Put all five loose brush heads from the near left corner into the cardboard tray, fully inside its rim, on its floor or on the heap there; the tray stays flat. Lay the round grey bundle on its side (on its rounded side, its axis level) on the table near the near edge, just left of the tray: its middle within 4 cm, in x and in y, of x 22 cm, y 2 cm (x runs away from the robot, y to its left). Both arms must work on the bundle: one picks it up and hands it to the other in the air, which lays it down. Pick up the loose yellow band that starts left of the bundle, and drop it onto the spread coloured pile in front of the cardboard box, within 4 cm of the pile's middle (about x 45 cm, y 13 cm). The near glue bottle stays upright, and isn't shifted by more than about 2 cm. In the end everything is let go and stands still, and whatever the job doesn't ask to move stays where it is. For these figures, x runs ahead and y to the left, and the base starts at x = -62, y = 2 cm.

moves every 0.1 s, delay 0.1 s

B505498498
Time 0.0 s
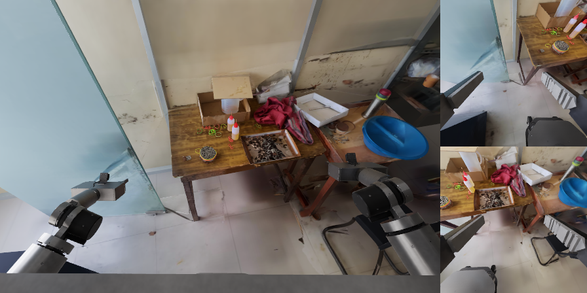C550 R612666368505567574600495497078e614632251 L393686362500567574600501500078e388635242 E500550

R498499500 L502500500 B510497499
R498499500 L502500500 B514496499
B518495499
B519495499
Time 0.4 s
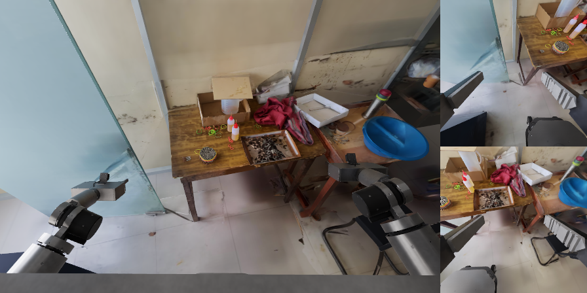C550 R612666369505567574600495497078e615632252 L394685363500567574600501500078e388635243 E500550

B520494499
B520494499
B520494499
B520494498
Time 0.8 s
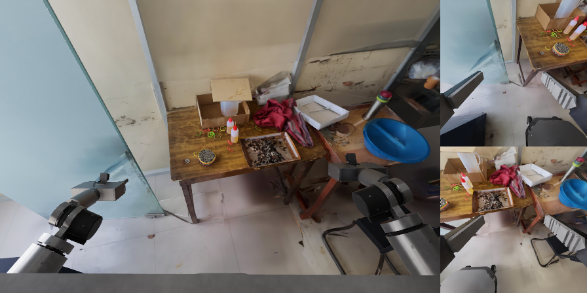C550 R610667369505567574600495498078e613633251 L391686361499567574600501500078e386636242 E500550

B519494498
B519494498
B519494499
B520494499
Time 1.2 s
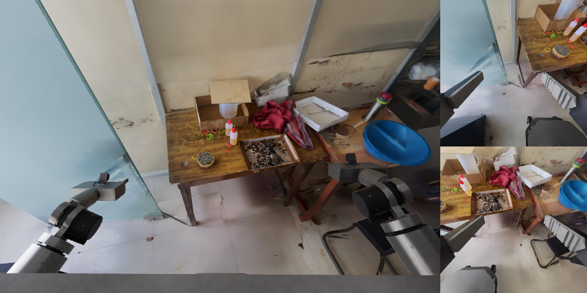C551 R613667369505567574600495498078e617633251 L395686361499567574600501500078e390636241 E500550

B520494499
B520494499
B520494499
B520494498
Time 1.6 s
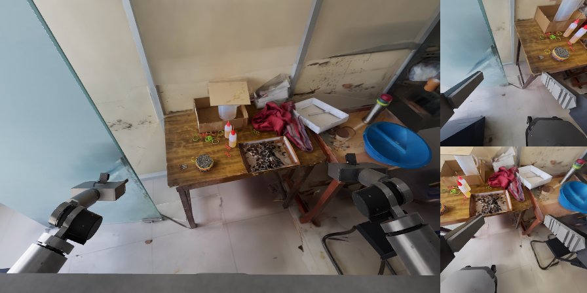C550 R613666367506567574600495497078e615632249 L395685361500567574600501499078e389635242 E500550

B520494498
B520494499
B519494499
B519494498
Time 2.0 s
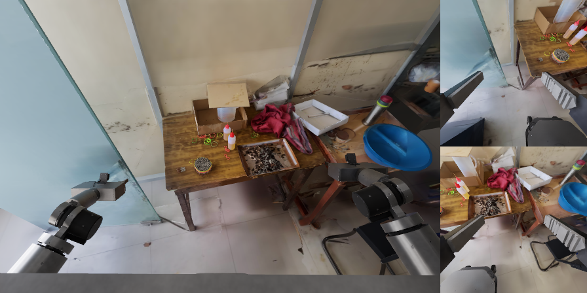C551 R612669366505567574600495498078e616635249 L394688358499567574600501500078e389638239 E500550

B519494498
B519494499
B520494499
B520494499
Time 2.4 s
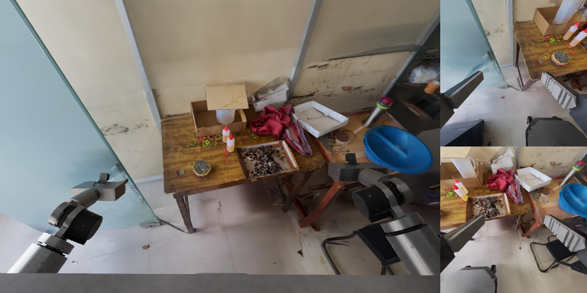C551 R612668368505567574600495498078e615634250 L394687361500567574600501500078e389637241 E500550

B520493499
B520493498
B520493498
B520494499
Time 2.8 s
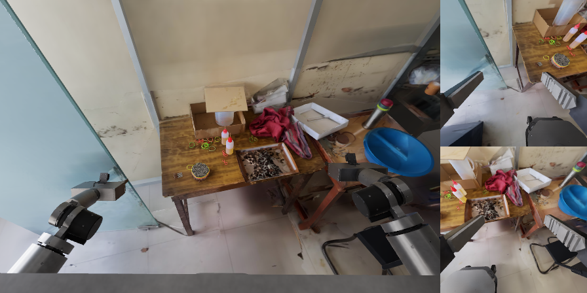C551 R614669369505567574600495497078e616634251 L395688362500567574600501500078e390637242 E500550

B520494499
B520494499
B519494499
B519494498
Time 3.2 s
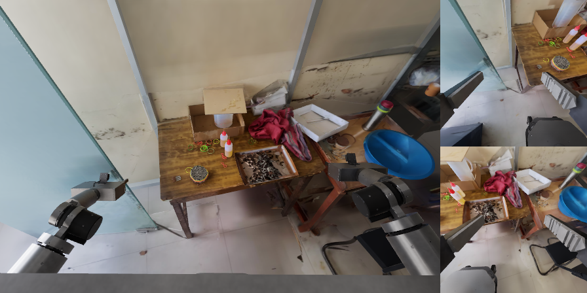C550 R615664364506567574600495497078e617630246 L396683359500567574600501499078e390633239 E500550

B519494498
B520494498
B520494499
B520494499
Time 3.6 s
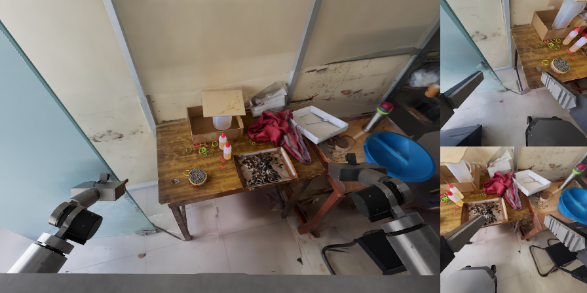C551 R612672364506567574600495497078e614637246 L393691358500567574600501499078e387640239 E500550

B520494499
B520494499
B520494499
B520494499
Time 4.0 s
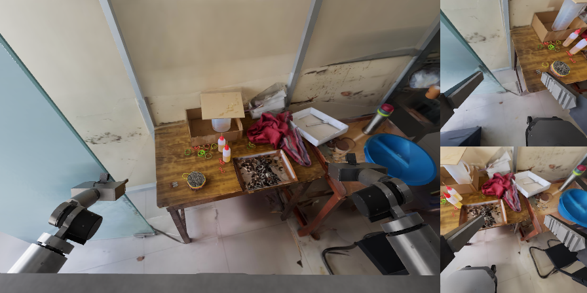C551 R609664367505567574600495498078e613629249 L391683359499567574600501500078e386632240 E500550

B519494498
B519494498
B519494498
B520494498
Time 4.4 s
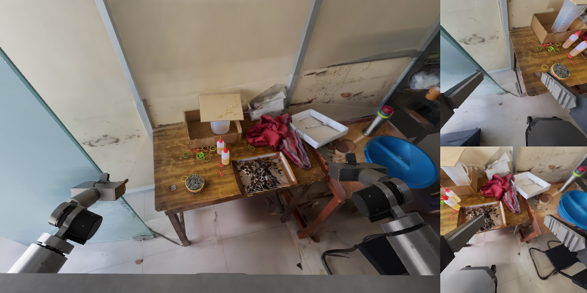C551 R611668369505567574600495498078e615634251 L393687360499567574600501500078e388636241 E500550

B520494499
B520494499
B520494499
B520494499
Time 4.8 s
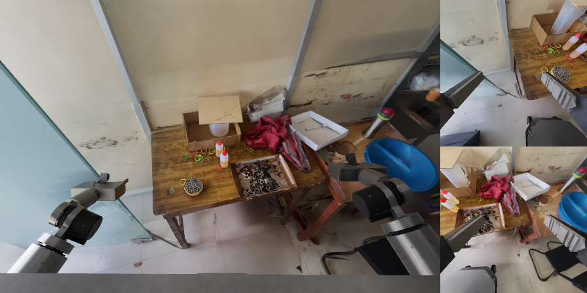C551 R613666367506567574600495497078e615632249 L395685362500567574600501499078e389635242 E500550

B520494498
B520494499
B519494499
B519494498
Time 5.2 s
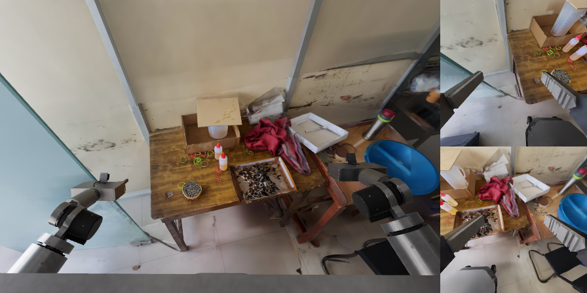C550 R611663368505567574600495497078e614629250 L393682361500567574600501500078e388632241 E500550

B519494498
B520494499
B520494499
B520494499
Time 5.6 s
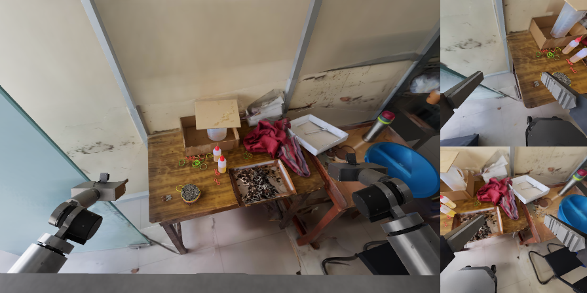C550 R613666368505567574600495498078e616632250 L394685360499567574600501500078e390635240 E500550

B520494498
B520494498
B520494498
B520494499
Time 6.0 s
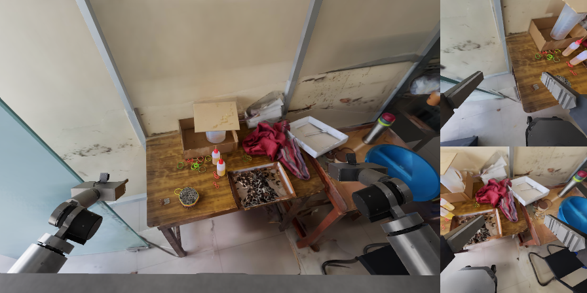C550 R612669372505567574600495497078e615635254 L394688365500567574600501500078e388638245 E500550

B520494499
B519494499
B519494499
B519494499
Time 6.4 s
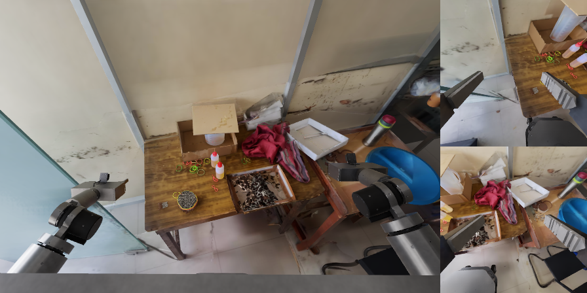C550 R614667366506567574600495497078e616633248 L396687361500567574600501499078e389636242 E500550

B520494498
B520494498
B520494498
B520494499
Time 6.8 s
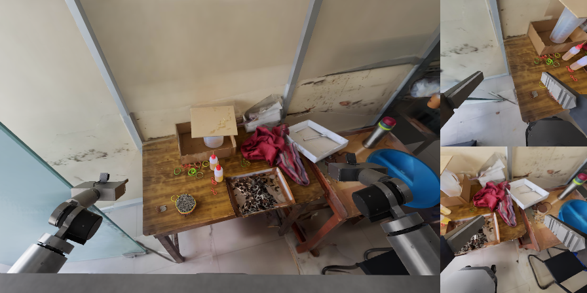C551 R611671365505567574600495497078e614637248 L393690359500567574600501499078e387640239 E500550

B520494499
B520494499
B520494499
B520494499
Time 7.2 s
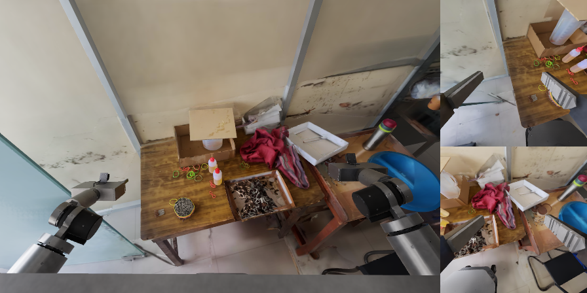C551 R611668367506567574600495496078e613634249 L393687362500567574600501499078e386637243 E500550

B519494498
B519494498
B519494498
B520494499
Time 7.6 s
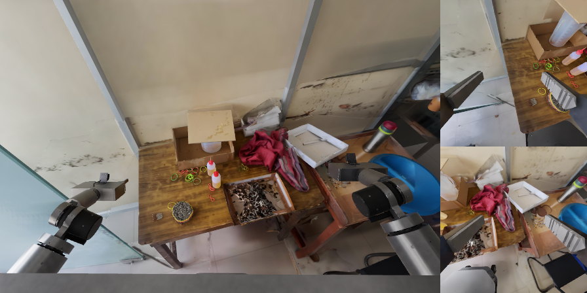C550 R612665372505567574600495498078e616631254 L394684364499567574600501500078e389634244 E500550

B520494499
B520493499
B520493499
B520494498
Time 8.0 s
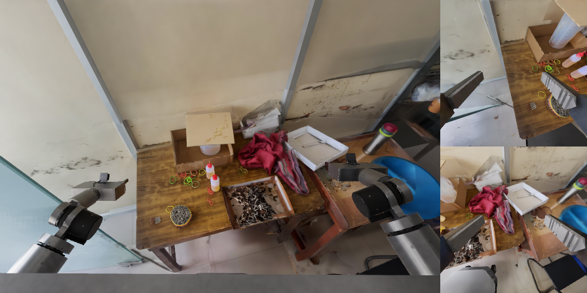C551 R613668367505567574600495498078e616634249 L395687360500567574600501500078e389637240 E500550

B520494498
B520494499
B520494499
B519494499
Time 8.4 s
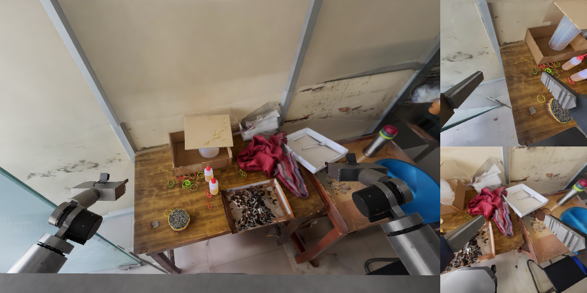C551 R613664366505567574600495497078e616629248 L395683360500567574600501499078e389632240 E500550

B519494498
B519494499
B520494499
B520494498
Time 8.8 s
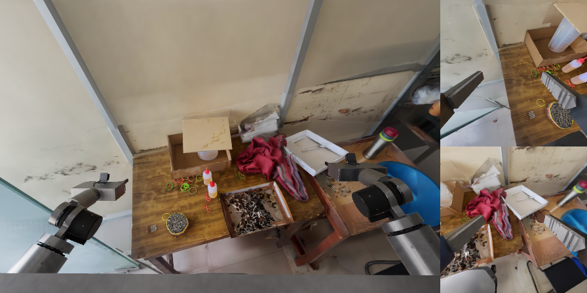C550 R612666369505567574600495497078e615632251 L394685363500567574600501499078e388635243 E500550

B520494498
B520494498
B520494499
B520494499
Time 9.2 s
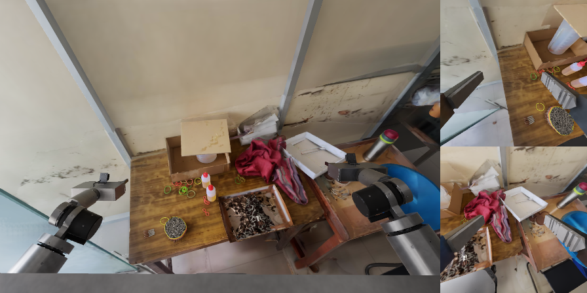C551 R614668367506567574600495497078e616634249 L396687361500567574600501499078e390637242 E500550

B520494499
B520494499
B520494499
B519494498
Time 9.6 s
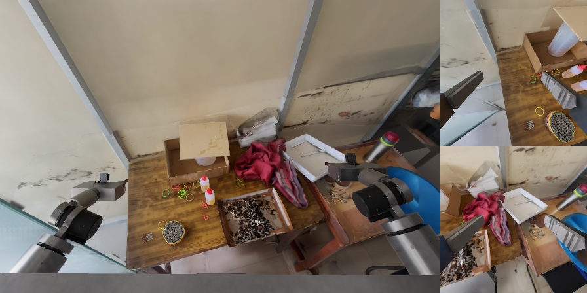C550 R613665371505567574600495498078e616631253 L394684363499567574600501500078e390634243 E500550

B519494498
B515495499
B510496499
B506497500
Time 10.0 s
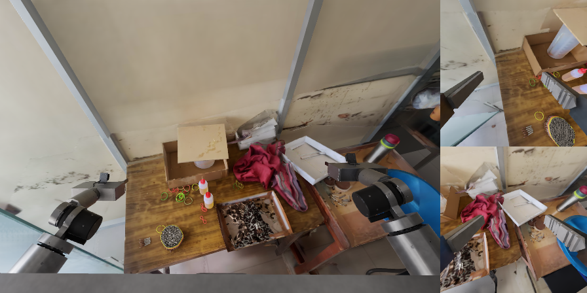C551 R616670368505567574600495497078e618635250 L398689362500567574600501499078e392638242 E500550

hold
hold
hold
hold
L502500497498503501474
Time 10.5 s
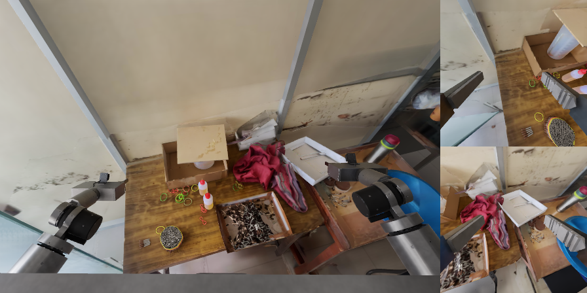C551 R612667364505567574600495497078e614633246 L393686357500567574600501500078e386636238 E500550

L504499494496506502474
L508499486492512505491
L512499479489517508500
L515499474486522510500
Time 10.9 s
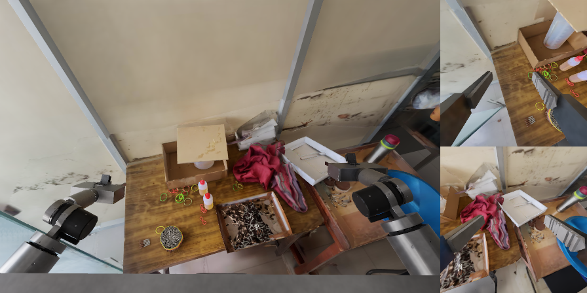C551 R612667364505567574600495497078e614633246 L397687351506576565598507482053e378634241 E500550

L517498471484525511500
L516498470483526511500
L516497470483526511500
L516497470483525512500
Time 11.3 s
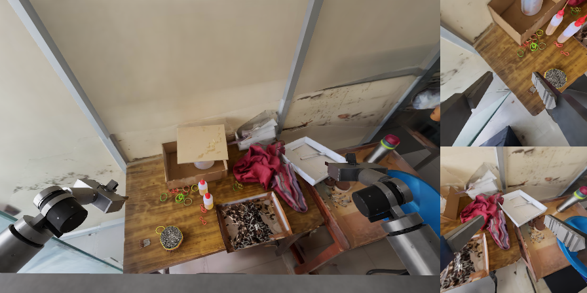C551 R612667364505567574600495497078e614633246 L405686338513591540582513444052e367628252 E500550

L516497470483525512500
L516496471484525511500
L516496473484525510500
L513497477487520509500
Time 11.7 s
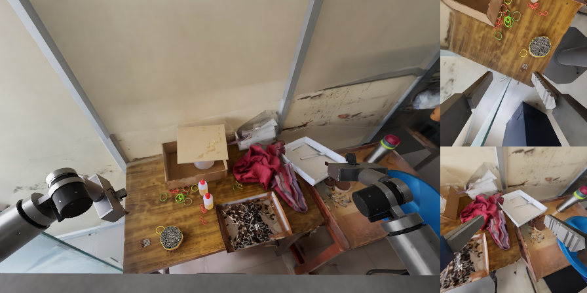C551 R612667364505567574600495497078e614633246 L412685325507599512552507415052e366623266 E500550

L511497482490516507500
L507498488493511505500
L505499492495506503500
L502500497498503501500
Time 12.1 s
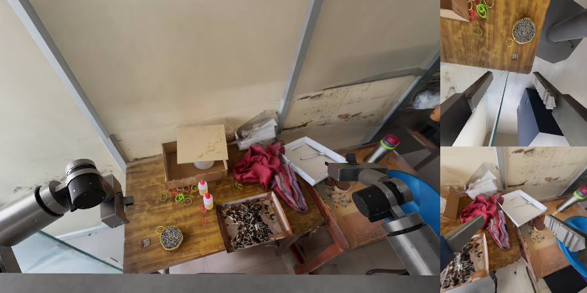C551 R612667364505567574600495497078e614633246 L415684319501600500537500407052e370621273 E500550

hold
hold
hold
R500507500e500507500 L500507500e500507500
R500514500e500514500 L500514500e500514500
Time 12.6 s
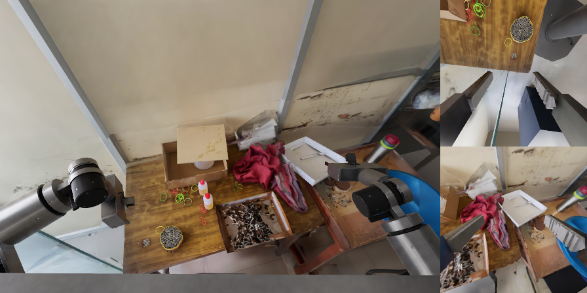C551 R611668364505567574600495497078e614634246 L415685319501600500536500407052e370622274 E500550

R501518500e500518500 L500518500e500518500
R500518500e500518500 L500518500e500518500
R500518500e500518500 L500518500e500518501
R500518500e500518500 L500518500e500518501
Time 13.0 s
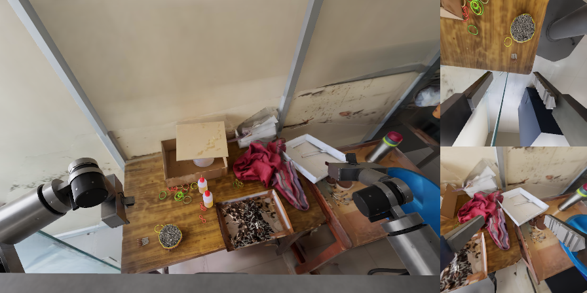C551 R611669365506567574600495497078e613635247 L414686321500600500535500406052e370623276 E500550

R500518500e500518500 L500518500e501518500
R500518500e500518500 L500518500e501518500
R500518500e500518500 L500518500e500518501
R500518500e500518500 L500518500e500518501
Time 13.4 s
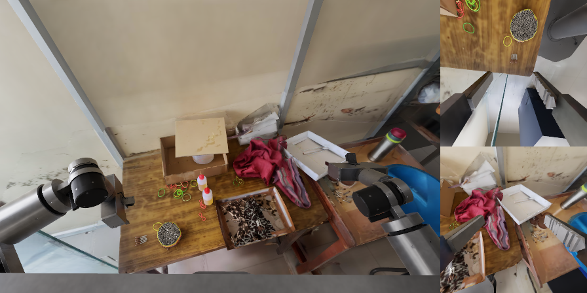C550 R613668367506567574600495496078e615634249 L416685324500600500535500406052e371621280 E500550

R500518500e500518500 L500518500e501518500
R500518500e500518500 L500518500e501518500
R500518500e500518500 L500518500e500518501
R500518500e500518500 L500518500e500517501
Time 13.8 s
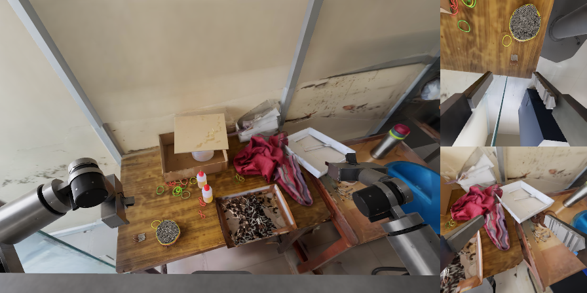C550 R610669369505567574600495497078e613635251 L414686324500600500535500406052e369622280 E500550

R500518500e500518500 L500518500e501518501
R500518500e500518500 L500518500e501518500
R500518500e500518500 L501518500e501518500
R500518500e500518500 L501518500e500517501
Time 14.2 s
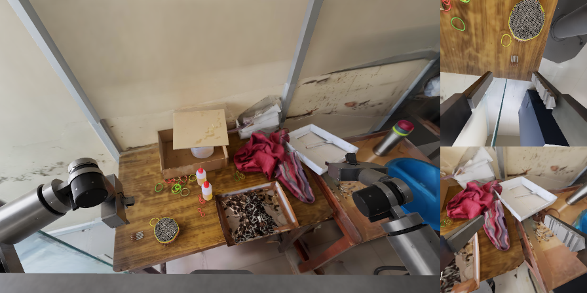C551 R612670365506567574600495497078e615636247 L416687321500600500535500406052e371624276 E500550

R500518500e500518500 L500518500e500518501
R500518500e500518500 L499518500e500518500
R500518500e500518500 L500518500e501518500
R500518500e500518500 L500518500e501518500
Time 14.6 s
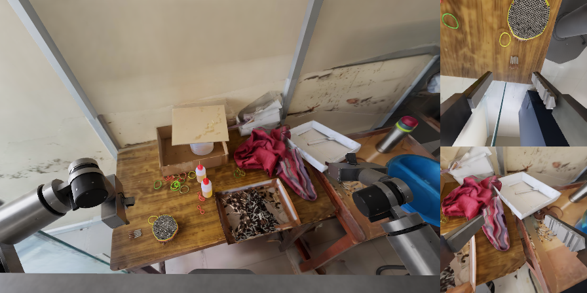C550 R615665367504567574600495499078e619631249 L419682320500600500537500407052e375618274 E500550

R500518500e500518500 L500518500e500518501
R500518500e500518500 L500518500e500518501
R500518500e500518500 L500518500e501518500
R501518500e500518500 L500518500e501518500
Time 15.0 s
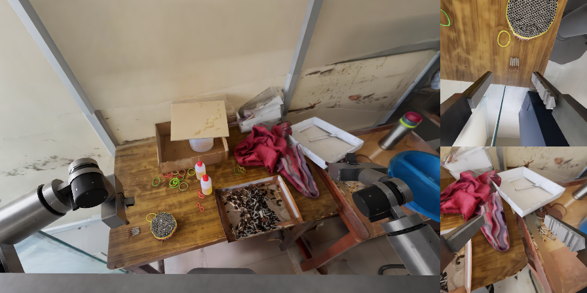C551 R614668363505567574600495497078e616634245 L417685318500600500535500406052e372622273 E500550

R500518500e500518500 L500518500e500518501
R500518500e500518500 L500518500e500517501
R500518500e500518500 L500518500e500518500
R500518500e500518500 L500518500e501518500
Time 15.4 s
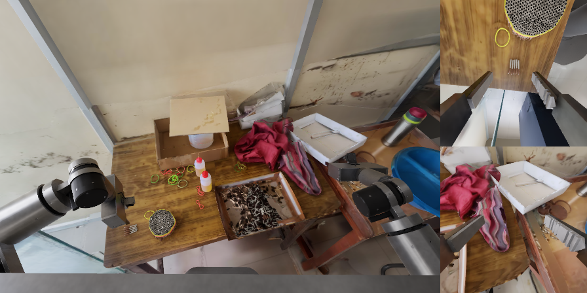C550 R614669369505567574600495498078e617635251 L418686324500600500536500407052e373622279 E500550

R500518500e500518500 L500518500e501518500
R500518499e500518500 L500518500e500518501
R500518499e500518500 L501518500e500518501
R500518500e500518500 L501518500e501518501
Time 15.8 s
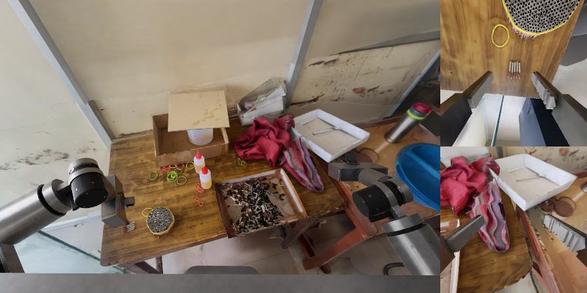C551 R609672363505567574600495497078e611637246 L412689319501600500535500406052e368625274 E500550

R500512500e500511500 L500512500e501512500
R500506500e500506500 L500506500e500506500
R501503500e500503500 L500503500e500503501
R501503500e501504500 L500503500e500504501
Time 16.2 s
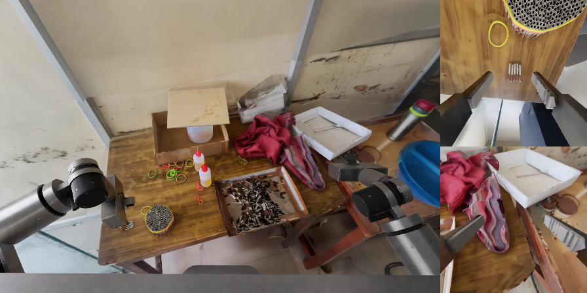C551 R613668367505567574600495498078e616633250 L417685321500600500536500407052e372621276 E500550

R500503500e501505501 L500503500e500504501
R500503500e500506501 L500503500e500505502
R500504500e500505500 L500504500e500504501
R500503500e500503500 L500503500e500503501
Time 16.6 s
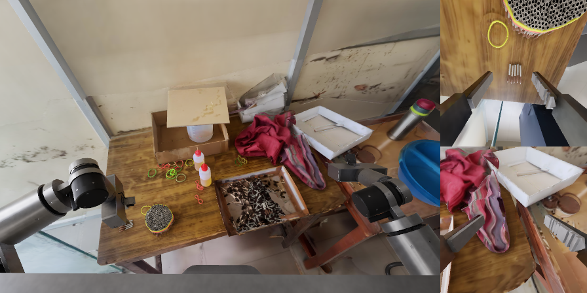C551 R613668367505567574600495498078e616633249 L417684321501600500536500407052e372621276 E500550

R500503500e500504500 L500503500e500504501
R500502500e501505501 L500503500e500505502
R500502500e501506501 L500503500e500505502
R500504500e500505500 L500504500e500504501
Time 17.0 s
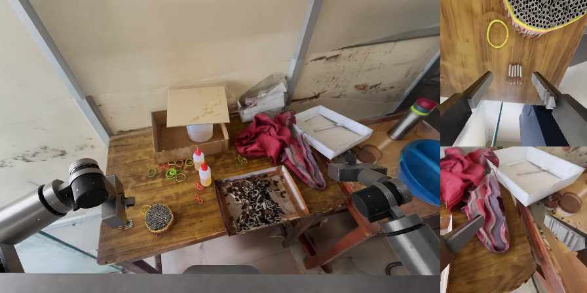C551 R613668367505567574600495498078e616633249 L417685321501600500536500407052e372621276 E500550

R500503500e500503500 L500503500e500503501
R500503500e500504500 L500503500e500504501
R500503500e501505500 L500503500e500504502
R500503500e501506501 L500503500e500505502
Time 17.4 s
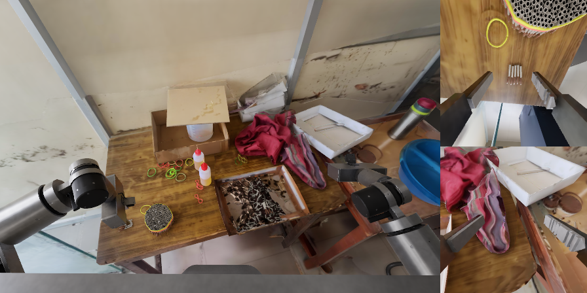C550 R610670367505567574600495498078e613635249 L414687322501600500535500406052e369623277 E500550

R501503500e500505500 L500503501e501504501
R501502500e500504500 L500503500e500503501
R500503500e501504500 L501503500e500504501
R500503500e501505500 L500502500e500504502
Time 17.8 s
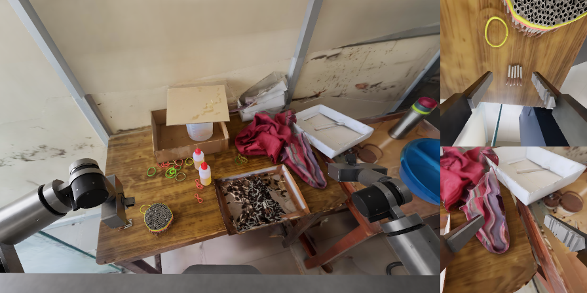C550 R610670367505567574600495498078e613635249 L414686322500600500535500407052e369623277 E500550

Re500505500 Le499504502
Re500503500 Le500502501
Re500501500 Le501501500
Re500501500 Le501501500
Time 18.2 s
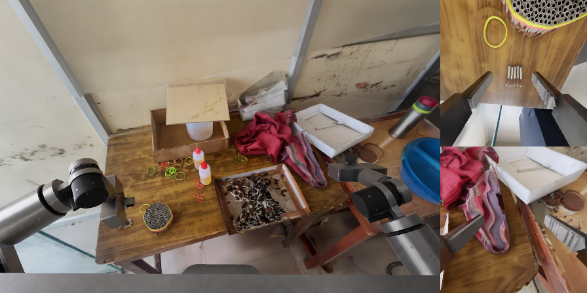C550 R612669366505567574600495498078e615634248 L416685321500600500535500406052e371622275 E500550

Re500501499 Le500500501
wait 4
L496505497500501500494
L492509494500501500494
L491519494
L493528495499501500500
L496523497
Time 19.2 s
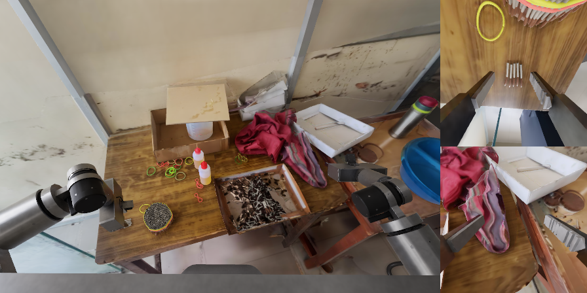C550 R612669366505567574600495498078e615634248 L413692319501600499534499406047e369623273 E500550

L499515499
L500507500
L500502500
Le503503498
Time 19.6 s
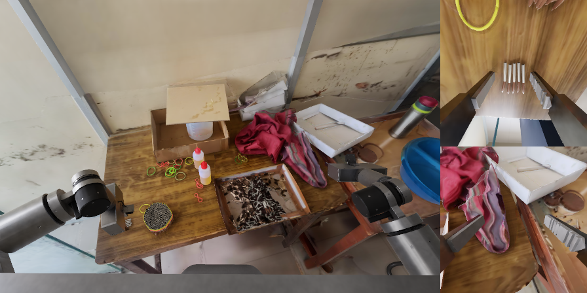C550 R612669366505567574600495498078e615634248 L412696319500600499534499406047e369623272 E500550

hold
hold
hold
hold
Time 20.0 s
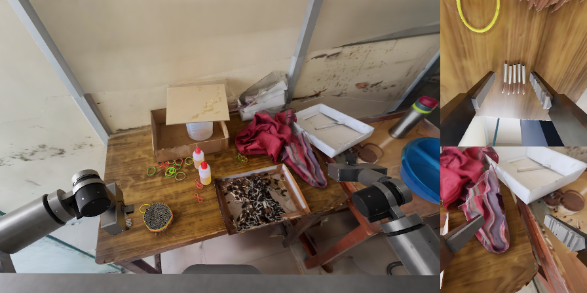C550 R612669366505567574600495498078e615634248 L412696319501600499534499406047e369624271 E500550

hold
L500502500
L500503500
L501503500
L500503500
L500503500
L500503500
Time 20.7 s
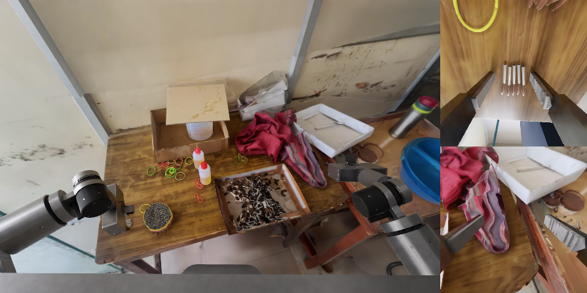C550 R612669366505567574600495498078e615634248 L412697319500600499534499406047e370624271 E500550

L500503501
L500503501
L500502500
L500501500500500500490
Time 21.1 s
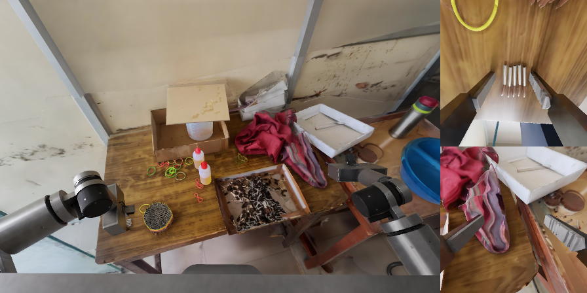C550 R612669366505567574600495498078e615634248 L412697319500600499534499406046e370624271 E500550

L499501500501500501495
L500500499500500500490
L500501499500500500495
L500501500500500500490
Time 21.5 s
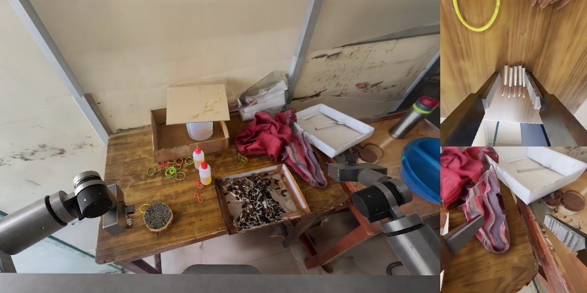C550 R612669366505567574600495498078e615634248 L413697319501600500534500406032e370624271 E500550

L500501500500500500495
L500501500500500500490
L500501500500500500490
L500500500500500500490
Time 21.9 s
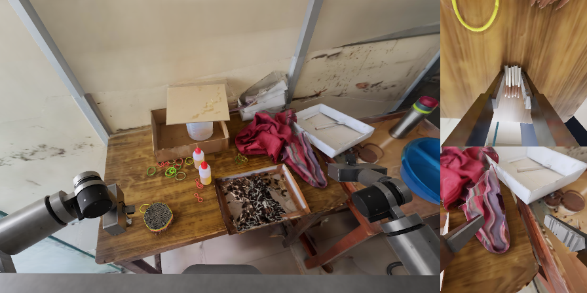C550 R612669366505567574600495498078e615634248 L412697319501600500534500406018e370624271 E500550

L500501500500500500491
L500501500500500500491
L500500500500500500495
L500500500500500500495
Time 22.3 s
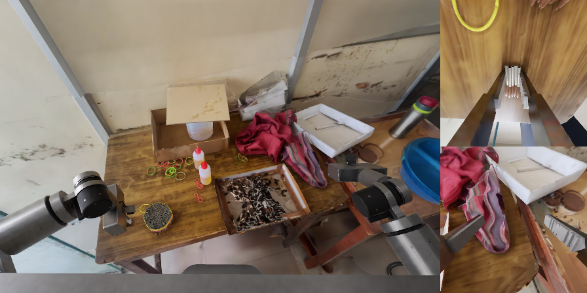C550 R612669366505567574600495498078e615634248 L412697319501600500534500406018e370624271 E500550

L500501500500500500495
L500502500500500500505
L500502500
hold
L500500500
hold
L500500500
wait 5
L500493500500500500507
L500486500
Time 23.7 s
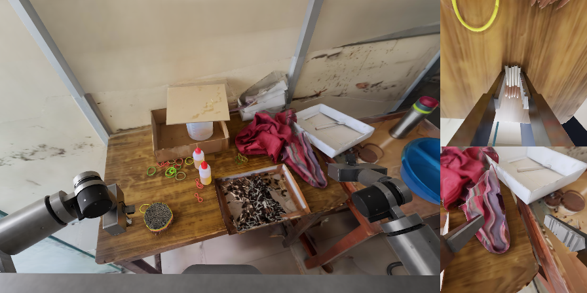C550 R612669366505567574600495498078e615634248 L412697319501600500534500406018e370624271 E500550

L501471500
L502459500
L519464502501500497500
L536472503503499494500
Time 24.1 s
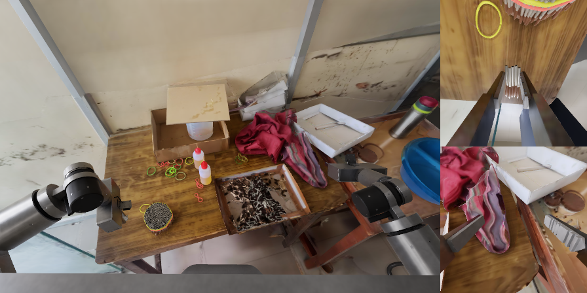C550 R612669366505567574600495498078e615634248 L415683319502600500535499406018e371623274 E500550

L552483503504499491500
L561493503504499489500
L565497503505499489500
L566497503505499489500
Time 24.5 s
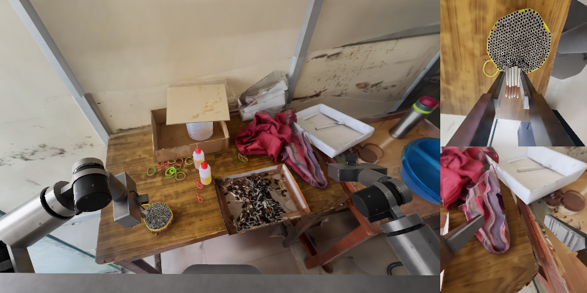C550 R612669366505567574600495498078e615634248 L440678320517598507536500407018e383625275 E500550

L566498505504499489500e542511492
L565498507504499489500e543510490
L565499510504499489500
L564500513505499489500
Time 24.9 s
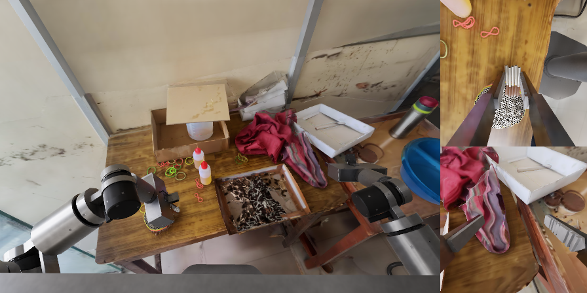C550 R612669366505567574600495498078e615634248 L467677323532594513538500407018e398628273 E500550

L564500514505499488500
L564500515504498489500
L563501515504498489500
L562501515505499489500
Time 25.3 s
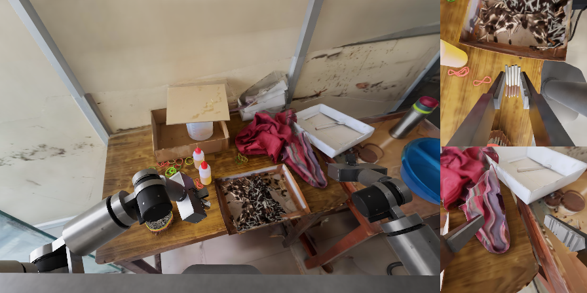C550 R612669366505567574600495498078e615634248 L494678329546586520540499408018e412627273 E500550

L551508512504499492500
L541514509502499494500
L530522507501500497500e516488511
L522527506e511485518
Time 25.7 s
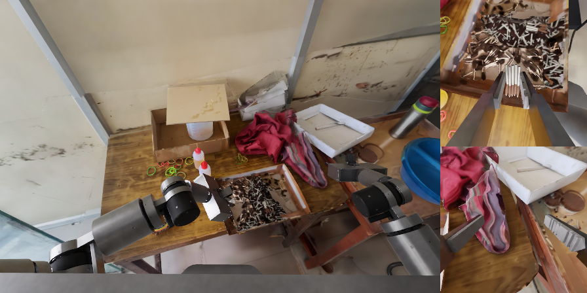C550 R612669366505567574600495498078e615634248 L513684333554581523541499409018e422623275 E500550

L513521505
L509512503
L504505502
L501501501
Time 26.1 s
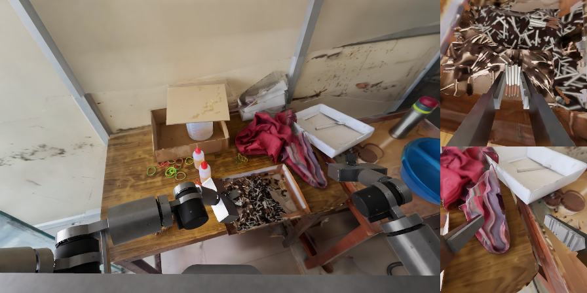C550 R612669366505567574600495498078e615634248 L516691334553581524541499409018e424619280 E500550

L500500500500500500517
L500500500500500500517
L501500500500500500506
L500501500
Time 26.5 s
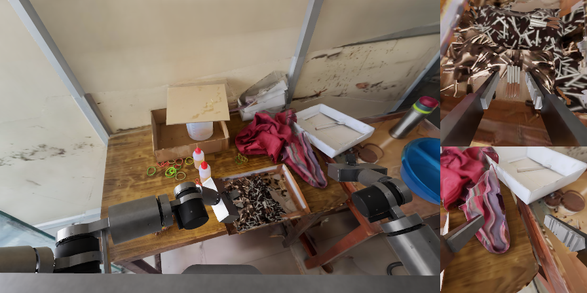C550 R612669366505567574600495498078e615634248 L516691334554581524541499409035e425618280 E500550

hold
hold
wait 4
L498494500500501501528
L495489500500503502528
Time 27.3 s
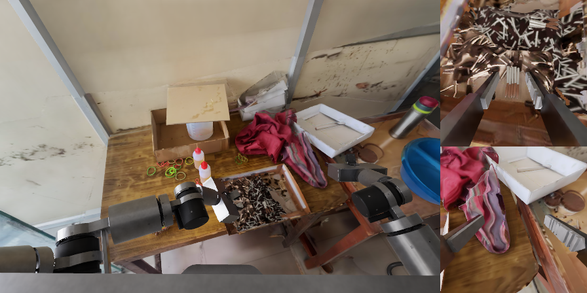C550 R612669366505567574600495498078e615634248 L517690334554581523541499409054e424618281 E500550

L486479500500505505509
L479470499500507507500e490500506
L462476499499510509500e482501507
L449484498499512511500
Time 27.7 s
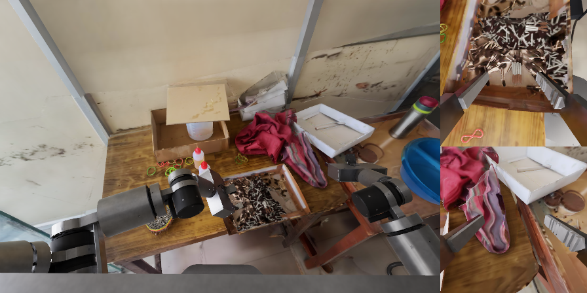C550 R612669366505567574600495498078e615634248 L508679333548586517529503404064e418617284 E500550

L440493500499512512500
L438499500499512512500
L437502500499512511500e471503503
L438501500499512511500e473504499
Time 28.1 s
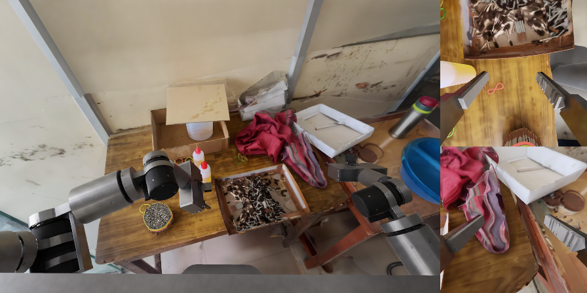C550 R612669366505567574600495498078e615634248 L482677334535593509509506401064e405616289 E500550

L438501498499511511500
L438501499500511511500
L437501500500511511500
L437501500499511511500e475500498
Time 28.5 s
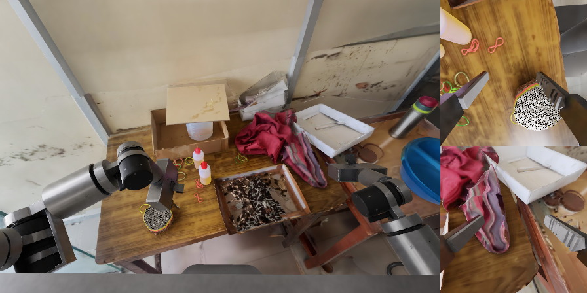C550 R612669366505567574600495498078e615634248 L455678333520598503491505401063e392616290 E500550

L440505500499511511500e480502495
L443509500499511511500
L451511501499509509500
L461512502500507507500
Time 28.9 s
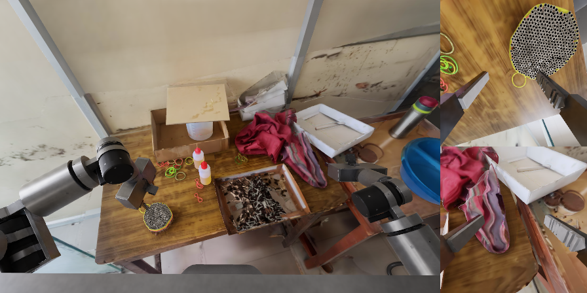C550 R612669366505567574600495498078e615634248 L431680333506600500475502403063e383615289 E500550

L475509502500505505500e495505494
L485506501500503503500e501507494
L494503499
L498501499
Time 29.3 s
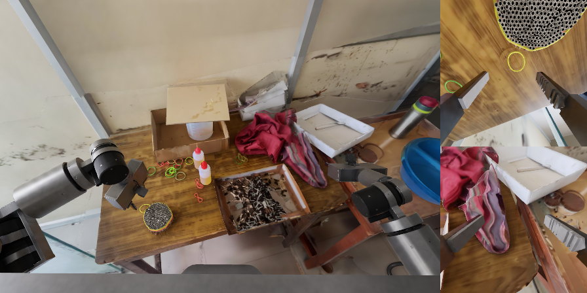C550 R612669366505567574600495498078e615634248 L425683334501600500469501405063e381616288 E500550

hold
hold
L502508498
L505515496
L505525496
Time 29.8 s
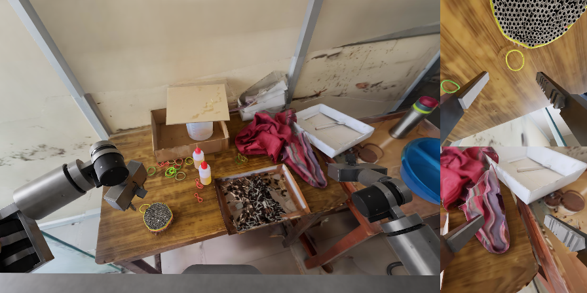C550 R612669366505567574600495498078e615634248 L425685334501600500469501405063e381617286 E500550

L504532496
L502526498e511511491
L501518499e510509493
L501509499
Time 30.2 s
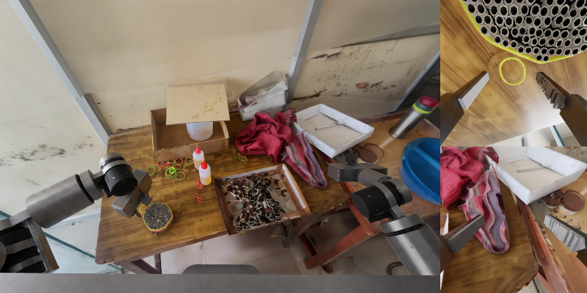C550 R612669366505567574600495498078e615634248 L426696332501600500469500405063e384620284 E500550

L500502500
hold
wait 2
L501502500
L500503500
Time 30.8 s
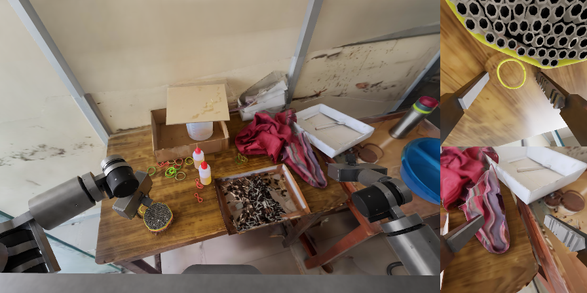C550 R612669366505567574600495498078e615634248 L426697332501600500469500405063e384621283 E500550

L500502500
L500502500
L501503500
L501503500500500500495
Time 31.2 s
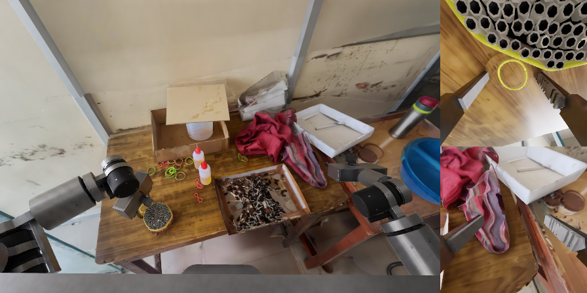C550 R612669366505567574600495498078e615634248 L426697332501600500469500405063e384621283 E500550

L500502500500500500495
L500500500500500500490
L499501499500500501490
L500500500500500500490
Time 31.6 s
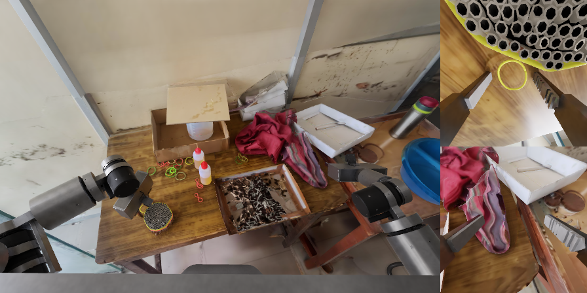C550 R612669366505567574600495498078e615634248 L426697332501600500469500405052e385621283 E500550

L500500500500500500490
L500500500500500500490
L500501500500500500490
L500501500500500500490
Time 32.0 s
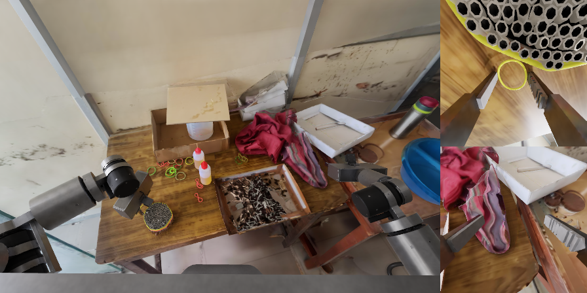C550 R612669366505567574600495498078e615634248 L426697332501600500469501405036e385621283 E500550

L500500500500500500490
L500500500500500500490
L500501501500500500490
L501501500500500500495
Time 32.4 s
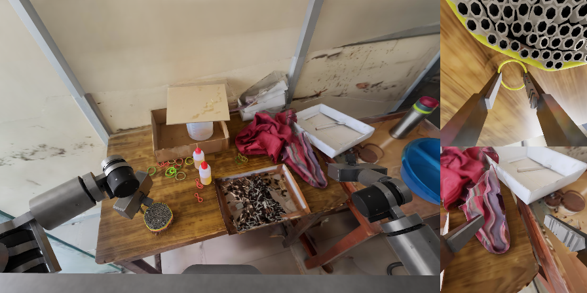C550 R612669366505567574600495498078e615634248 L426697332501600500469500405029e385621283 E500550

L501500500500500500495
L500500500500500500495
L500501500500500500505
L500503500
L500503500
L500500500
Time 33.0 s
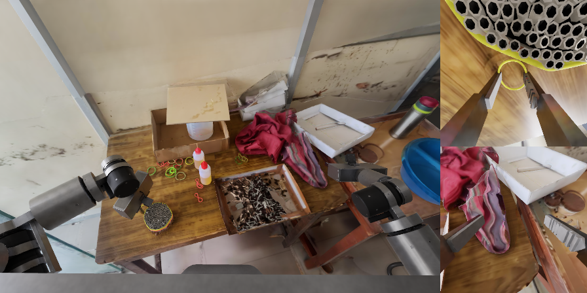C550 R612669366505567574600495498078e615634248 L426697332501600500469500405029e384621283 E500550

L500500500
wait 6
L497494502
L493488505
L491481505
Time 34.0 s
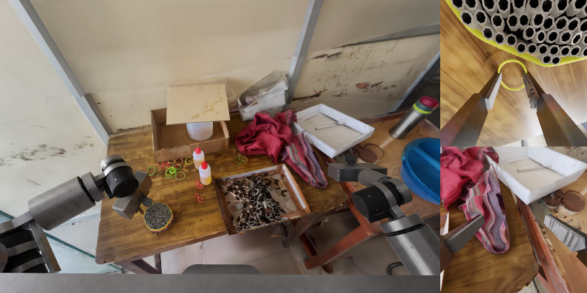C550 R612669366505567574600495498078e615634248 L425696332501600500469500405029e383620283 E500550

L492476505
L500482511501496498500
L508489516501492496500
L515494523503482491500
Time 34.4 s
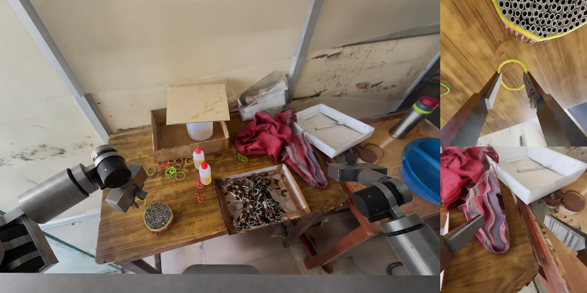C550 R612669366505567574600495498078e615634248 L424688337503600501475501403029e383619285 E500550

L520497531504473487500
L523499536505469485500
L525498539505468485500
L525499539505469485500
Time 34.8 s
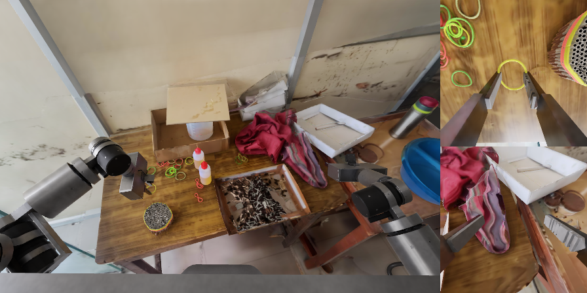C550 R612669366505567574600495498078e615634248 L433687352521597513521509403029e388619285 E500550

L525499539506469484500
L522502537505470485500
L520506534504472486500
L517510530504476488500
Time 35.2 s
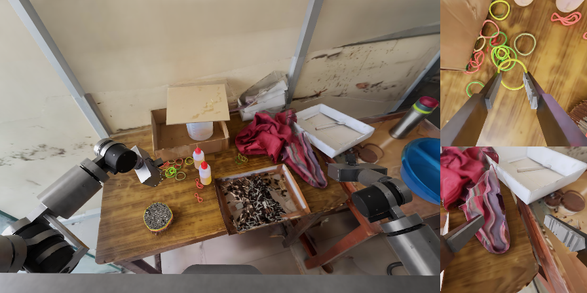C550 R612669366505567574600495498078e615634248 L443687368532589533564505423029e397621283 E500550

L514513526504479490500
L509510518503486493500
L506507510502492496500e499499503
L503503504501496498500e495499503
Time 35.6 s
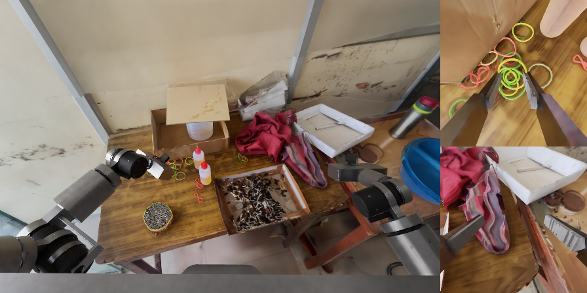C550 R612669366505567574600495498078e615634248 L447692376532584544581500441029e403621283 E500550

hold
L500501500500500500525
L500501501500500500525
L500500500500500500509
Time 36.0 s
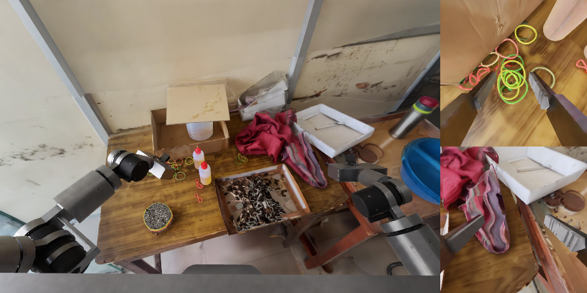C550 R612669366505567574600495498078e615634248 L447692376532584544581500441054e401621283 E500550

hold
hold
hold
hold
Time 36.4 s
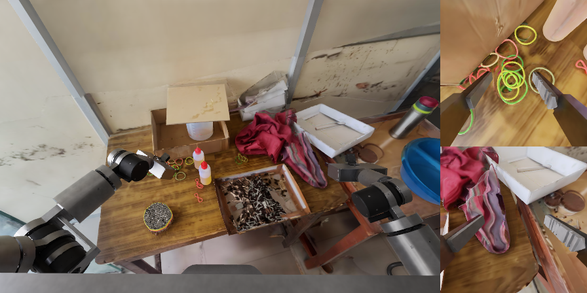C550 R612669366505567574600495498078e615634248 L447692376532584544581500441054e401622282 E500550

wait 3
L499496495499499500512
L498492489499498500512
L496485474497495501500
L495478461496493502500
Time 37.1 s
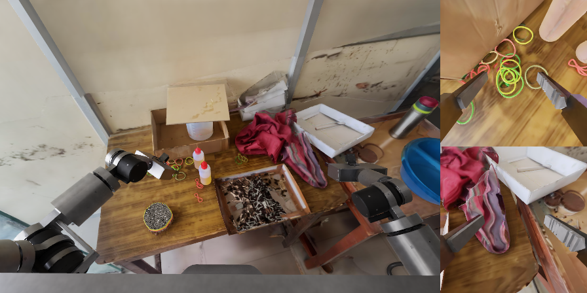C550 R612669366505567574600495498078e615634248 L446687371530585544583499445066e401624279 E500550

L494484456491483503500e501515477
L493492455487474503500e510508486
L493495456486473505500
L494498455485472505500
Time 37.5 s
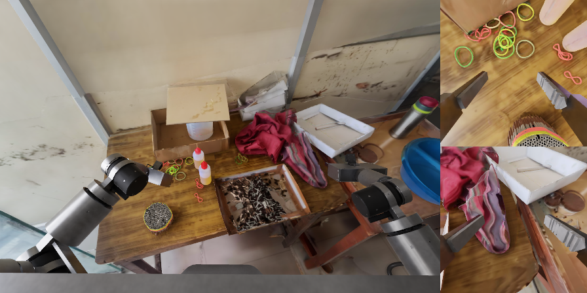C550 R612669366505567574600495498078e615634248 L442682352512593535597496476066e405629271 E500550

L496499462487475503500e516499498
L497499468489480503500e505498503
L496499479493488503500
L499499488496493501500
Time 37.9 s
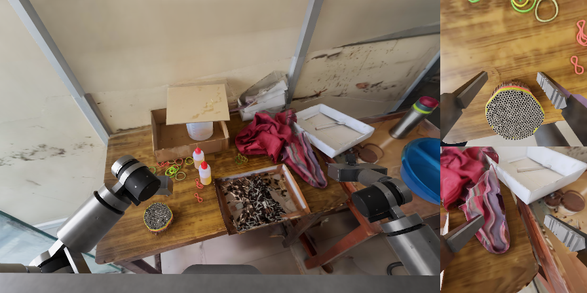C550 R612669366505567574600495498078e615634248 L441682338499598521600499506066e411629269 E500550

L499500495498496500500e495500504
Le492500505
hold
hold
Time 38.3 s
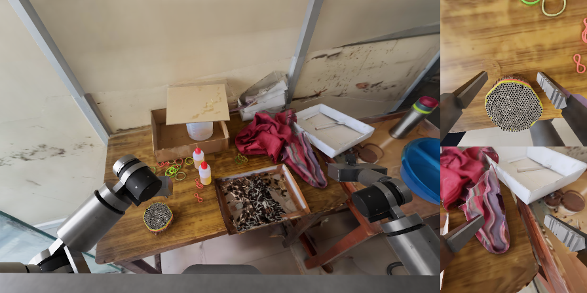C550 R612669366505567574600495498078e615634248 L441682337498598520600500510066e410629270 E500550

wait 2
L500508500
L500516500
L500526499
L500533499e482503502
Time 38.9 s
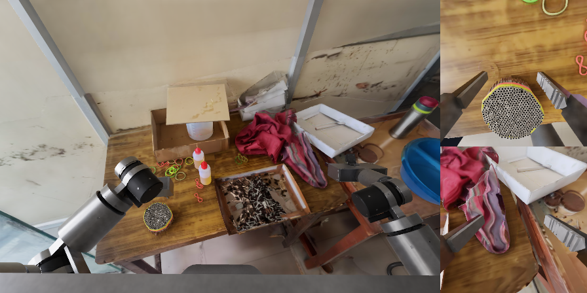C550 R612669366505567574600495498078e615634248 L441688337499598520600499509066e409629270 E500550

L501523492e480504500
L500511485
L502505479
L502502475
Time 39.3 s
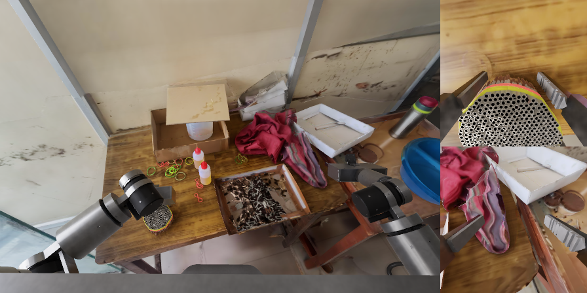C550 R612669366505567574600495498078e615634248 L442694332499598520600499510066e404631267 E500550

L503501470e488509484
L503502466e488509481
L502502465
L503502465
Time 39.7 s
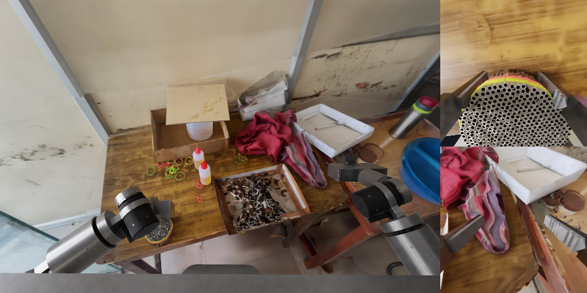C550 R612669366505567574600495498078e615634248 L443694319499598520600499510066e401635259 E500550

L502501473
L501501482
L501501492
L500501497
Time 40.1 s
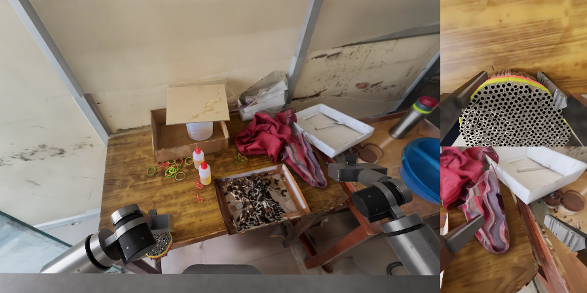C550 R612669366505567574600495498078e615634248 L444694311499598520600499510066e400637252 E500550

hold
hold
L500494502
L499488504
L499475504501500501500
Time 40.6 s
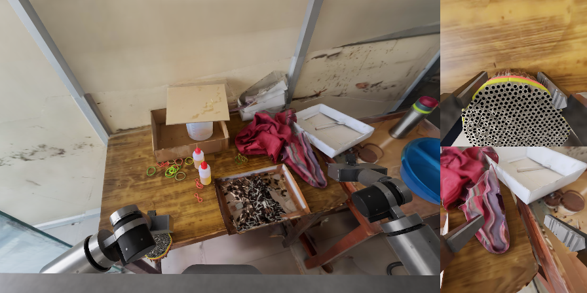C550 R612669366505567574600495498078e615634248 L443692311498598520599500510066e401636253 E500550

L499465504
L498472499507507506512
L497483493512514512512e502505484
L495489485516518516500e500508469
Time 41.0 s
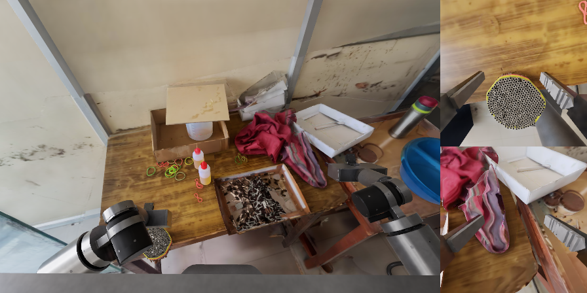C550 R612669366505567574600495498078e615634248 L442680311492595530600509499077e403636250 E500550

L495490482518519517500
L495491479518521518500
L496491477518520518500e507495408
L495491475519520518500
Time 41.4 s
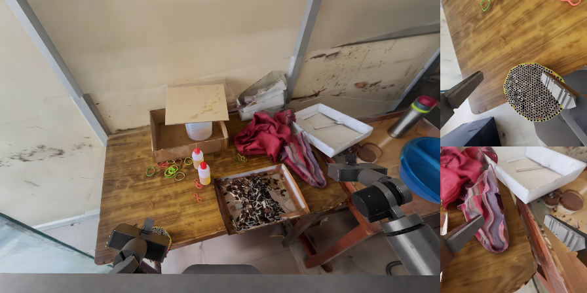C550 R617666366505567574600495498078e619632248 L445673304483579559589538476078e407635226 E500550

L495491476519521519500
L497492478518521519500e465489460
L497493479518521519500e462489472
L497496480518522519500
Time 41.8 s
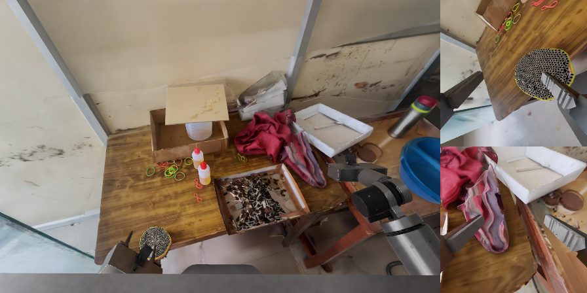C550 R617666366505567574600495498078e619632248 L443669295486553583566568467078e396631207 E500550

L498497482519522519500
L499500482519522519500e466492497
L499502480519521519500e472491496
L502512479518521519500
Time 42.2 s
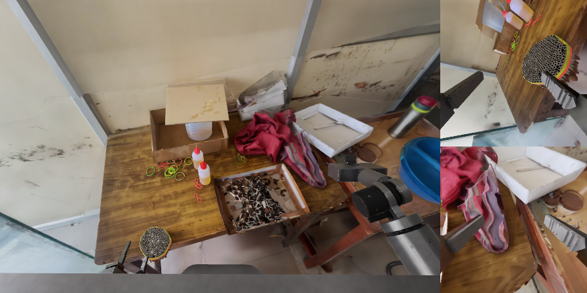C550 R617666366505567574600495498078e619632248 L443669286505526596533591474078e382629207 E500550

L503519482519521519500
L503522488519521519500
L504523493518521518500e501506518
L504528499511512510500e517508510
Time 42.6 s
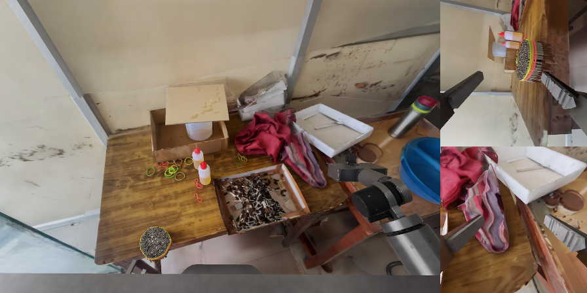C550 R617666366505567574600495498078e619632248 L444678280531504595501600495078e380630214 E500550

L505534502503503503500
L504524505
L502514505
L501506503
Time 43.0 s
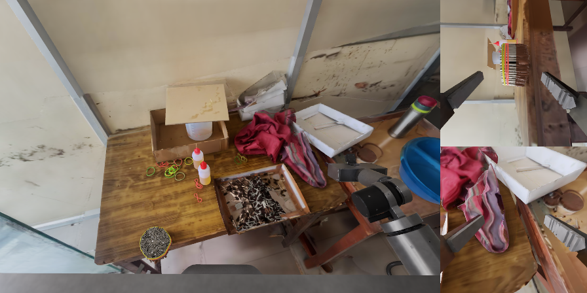C550 R617666366505567574600495498078e619632248 L445689281534503594499600498078e387633218 E500550

hold
hold
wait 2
L503500506
L506500512
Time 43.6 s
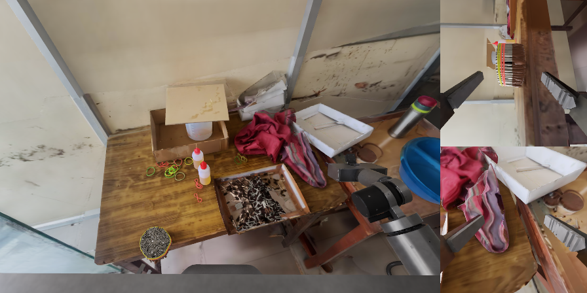C550 R617666366505567574600495498078e619632248 L446689282534502594499600498078e389634220 E500550

L507499517
L508499521
L507500518
L505500513
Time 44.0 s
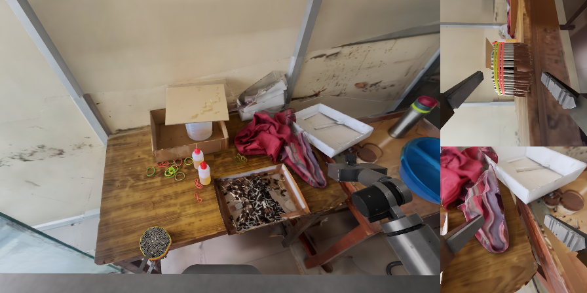C550 R617666366505567574600495498078e619632248 L448689290533502594499600498078e389634222 E500550

L502500506500501500460
L500501502500501500460
L500501500500500500460
L500500500500500500460
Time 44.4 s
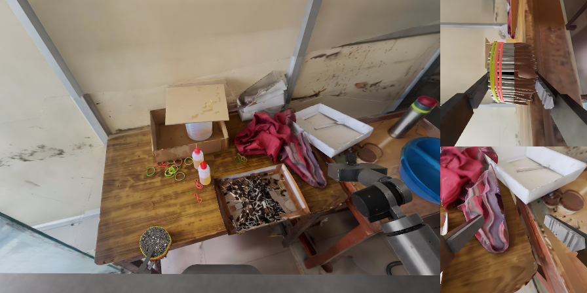C550 R617666366505567574600495498078e619632248 L449689292534502594499600498050e389634224 E500550

L500500500500500500460
L500501500500500500460
hold
hold
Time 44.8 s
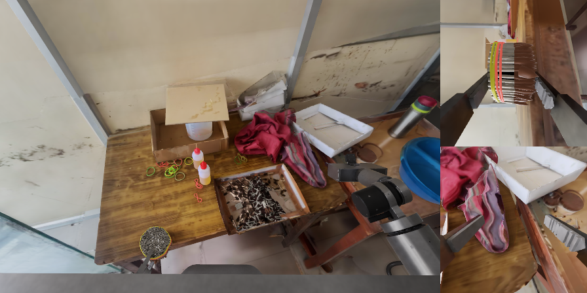C550 R617666366505567574600495498078e619632248 L449689292534502594499600498050e388634223 E500550

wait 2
R495500497501498499500 L500493500
R491499494501496499500 L500486500
R480498489502492497500e516498489 L502473503
R470497484503489495500e521497485 L505463506500500501490
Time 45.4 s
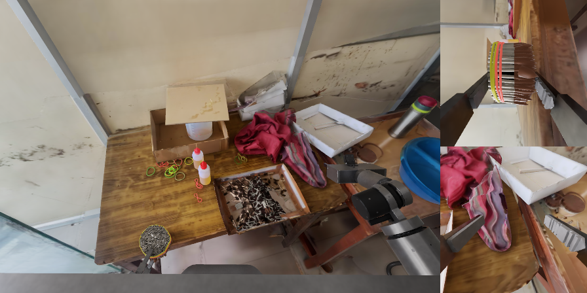C550 R612665364502565576600493504078e621632245 L450682294534502594498600499050e384633221 E500550

R462498477503485493500 L506472506507505513490e479492489
R455496474504482493500 L507485506514510525490e483495501
R452496473505481493500e518496484 L507489509516512528490
R452496473505481492500e522494490 L509489510516512528490
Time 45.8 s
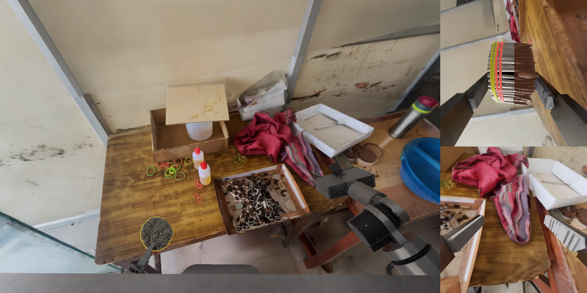C550 R588666354488561578594482528078e622633238 L448676296545499589470594516050e370632220 E500550

R453496473505481491500 L510489511516511528490
R452496473505481492500 L511489512515511527490
R452496473505481493500e514494503 L510491512515512528490
R452495473505481493500e517493511 L510492512516512528490
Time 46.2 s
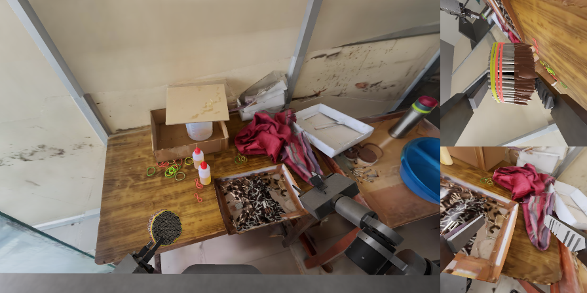C550 R567664342473558577580469551078e627631236 L454671300560502580440567544050e362630226 E500550

R453494474505481492500 L510494512516511528490
R452495474505481492500 L510495512516511528490
R452495474505481492500 L509496511515512528490e485492520
R451495474505481493500e503495529 L509497511516512528490e487493519
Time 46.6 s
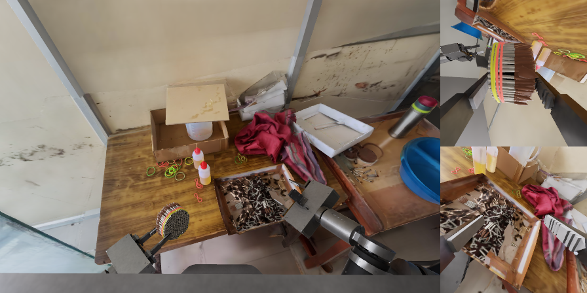C550 R547662331458556571558456569078e630629242 L458669305571512570430523567050e356627231 E500550

R451495475505481493500e502492539 L509499511515511527490
R452496477506480491500 L509500511515511527490
R450496478505480492500 L508501510515511527490
R449497479505481493500e482486553 L508502511516511528490
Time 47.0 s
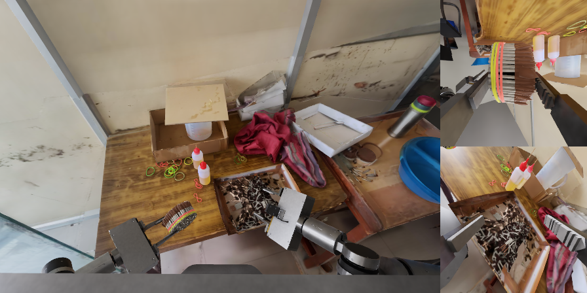C550 R530657320445557561530446578078e631624257 L466666310575527561443478579050e360624234 E500550

R448498483505482493500 L508503511515511527490
R447498485505482492500 L508503510515510527490
R448498486505482493500e464475551 L507502508513509523490e540516478
R451499489505482494500 L505502508510507518490e539514481
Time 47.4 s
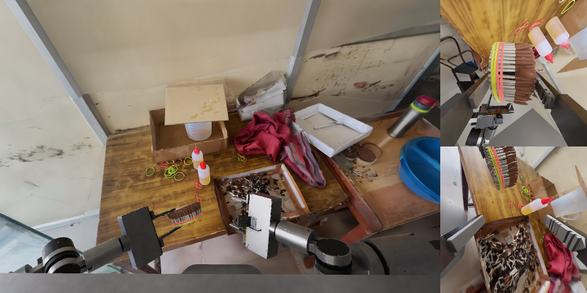C550 R508657313436560549503439579078e620617277 L470667314570543557474441576050e370629229 E500550

R460499492504486495500 L504501504505504510490
R467499492503489496500e470475528 L502500503504502507490
R478500494502492497500e478477523 L501500502502501504490e515504492
R487500497502495498500 Le514503490
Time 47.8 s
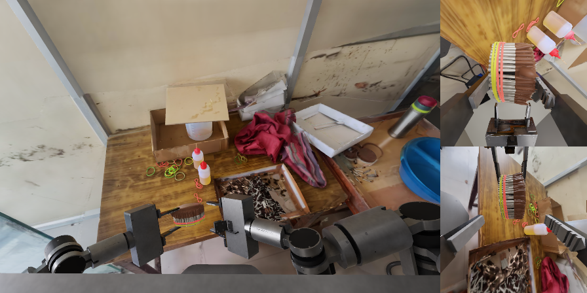C550 R494656311432562540485435575078e609608290 L471667315567548557485434574050e379632224 E500550

R494500499
R498500500e497495504
Re498496504
hold
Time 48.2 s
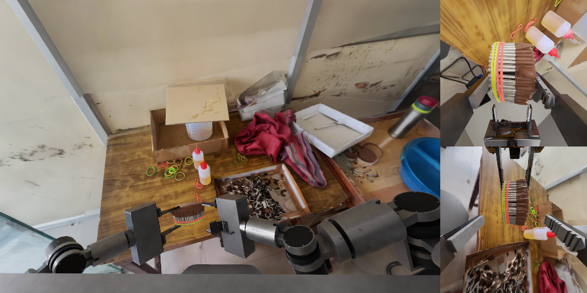C550 R488659310432562539484435574078e602607292 L466670315567548556484435574050e377635223 E500550

hold
hold
R496503502
R492506503
R484512507e481491506
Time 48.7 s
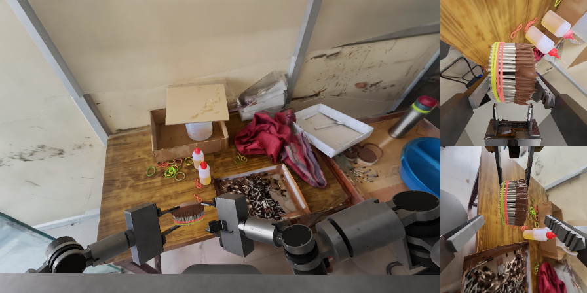C550 R486660311432562540484435574078e599606293 L466670315567548556484435574050e377635223 E500550

R478517511e474488507
R477517513
R479518510
R485513506
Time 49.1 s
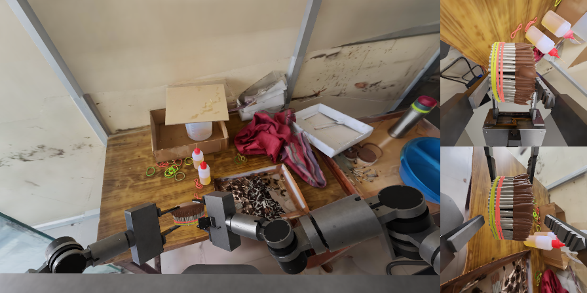C550 R482665317432562540484435574078e596602294 L471667315567548556484435574050e382632223 E500550

R490508504e486493502
R495503502500500500460e491492505
R499499502501500500460
R500500500500500500460
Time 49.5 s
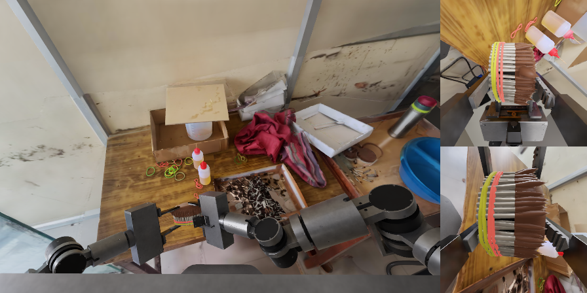C550 R480667318432562540484435574050e592601294 L471667316567547557484434574050e382632223 E500550

R500501500500500500460
R500501500500500500460
R500501500500500500460
hold
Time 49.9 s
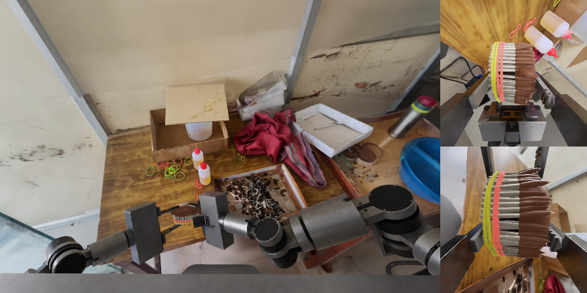C550 R480667318432562540484435574050e592601294 L471667316567547557484434574050e382632223 E500550

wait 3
L500500500500500500528
L500500500500500500528
L500501500500500499520
hold
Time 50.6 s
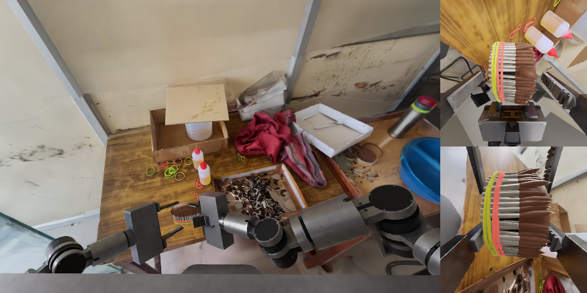C550 R480667318432562540484435574050e592601294 L471667316567547557483435574078e382632223 E500550

hold
hold
L496497497
L492493493
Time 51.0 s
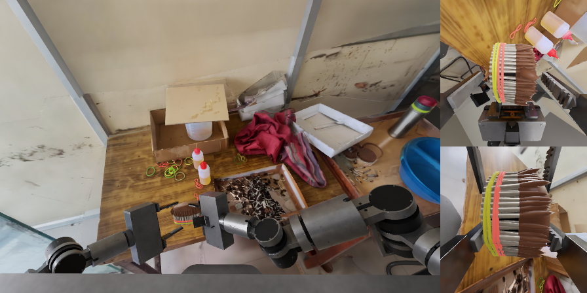C550 R480667318432562540484435574050e592601294 L470666315568547557483434574078e381631221 E500550

L483487485e498494475
L476481479e494490466
R500502500498502501490 L476481477
R501504501495504503490 L477483479
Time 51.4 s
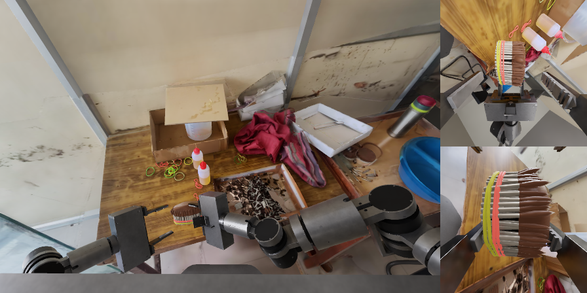C550 R480667317432562540485436575050e592602292 L462659308568547557483434574078e379627212 E500550

R501509502489509508490 L484488486e499475477
R501511501484512511490 L490490491e506480483
R502516500480515514490 L496495495
R502518501478518516490 L499499499
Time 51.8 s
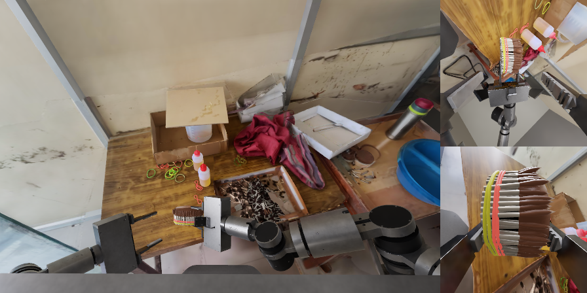C550 R478675318429559539510453588050e592612281 L455658303568547556484434574078e375624206 E500550

R502519500477518516490 Le496496503
R502518501478517515490 Le492496504
R501515500482514513490 Le491495504
R500512499485512511490 Le492495504
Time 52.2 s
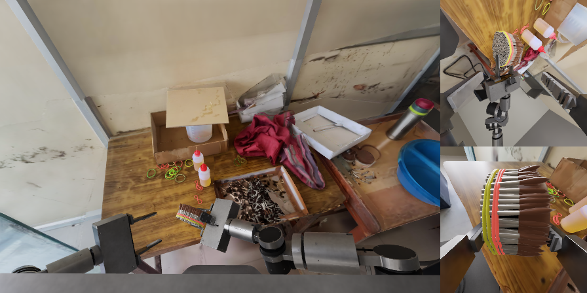C550 R480683320427555540540487591050e592621267 L455658303569547556484435574078e376624205 E500550

R499507499490508507490 Le493495504
R499504499494504504490 Le493496503
R499500499497502502490
hold
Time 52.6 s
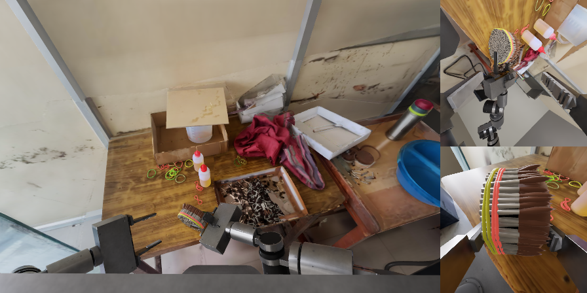C550 R480687320426554541548499588050e589625260 L455659303568547556484435574078e375624205 E500550

hold
hold
hold
R500501500
R500502500
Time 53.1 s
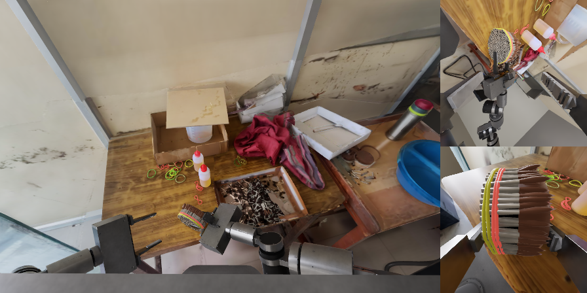C550 R480686319426554541548500588050e588625259 L455659303568547556484435574078e375624205 E500550

hold
R499501500
R500500500
R500500500
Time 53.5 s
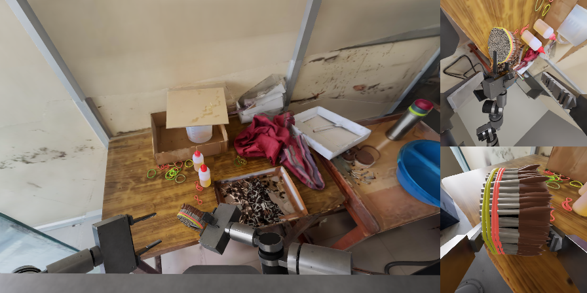C550 R479687319426554540548500588050e587625258 L455659303568547556484435574078e375624205 E500550

hold
hold
R500500500500500500521
R500500500500500500521
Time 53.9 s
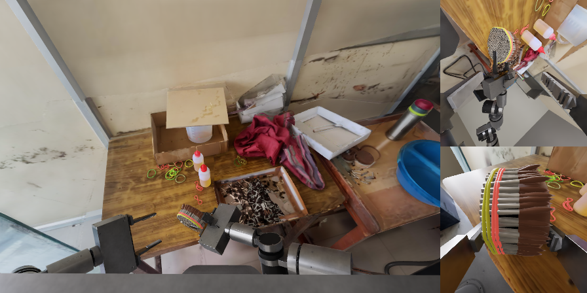C550 R479687319426554540548500588056e587625258 L455659303568547556484435574078e374624205 E500550

R500500500500500500514
hold
hold
hold
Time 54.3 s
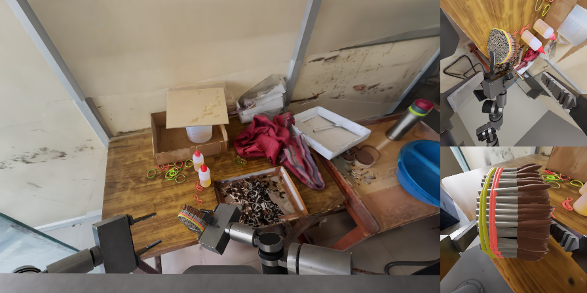C550 R480687319426554540548500588070e588625258 L455659303568547556484435574078e374624205 E500550

hold
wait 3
R506495497500500500508
R512491494500500500508
R526482489
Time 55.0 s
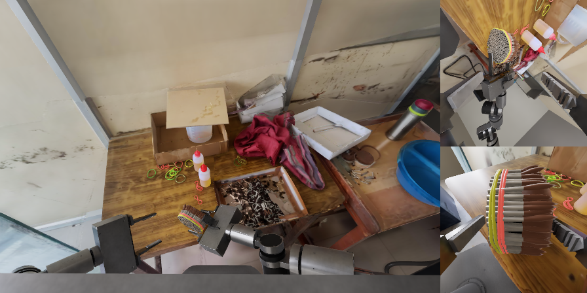C550 R482685317426554540548500588078e594625260 L455659303568547556484435574078e374624205 E500550

R535471483
R535470484
R530469487
R520477492
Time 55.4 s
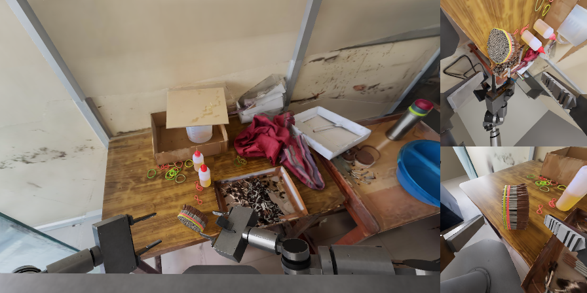C550 R494672310426554540548500588078e610624264 L455659303568547556484435574078e374624205 E500550

R512486496
R505494498
R502499500
hold
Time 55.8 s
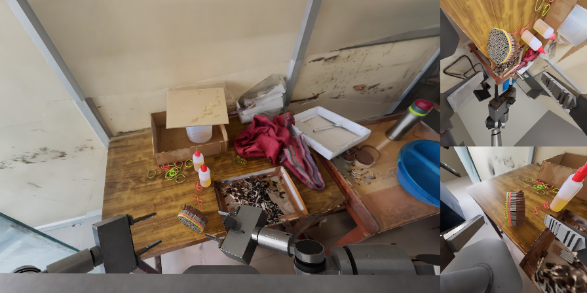C550 R497668309426554540548500588078e615623266 L455659303568547556484435574078e374624205 E500550

hold
hold
hold
hold
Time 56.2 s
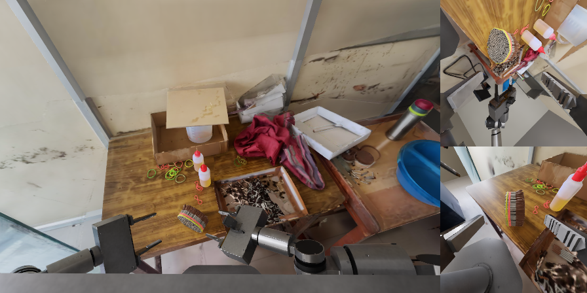C550 R497668309426554540548500588078e615623266 L455659303568547556484435574078e374624205 E500550

hold
hold
hold
hold
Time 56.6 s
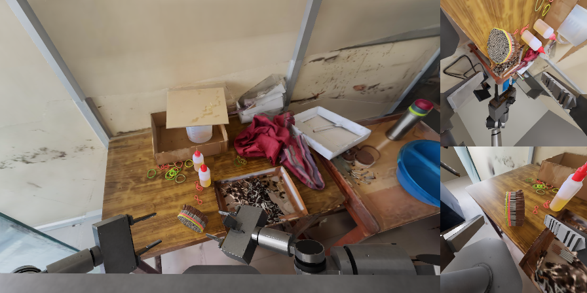C550 R497668309426554540548500588078e615623266 L455659303568547556484435574078e374624205 E500550

hold
hold
hold
hold
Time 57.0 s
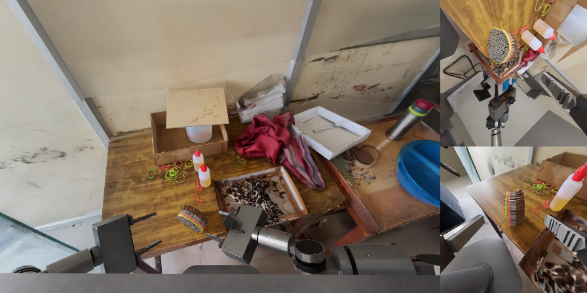C550 R497668309426554540548500588078e615623266 L455659303568547556484435574078e374624205 E500550

done
